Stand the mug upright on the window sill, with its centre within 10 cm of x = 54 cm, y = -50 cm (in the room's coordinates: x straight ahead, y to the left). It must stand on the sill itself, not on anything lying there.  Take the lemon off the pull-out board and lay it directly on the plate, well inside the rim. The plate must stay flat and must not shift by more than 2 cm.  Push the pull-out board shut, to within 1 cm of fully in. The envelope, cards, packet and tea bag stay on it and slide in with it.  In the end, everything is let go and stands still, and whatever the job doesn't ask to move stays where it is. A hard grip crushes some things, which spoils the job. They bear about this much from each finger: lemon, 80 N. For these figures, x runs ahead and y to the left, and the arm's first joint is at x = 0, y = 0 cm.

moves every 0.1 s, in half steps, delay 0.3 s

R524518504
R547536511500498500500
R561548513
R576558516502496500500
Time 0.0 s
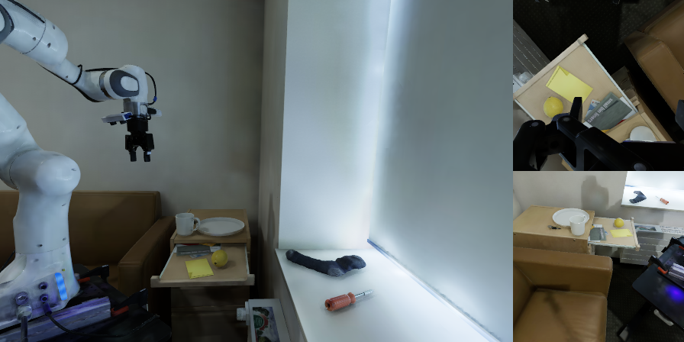C507 R388534504504600497418505557085e344452394

R582560517
R586562520502494500500
R588562520502494500500
R588564520502494500500
R588564520502494500500
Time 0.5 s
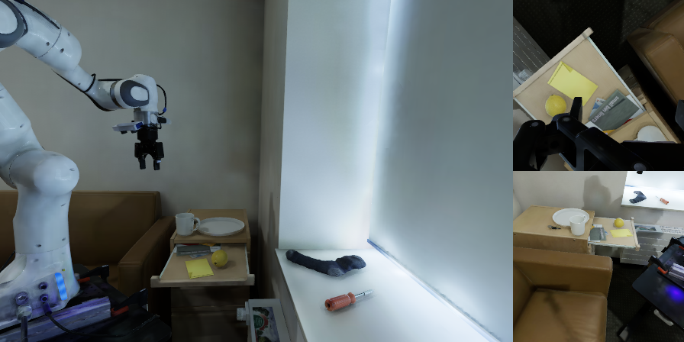C507 R397543506503600497418504557085e347450400

R586564520500494500500
R586564522500494500500
R585562524500494500500
R587560526502494498500
R589560526502494498500
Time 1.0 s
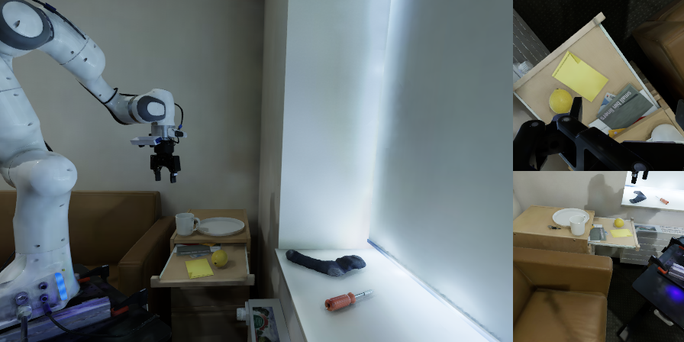C507 R411555508502600498417503556085e355448411

R589562526502494498500
R589564524500494500500
R589564526500494500500
R591566527500494500500
R591568527500494498500
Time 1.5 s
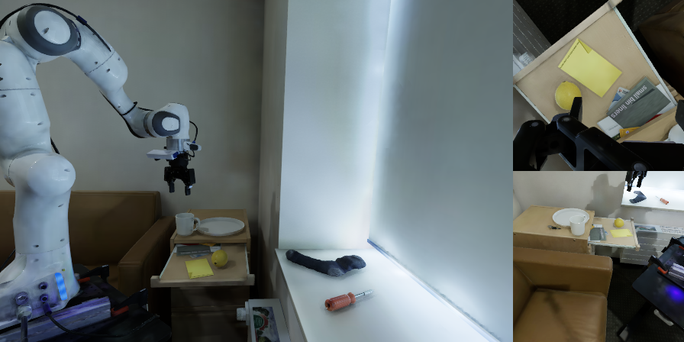C507 R424567511501600499416502554085e365448422

R589570526500494498500
R587570526500492498500
R587572526502492498500
R587572524502494498500
R585576524502494500500
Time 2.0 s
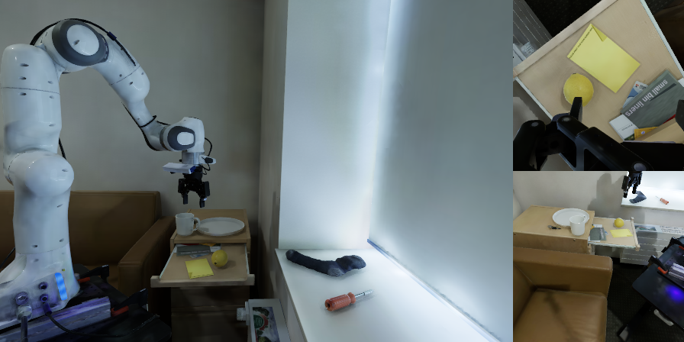C507 R437579514500600499415500552085e376451434

R581578523
R577580526
R573580525
R555558522
R549554521
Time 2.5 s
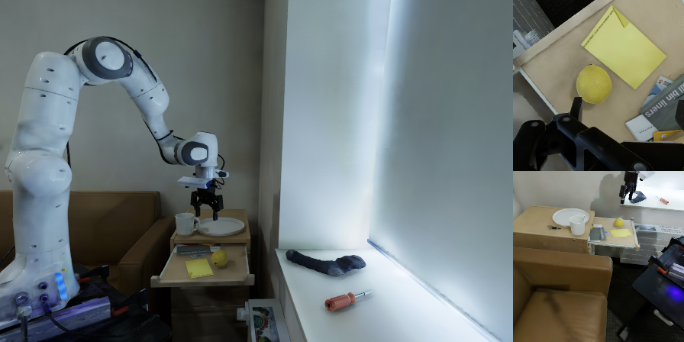C507 R449593516499600499413500550085e387457444

R543548520
R542546518
R536536515
R530534514
R526528513
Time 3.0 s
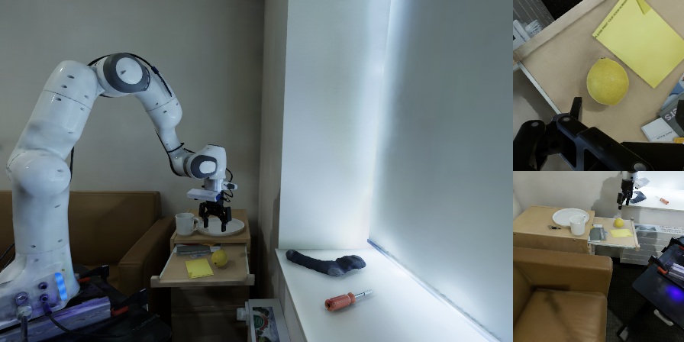C507 R457605518499600498413500550085e395464452

R523524510
R521522510
R521520508
R521518508
R521518508
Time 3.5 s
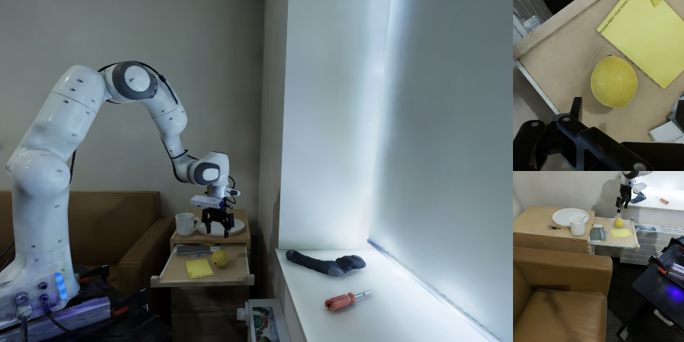C507 R459611518499600498413500549085e399468455

R521516508
R519510509
R517504509
R517500507
R515498507
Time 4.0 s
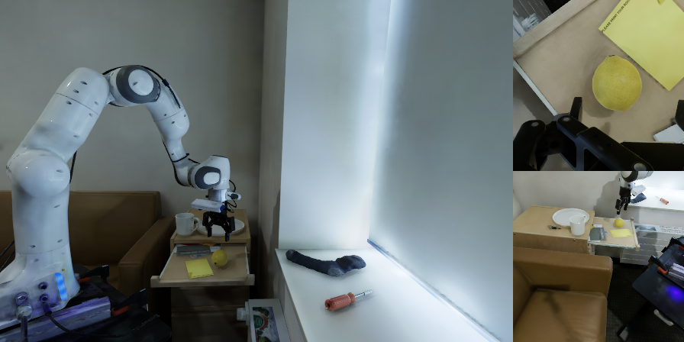C507 R460615518499600498413500549085e401470456

R515498507
R511500506
R508500503
R504502503
hold
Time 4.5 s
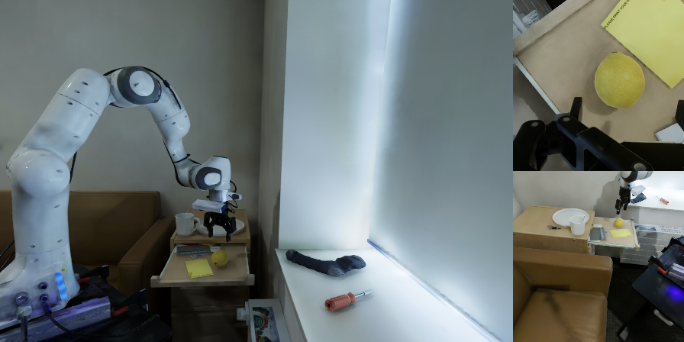C507 R461615519500600499413500549085e401471457

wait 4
R496522499
R494544499
R494570499
R492586501
R494594501
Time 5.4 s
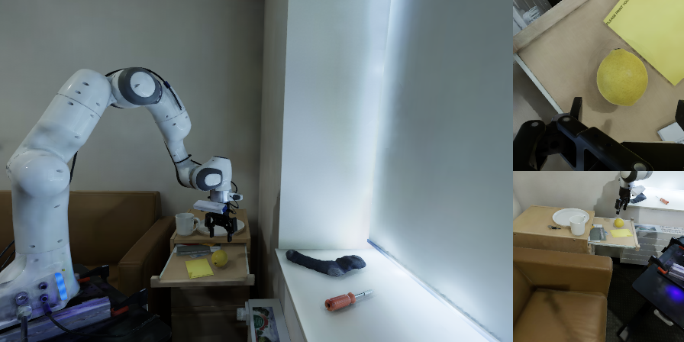C507 R462616519500600500413500549085e402472458

R497594506
R499580508
R500568510
R502542511
R502520511
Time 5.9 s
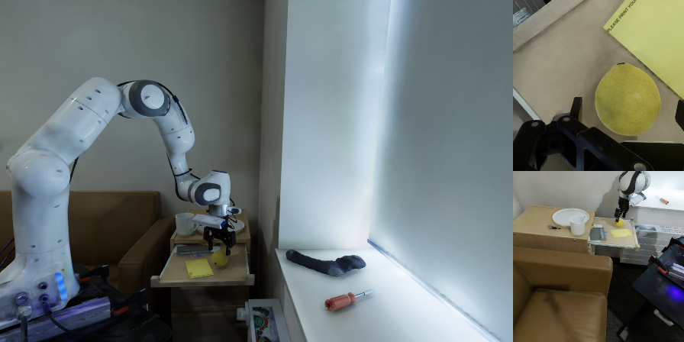C507 R461631518500600500413500549085e407479462

R501504508
R499498508
R497496506
R495498503
R496498501500498500460
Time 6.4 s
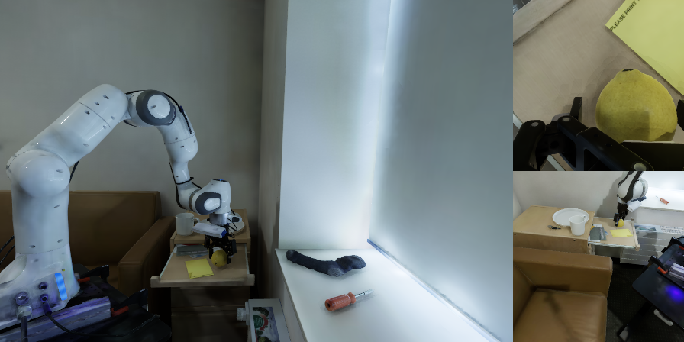C507 R461638519500600500413500549085e409485465

R496500501500498500460
R496500499500500500460
R498500500500500500460
R496502497500500500460
R496502497500500500460
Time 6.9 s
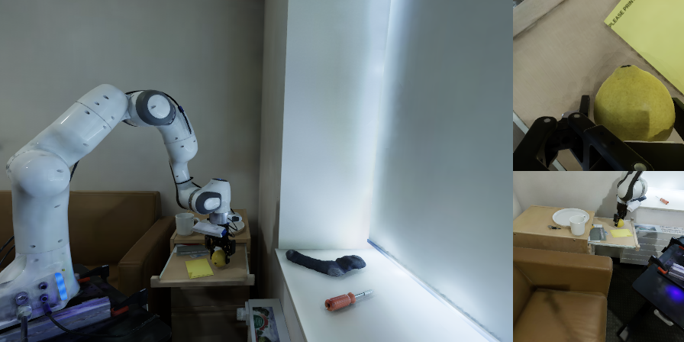C507 R461638520500600500413500549068e409485465

R496464497500500500460
R496426497500500500460
R496402497
R493386493
R488406488
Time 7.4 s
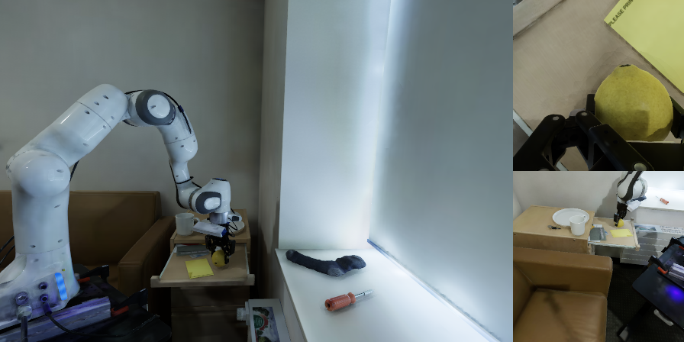C507 R462637520500600500413500549063e409484465

R485436483
R483464483
R485480483495500503490
R486486485495500503490
R490484488
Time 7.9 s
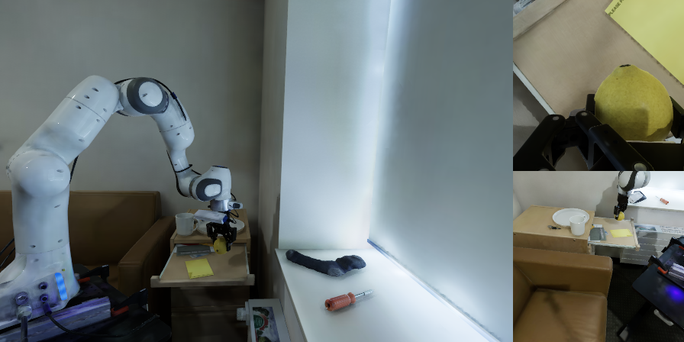C507 R463624521502600502413500549063e405477461

R494482491
R495484493
R499488496
R498494498
hold
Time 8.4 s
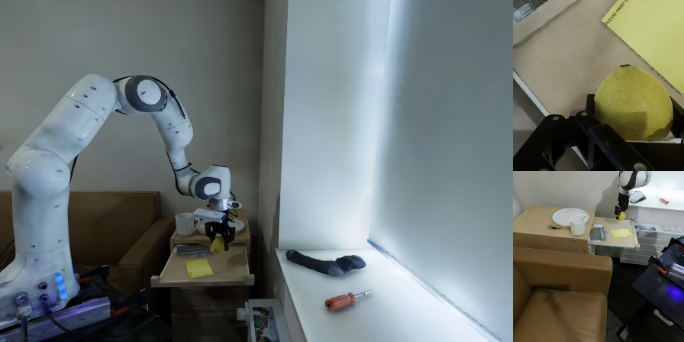C507 R461623520500600500413500549063e404476460

R502504500
R502504500
R504504501
R504504501
R504504501
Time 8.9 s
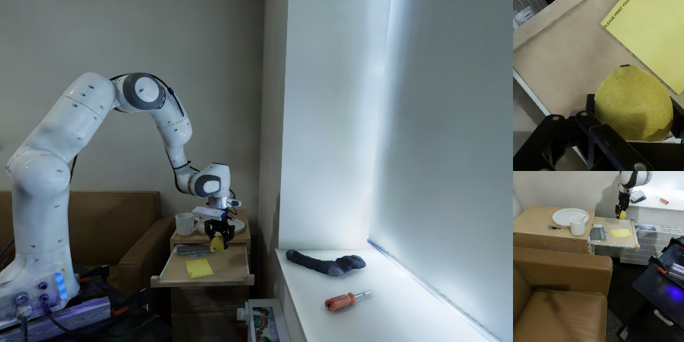C507 R461622519500600500413500549063e404474459

R504504503
R504504503
R504504503
R499492528502500498490
R496480556507498497490
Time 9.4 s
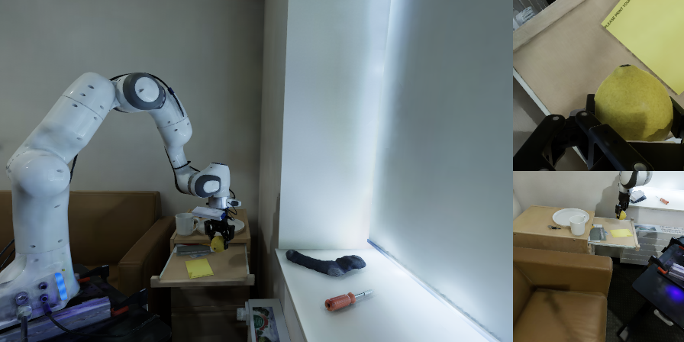C507 R461622519500600500413500548063e403474460

R493472572507498497490
R490472588509498496490
R489474592509498496490
R489478596509496496490
R490484600509496496490
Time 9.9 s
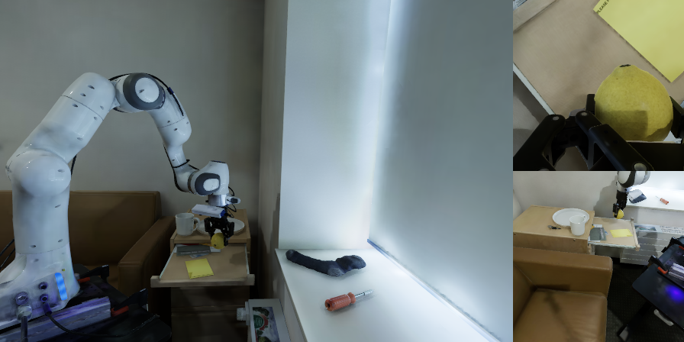C507 R460619525501600502412500548063e402474461

R494492603509496496490
R496496603509498497490
R495502605509498497490
R497504605509498497490
R495506605509498496490
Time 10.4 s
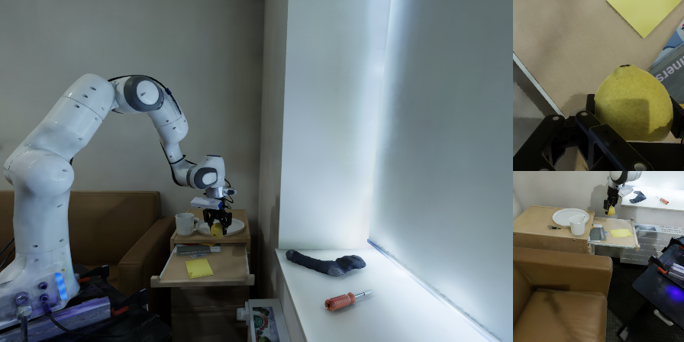C507 R457614542505600508411500546063e400475464

R495506607509498496490
R494508609509496496490
R496508609509496496490
R498512609509496496490
R498514609509498496490
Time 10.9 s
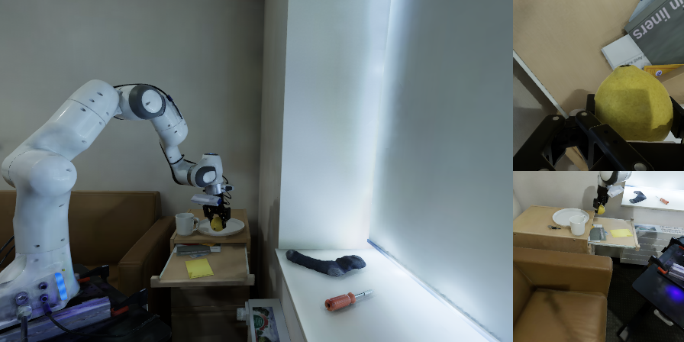C507 R454613560507599514411500545063e399481470

R498518609509498496490
R496520609509498496490
R496524609509498496490
R498528609509498496490
R499534606507498497490
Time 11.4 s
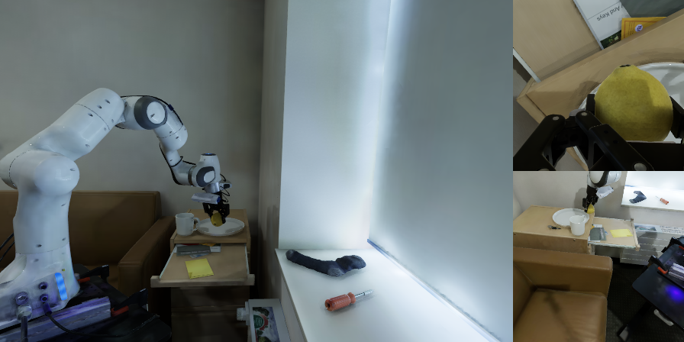C507 R451613578510597520410500543063e398489477

R503538598
R506536578
R508538567
R510538555
R510536547
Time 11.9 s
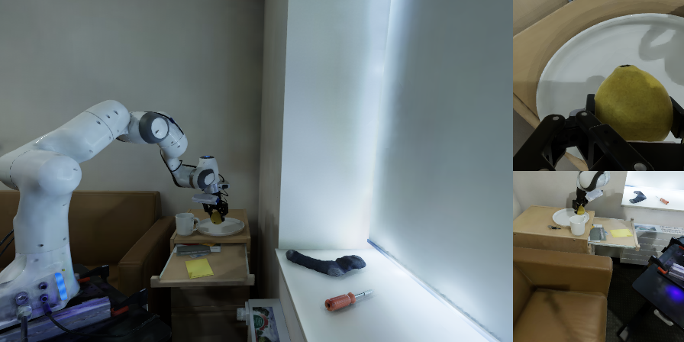C507 R448617594511596524409500542063e397500484

R509532540
R508528536
R507520528
R508520524
R509522520
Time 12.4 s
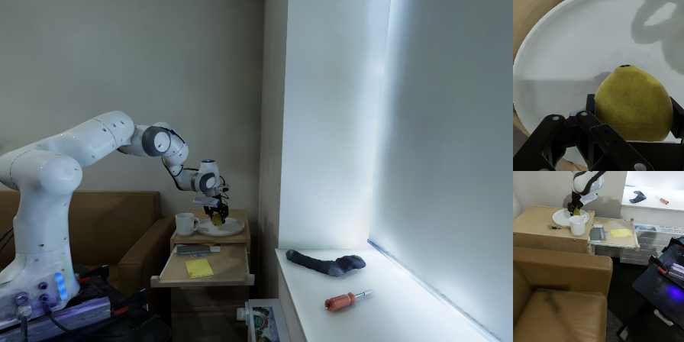C507 R448622601511596525409499542063e397511487

R507524518
R507524516
R506520513
R506514511
R506508509500500498522
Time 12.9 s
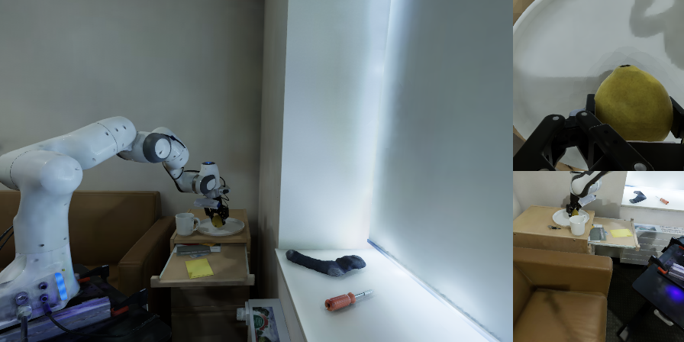C507 R448625604511596525409499542063e397516488

R507506507500500498523
R505506505498500498522
R505508505498500500516
R504510503498500500507
R504510501
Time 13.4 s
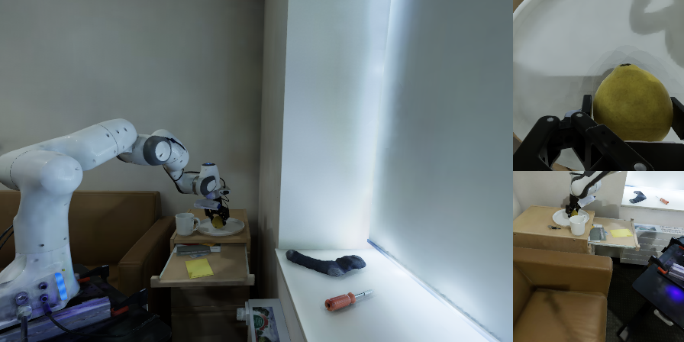C507 R448625605511596526409499542074e396518489

R502508500
R502504500
hold
hold
hold
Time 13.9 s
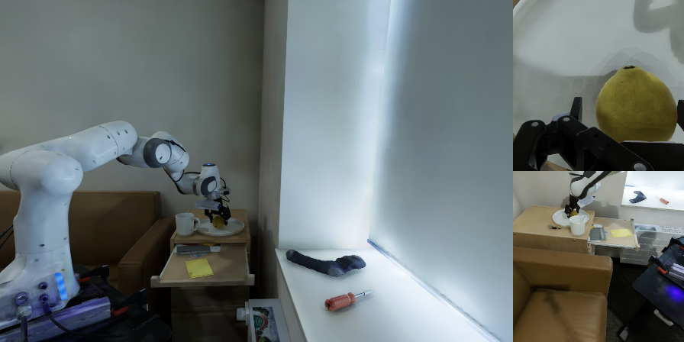C507 R449627606511596525409500542085e396520489

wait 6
R492460486
R488422477
R473402469496498501462
R457394460491496503462
R434410449487494504464
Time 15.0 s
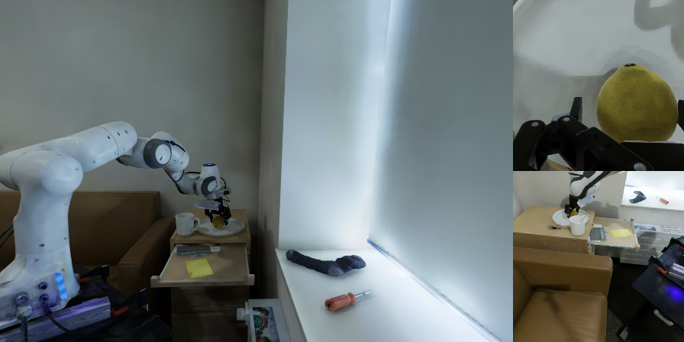C507 R449626606512596525409500542085e396519489

R417428444483492505474
R405444442483492505484
R403454444481492505494
R403458444481492503500
R404460444482490501500
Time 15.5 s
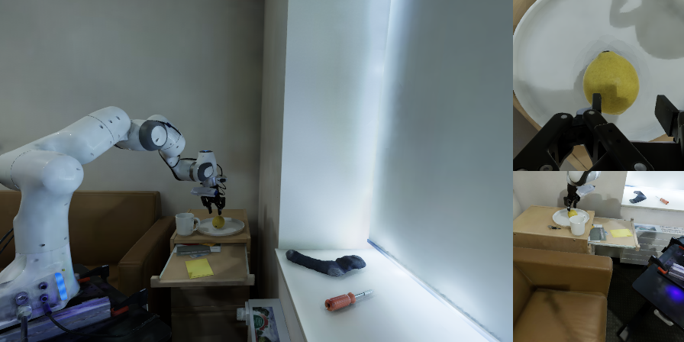C507 R442610603510597521408500539049e393504487

R404462444482490501500
R406464444482490499500
R406466446482490499500
R408468449484490499500
R435476458488492498500
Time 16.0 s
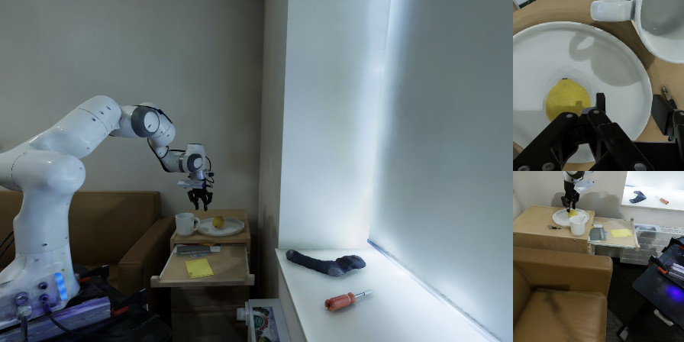C507 R424603598505599511406501535046e386493485

R440480459488492498500
R446484462491492496500
R448486464491492496500
R455488469492492497500
R460488472494494497500
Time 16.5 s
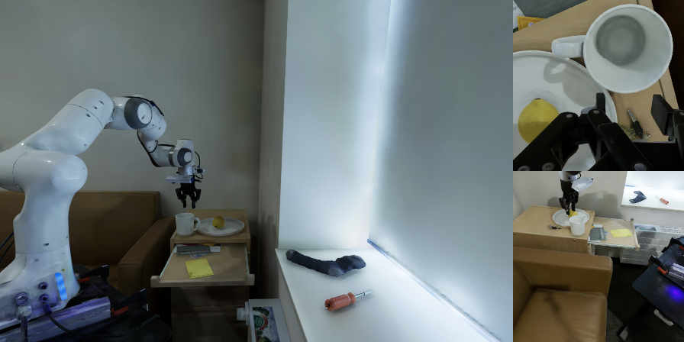C507 R410600592504600503405502531046e381487483

R466488475496496497500
R468490476
R470490476
R471490479
R471488479
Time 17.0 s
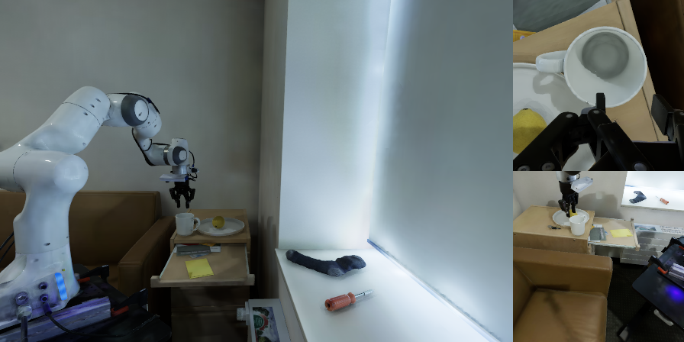C507 R404599590504600500404504529046e378485483

R471488481498494498500
R475490483498494498500
R480490484
R486492485
R490492486
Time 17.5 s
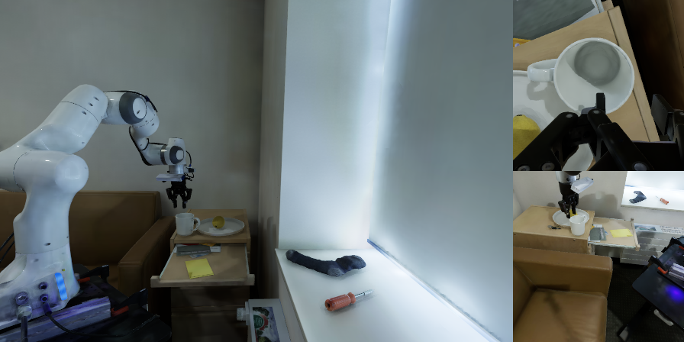C507 R400599588503600499404504529046e377483482

R490492486
R490490488
R492490490
R493492493
R499496496
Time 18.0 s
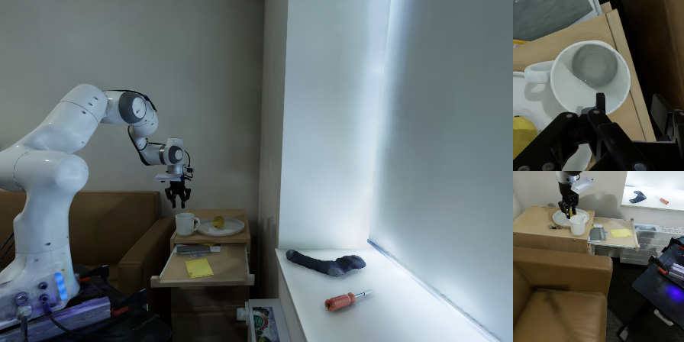C507 R399599587504600498404504528046e376483481

hold
R504504501
R503504505
R501504506
R499502506
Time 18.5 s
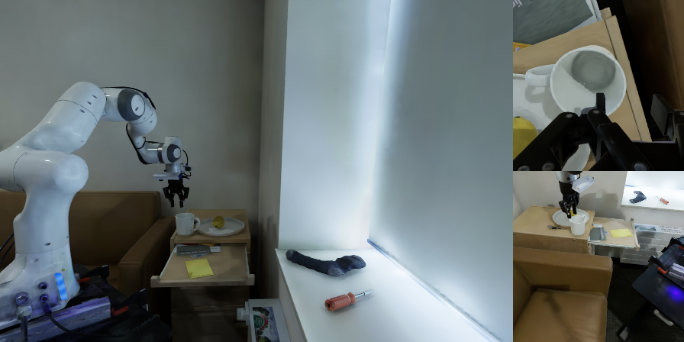C507 R398597586505600498404505527046e376481480

R499502508
R501502506
R501502506
R501502506
R501504506
R501504504
R501504504
R502504502
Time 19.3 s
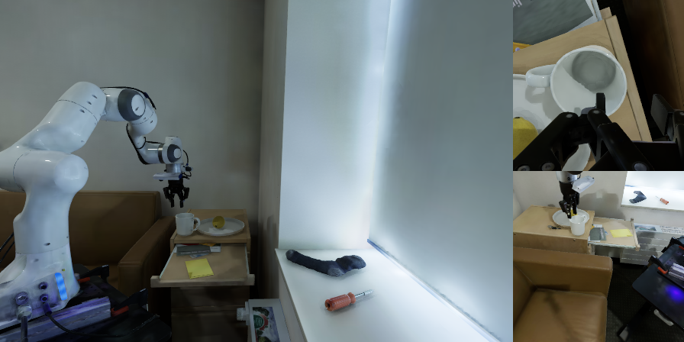C507 R398597586505600498404505527046e376480480

R502504502
R502504502
hold
hold
hold
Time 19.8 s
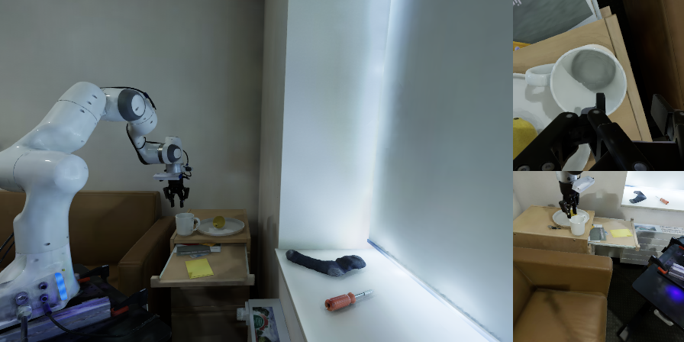C507 R398597586505600498404505527046e376481480

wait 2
R500522502
R498546500
R498572498
R500590498
R503584496
R504572499
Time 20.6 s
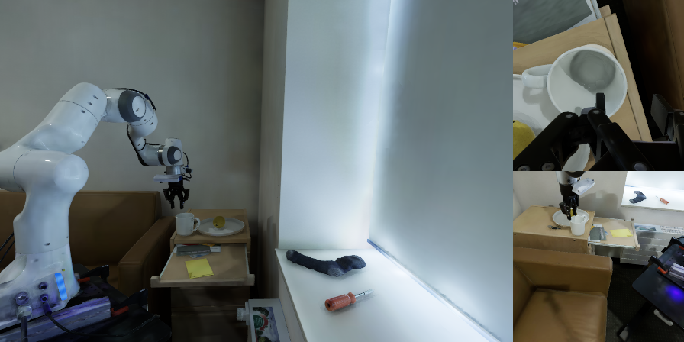C507 R397601586504600498404505527046e377482481

R506542501
R506518503
R506500503
R506494503
R504494501500502498460
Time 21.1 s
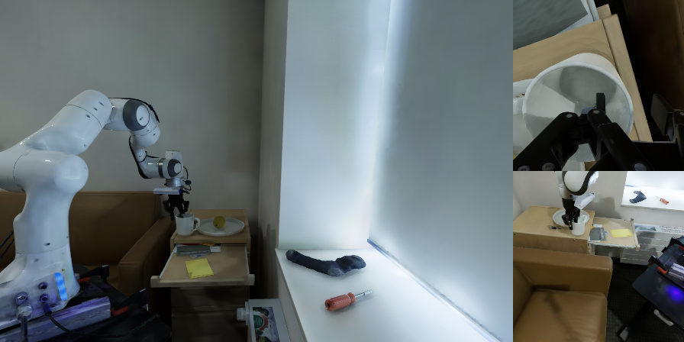C507 R397615585504600498404504526046e378488485

R504498499500502498460
R503498496500502498460
R503500496500502498467
R500500498500500498476
R498500498500500500487
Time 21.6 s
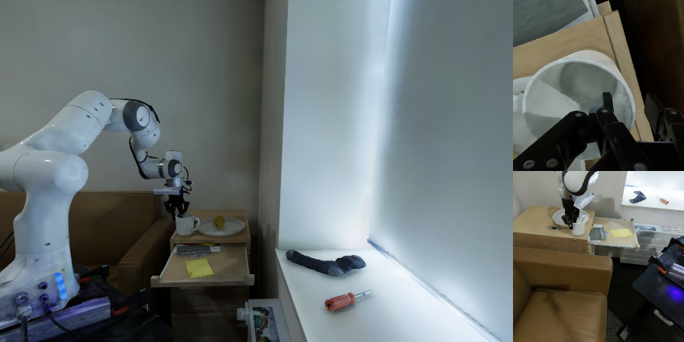C507 R398615586504600499404504527029e378489485

R496500497500500500494
R496502497500500500494
R496480497500500500494
R496456497
R497434495
R499412496
R497420491
R497438483
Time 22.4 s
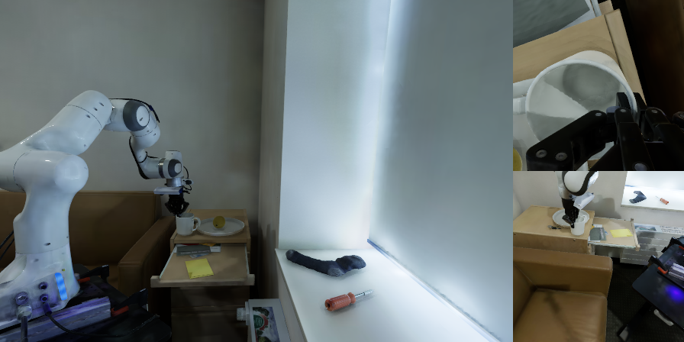C507 R398614587505600499404505527007e378488485

R494460479493500503494
R494476479493500503494
R493482481493500503494
R493480482
R494480487
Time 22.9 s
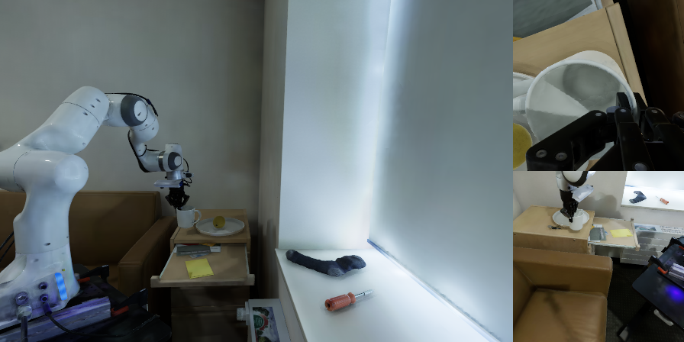C507 R399606588506600501404505527007e377485483

R494482491
R495488495
R494496499
R494502501
R496506501
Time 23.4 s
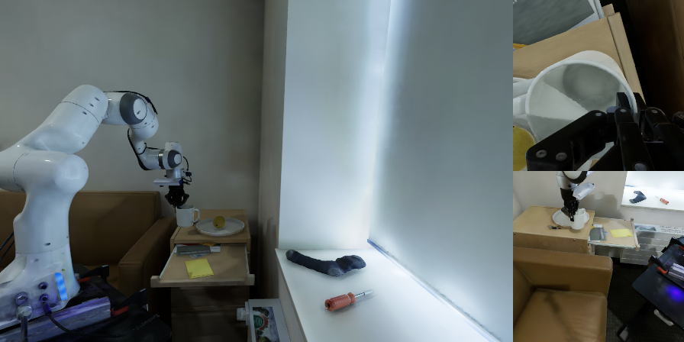C507 R398603586506600498404506527007e377483482

R500506502
R501504504
R501502504
R503502505
R503502505
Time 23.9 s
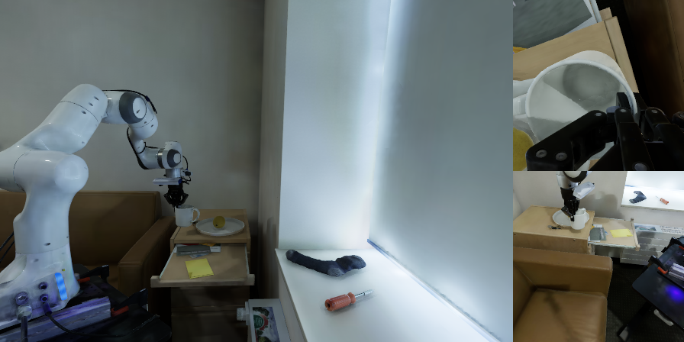C507 R397603585505600498404505528007e377483481

R503502505
R503502505
R501502506
R501502506
R499502506
R517494483502504500494
R534488457502510500494
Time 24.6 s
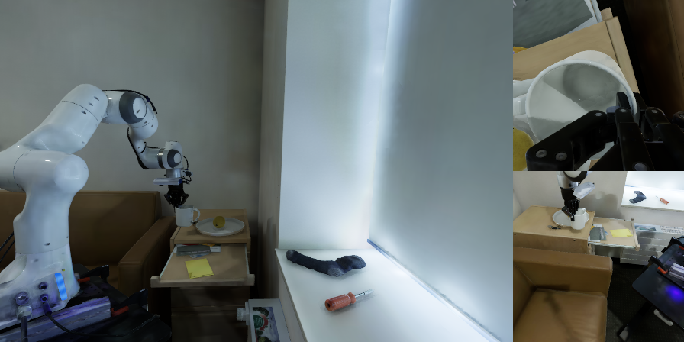C507 R398603585505600498404505527007e377482481

R543484443502512500494
R550476426502514498494
R550468416502514498494
R547464409502516498494
R548464405502516498494
R550464403503518496494
R550466401501518496494
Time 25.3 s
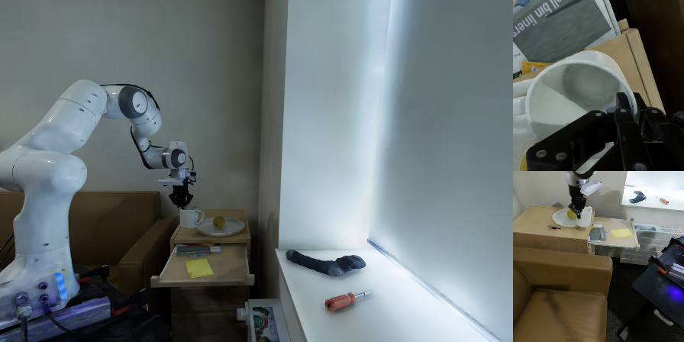C507 R406602577503600497406504534007e380478477

R550466401501518496494
R548468403502518498494
R548468405502518498494
R548470405503518496494
R550472405503518496494
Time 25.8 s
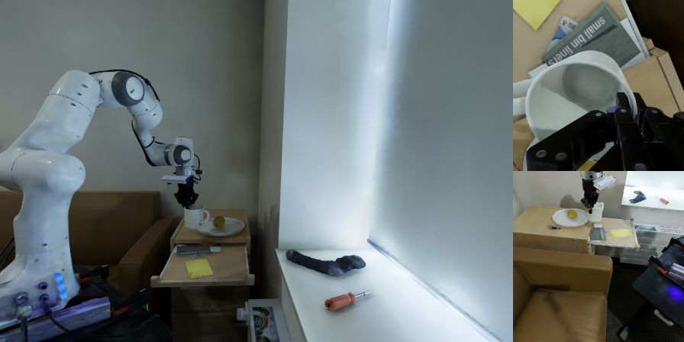C507 R417597562503600496410505543007e381470468

R548474405505518497494
R547476407504518499494
R547478407504516499494
R549482407502516498494
R549484409503516496494
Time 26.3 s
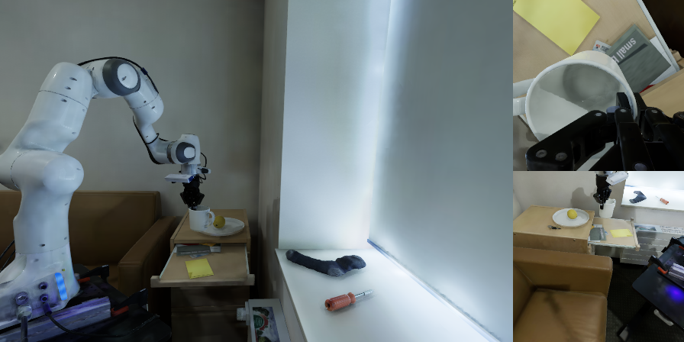C507 R427594547503600496415505552007e382463460

R551488412503516496494
R552488414505516497494
R556490417505516497494
R557490419504516499494
R561490422504516499494
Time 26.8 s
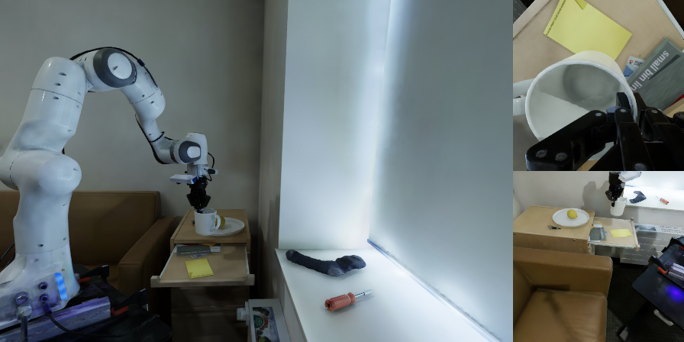C507 R438592532503600495421505561007e383459453

R562490426504516499494
R564490428503516496494
R565490431503516496494
R567490433503516496494
R569490435505516497494
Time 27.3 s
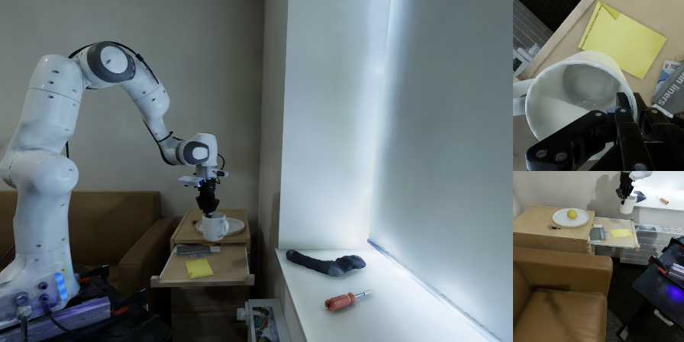C507 R450592518502600495428505569007e386458448

R570492438505516497494
R574492440503516496494
R577492443503516496494
R581494448502516498494
R586496451502516498494
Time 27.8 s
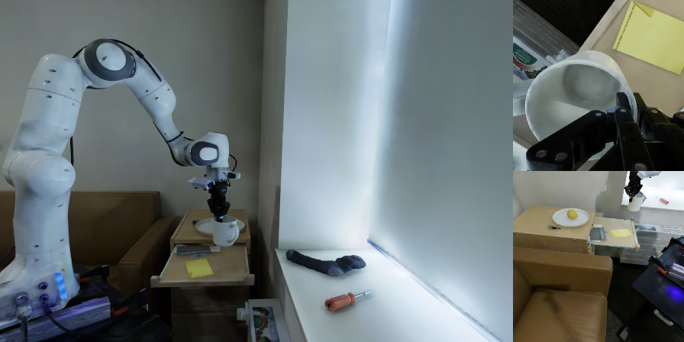C507 R463592506502600495435505576007e389458445

R588500453500516498494
R590504453498516500494
R590504453498516500494
R590504453498516502494
R590502453498516502494
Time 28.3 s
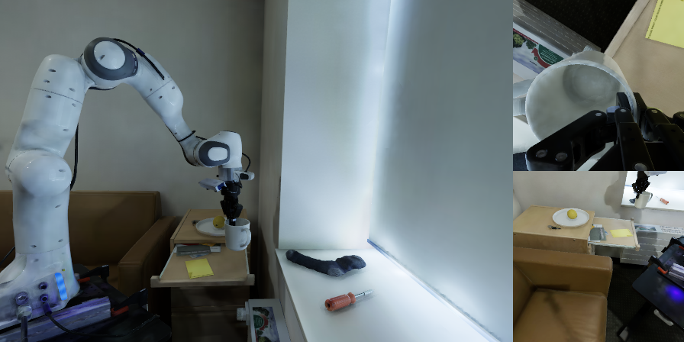C507 R477590495503600497444504583007e393459443

R590502453496516501494
R592502454496514501494
R591502456496514501494
R593502456498516502494
R593504456497516504494
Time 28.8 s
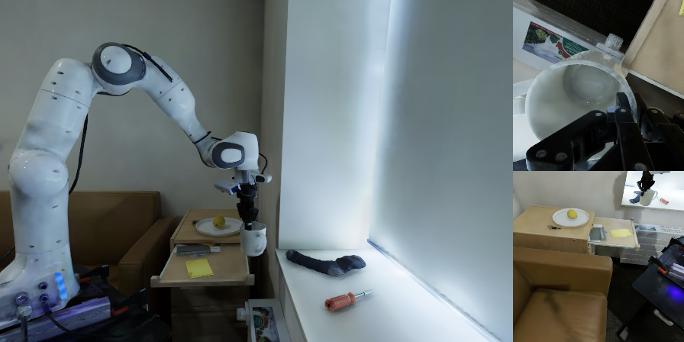C507 R493591486503600497453504588007e400462444

R595504456497516504494
R597504457495516503494
R599504459496516501494
R599504459496516501494
R599504461496516501494
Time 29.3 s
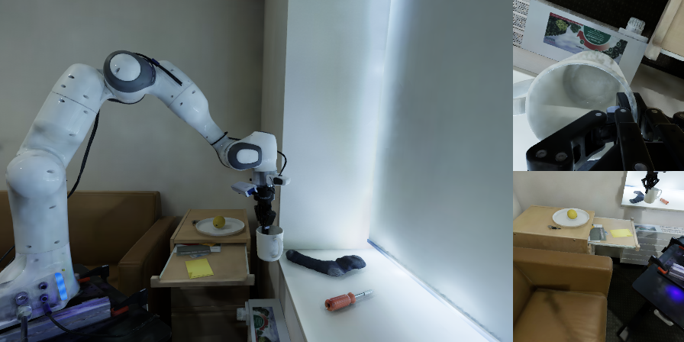C507 R508590477502600497462504592007e408468444

R599504459496516501494
R599504459496516501494
R599508459496516501494
R599512459496516501494
R588528465496516501494
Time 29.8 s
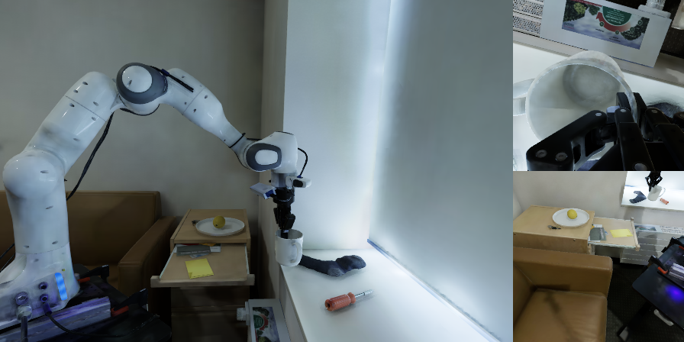C507 R524590469502600497471504596007e417476444

R574540473496514501494
R556542482496512501494
R540544491496508501494
R527540497496508501494
R518534499496506501494
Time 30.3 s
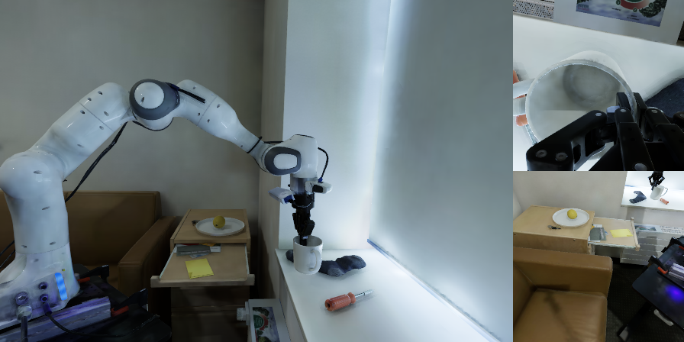C507 R538594462501600497478503597007e426486443

R514526499496506501494
R513522498496506501494
R511514498496508499494
R509514497498508500494
R507514497498508500494
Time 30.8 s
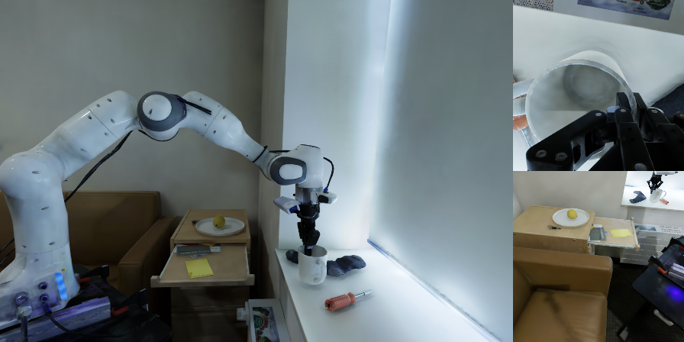C507 R542601462501600496478504598007e430493443

R509518497498506500494
R509516497498506500494
R511512498496506499494
R511508498498506498494
R510504500498506498494
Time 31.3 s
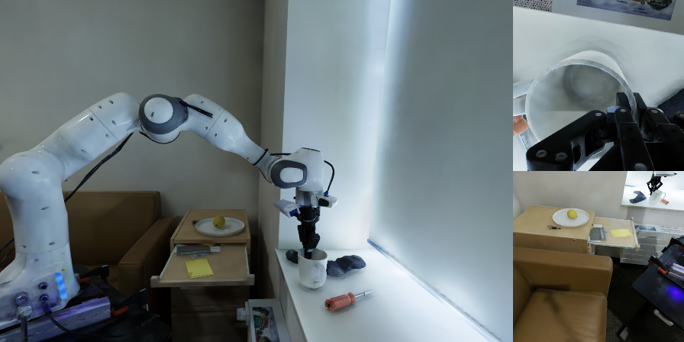C507 R542603462500600496479504598007e431495444

R510502500498506498494
R510502500498506498494
R508502499
R507502497
R505502497
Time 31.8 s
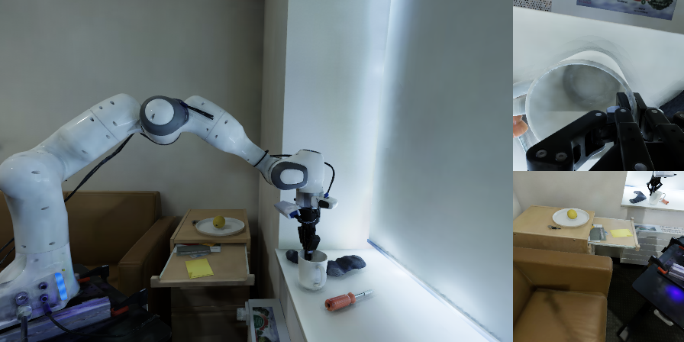C507 R542604462500600496480504598007e431496444

R503502496
hold
hold
hold
hold
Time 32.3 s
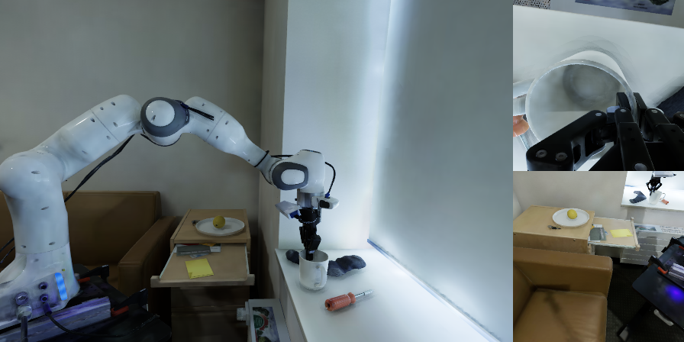C507 R543604462501600496482504598007e431497444

hold
hold
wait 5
R498500500498500500530
R498500500498500500530
R498500500500500500529
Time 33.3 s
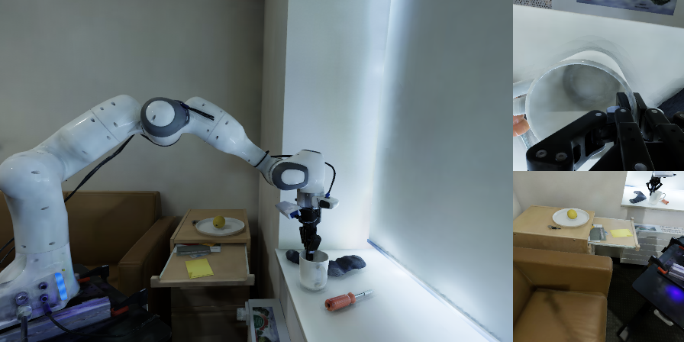C507 R543605461501600496482505598007e431497444

R498500502500500500519
R497476504500500500510
R497450504
R486428508500496500500
R472410509500492502500
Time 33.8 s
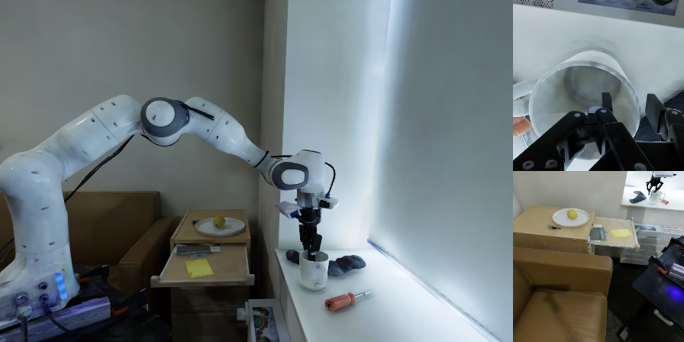C507 R543605461501600495481505598036e431497444

R437424511501480504500
R404446511501468506500
R380476511501458508464
R372496511503454507464
R370512513503452505466
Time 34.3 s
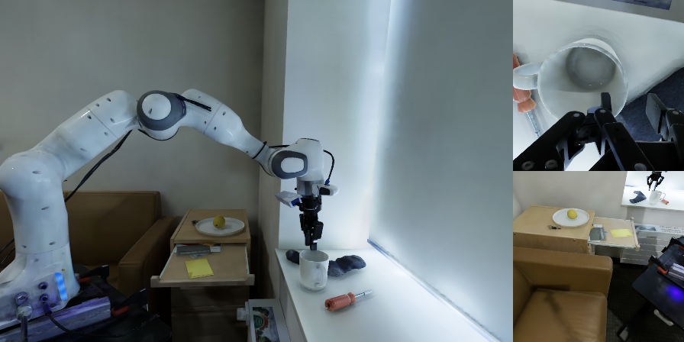C507 R543594463504600495477506597037e428491444

R370518513505450505476
R372522511506450503487
R376524512506450503500
R378526510504450503500
R380528511504450501500
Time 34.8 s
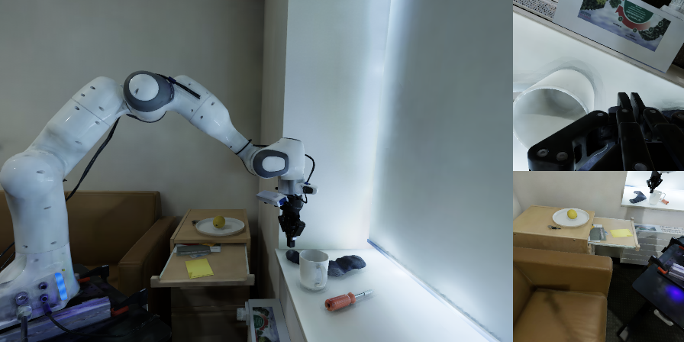C507 R527596466502600495453505588002e420479444

R384528511504450501500
R386530510506450501500
R390530511504450501500
R393532509504450501500
R395532509504450501500
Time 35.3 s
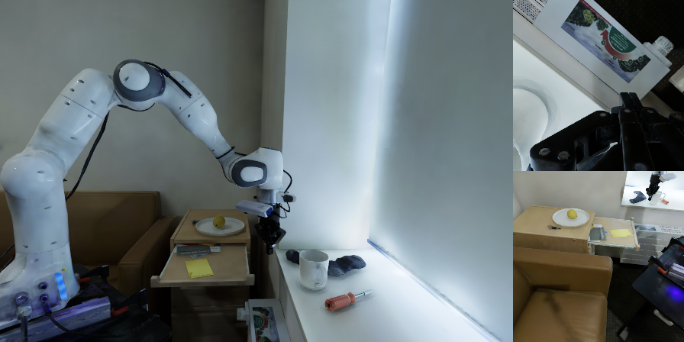C507 R509604468502600496430504572000e414472442

R397534508504450501500
R399534508504450501500
R401534506504450501500
R405536507504450501500
R408536506504450501500
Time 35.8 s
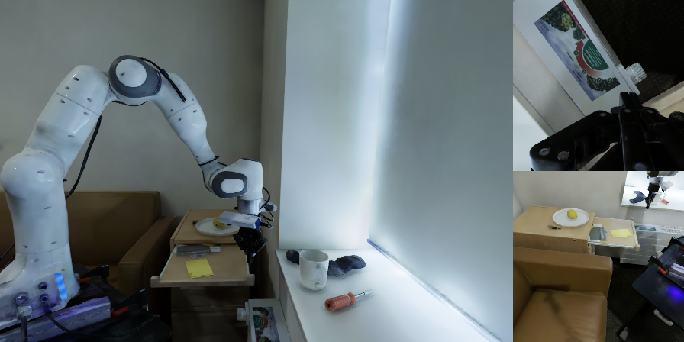C507 R493614471501600497413503549000e411469442

R409538506504450501500
R411540506504452503500
R413544509504452503500
R417550509504452501500
R421556510504456501500
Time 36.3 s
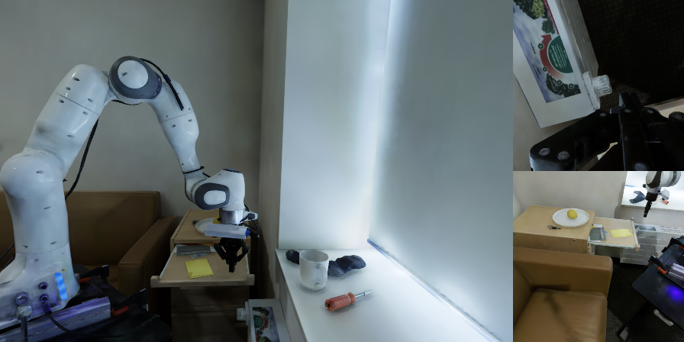C507 R477623473501600498402501522000e411469443

R423560510504462501500
R444544506504474501500
R452540508502484500500
R459534511502490498500
R459532511502492498500
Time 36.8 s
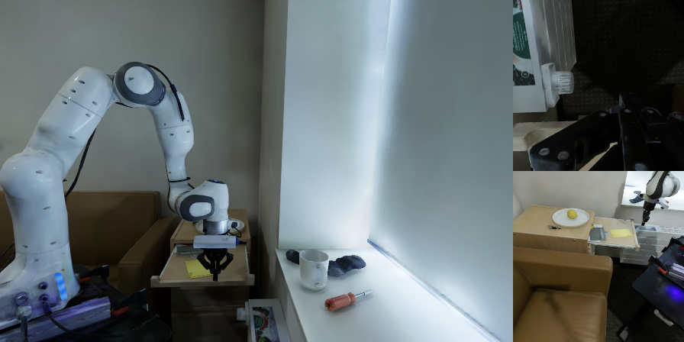C507 R462633476500600499400499497000e412472445

R466526508502494498500
R471524505
R477520504
R481518505
R481516505
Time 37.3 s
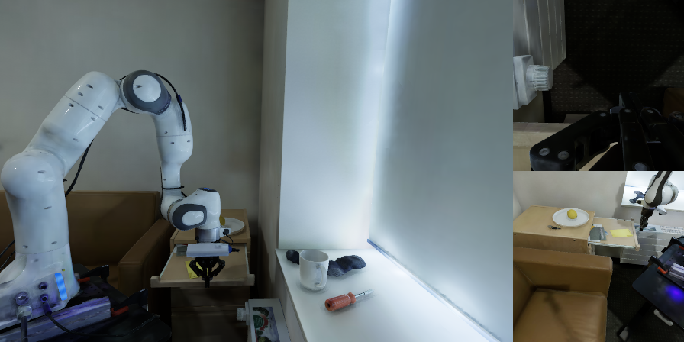C507 R456640477499600500400499492000e414476448

R483516505
R483514503
R485514503
R487512502
R492508501
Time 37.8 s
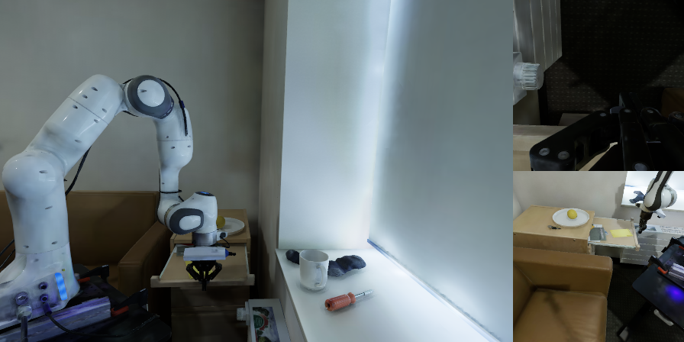C507 R453644478499600500400499491000e416478450

R494502499
R498500498
hold
hold
hold
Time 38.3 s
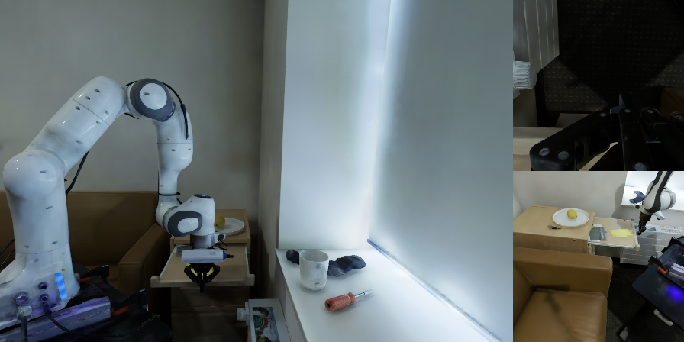C507 R451646479499600500400499491000e416480452

hold
R496498497
R496498497
R496498497
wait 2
R499498514
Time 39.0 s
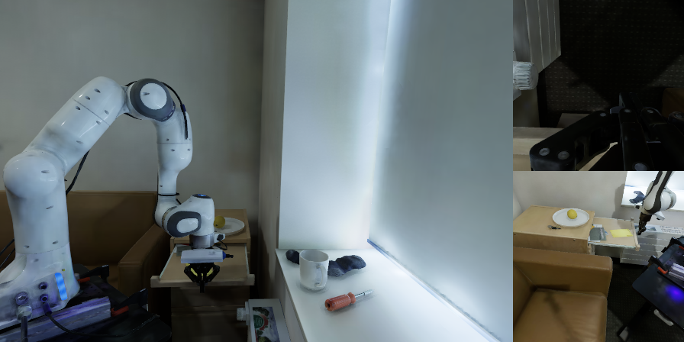C507 R451646479500600500400500491000e416480452

R499498530
R496498558
R495498582
R497500571502500502500
R496502577
R496504589503500505500
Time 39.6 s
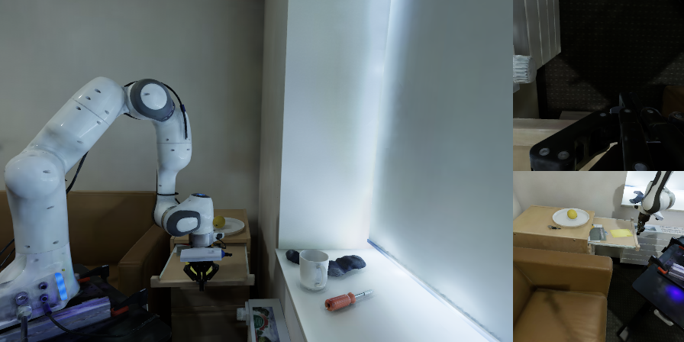C507 R450645483501600501400501491000e415480454

R495504605505502505500
R494504621507502505500
R493504627508500503500
R493504629508500503500
R493506629507500505500
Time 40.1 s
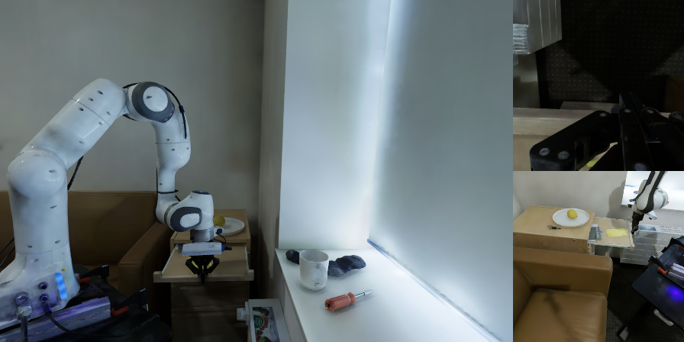C507 R449645494501600502400501491000e412481459

R493506627507500505500
R494506625507500505500
R494506625507502505500
R494506625507502505500
R494506625507502505500
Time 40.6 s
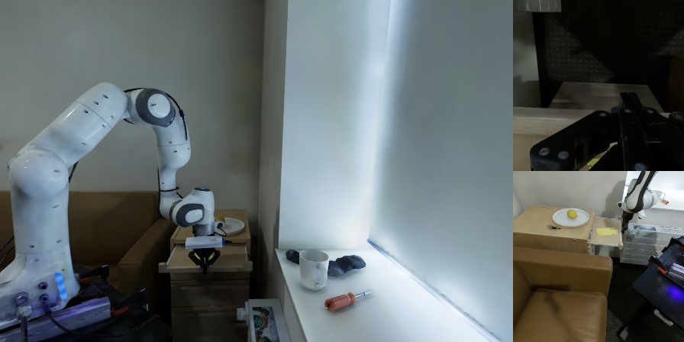C507 R447645512501600506400502491000e410484464

R496506625507500505500
R496506625507500505500
R496506625507500505500
R496506625507502505500
R494506621507502505500
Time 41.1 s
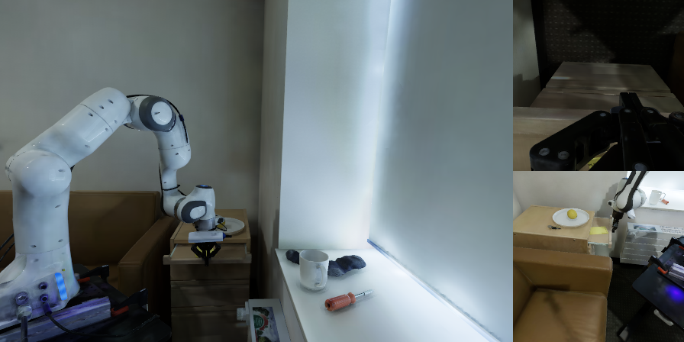C507 R446645530501600509400502491000e408489470

R496508611505502505500
R497508597505502505500
R499508583503502507500
R499508571503502507500
R499506559503500507500
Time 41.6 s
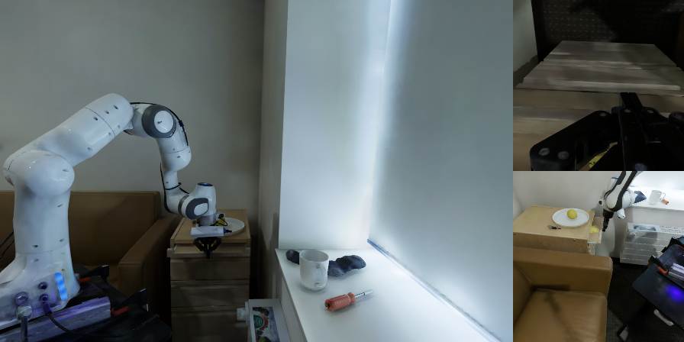C507 R444645547501599513400502491000e406494475

R501506553503500507500
R500504545501502506500
R498504542501502506500
R498502542
R496502542
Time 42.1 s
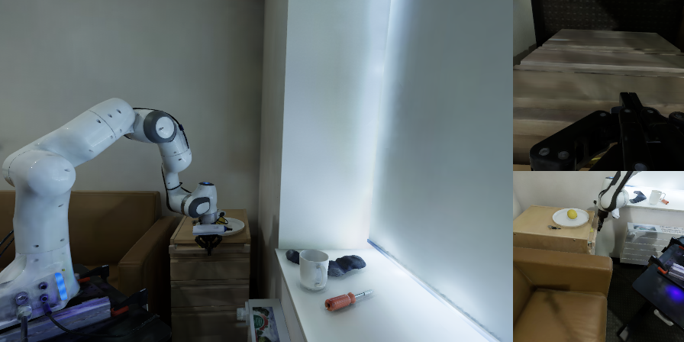C507 R444645555501599514400502491000e405498477

R497502540
R498502534
R499502528
R498502522
R498502520
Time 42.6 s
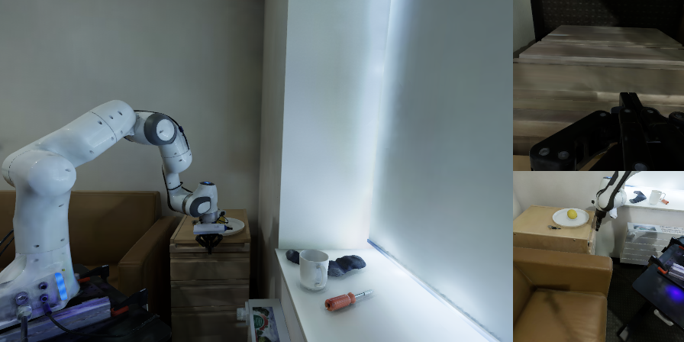C507 R444646559501599514400502491000e405500478

R499502518
R499500516
R500500510
R501498508
R499498506
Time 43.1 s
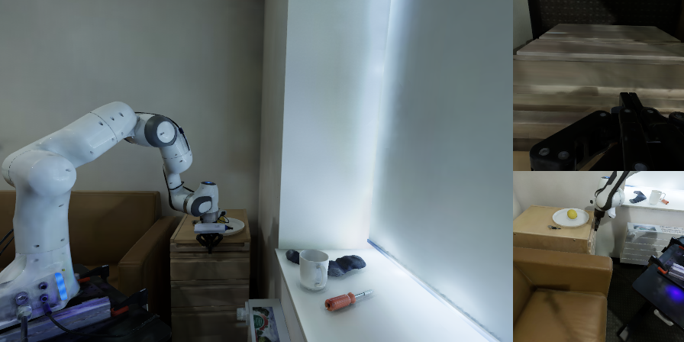C507 R444646561499599514400500492000e405501479

R499496506
R499496506
R499496506
R499496506
R499496506
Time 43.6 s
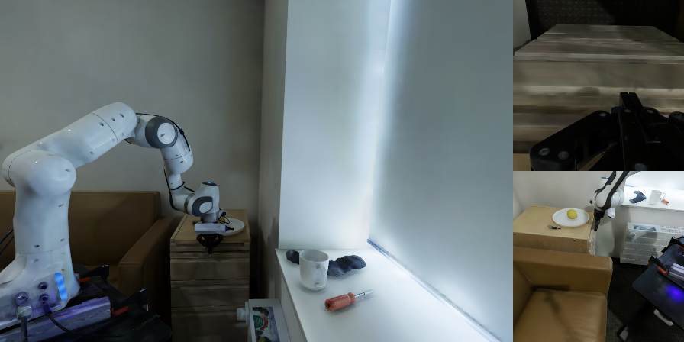C507 R444646561498599513400499492000e406502479

R499496506
R499496506
R499496506
R502482480
R504470454
R504466444
R504444432500498498540
R502428419498496498540
R497418416496496497540
R495412416496496497540
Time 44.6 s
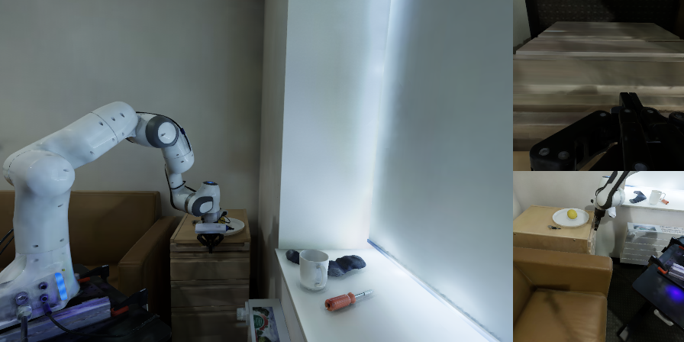C507 R445645561498599516400499493001e407500477

R491434425494498499540
R488460431494498499540
R487482437494498499540
R486496441494496501535
R490498445494498501526
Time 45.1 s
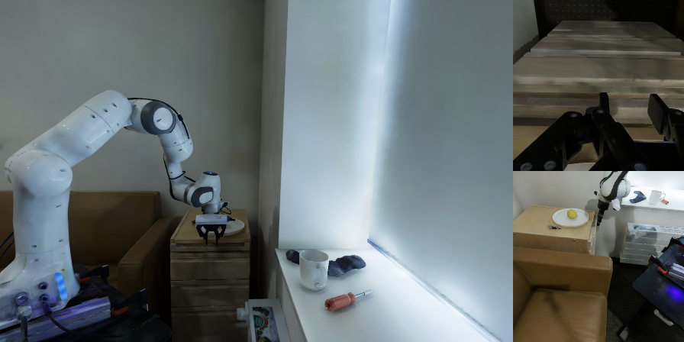C507 R447632557499598518400500493045e406490472

R493498450494498499517
R494496454494498499507
R493500462
R491504470
R493508482
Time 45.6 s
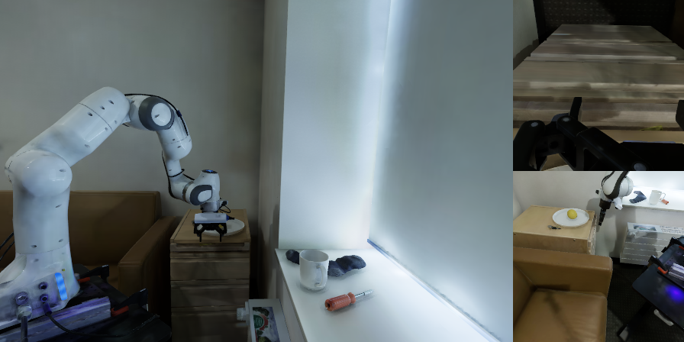C507 R446631553498599517400500492085e406487470

R497508493
R500506500
R503504505
R503504507
R503504507
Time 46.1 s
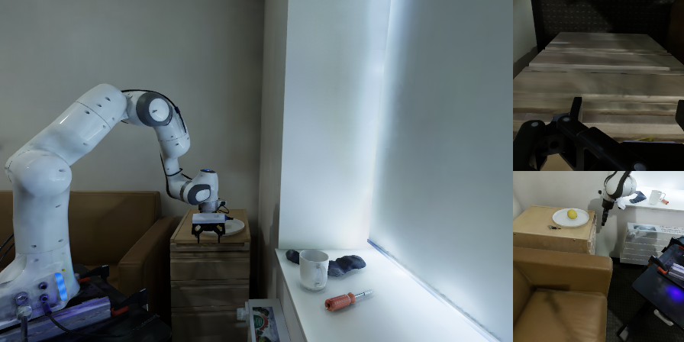C507 R445630548498599515400499492085e405484469

R503502507
R503502507
R503502505
R503502505
R503504505
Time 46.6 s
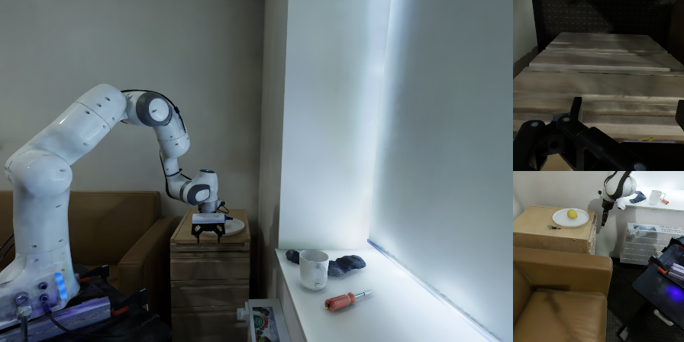C507 R444630548499599514400500491085e405484469

R501504504
R502504502
R500506502
R500506502
R500504500
hold
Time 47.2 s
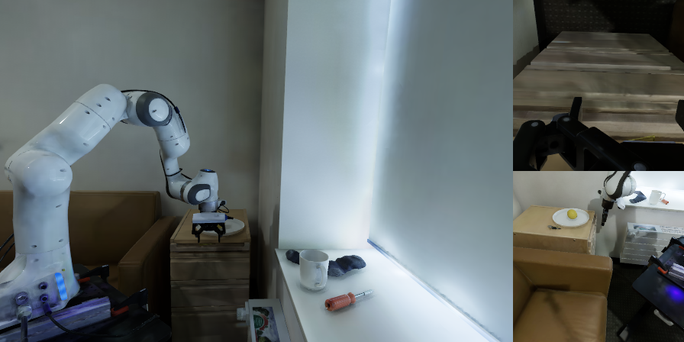C507 R445630549499599515400500491085e405484469

hold
hold
hold
hold
hold
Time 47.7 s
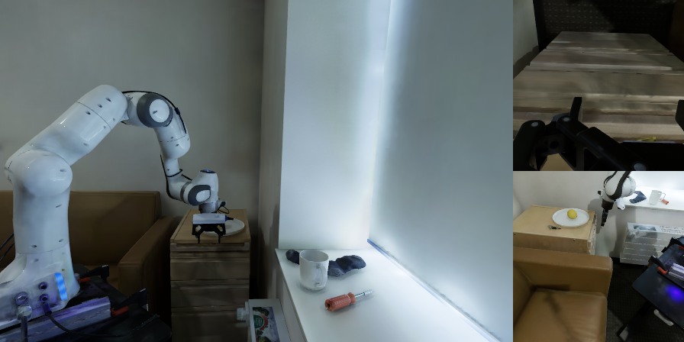C507 R445631549499599515400500491085e405485469

hold
hold
hold
hold
hold
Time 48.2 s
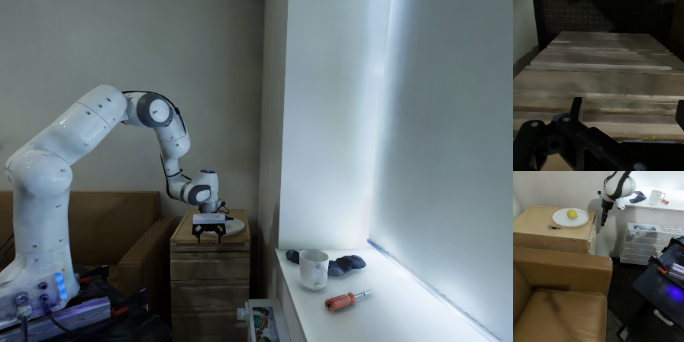C507 R445631549499599515400500492085e405485469

hold
hold
hold
hold
hold
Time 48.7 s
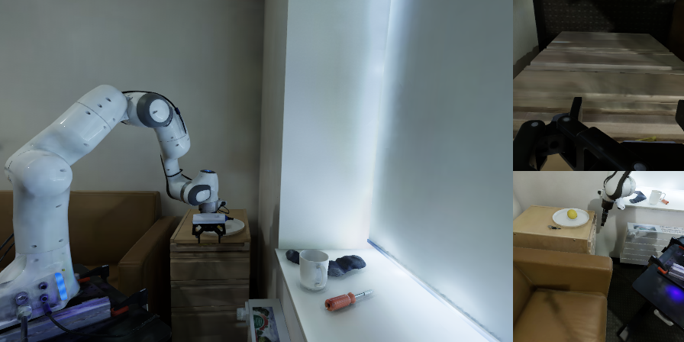C507 R445631549499599515400500492085e405485469

done
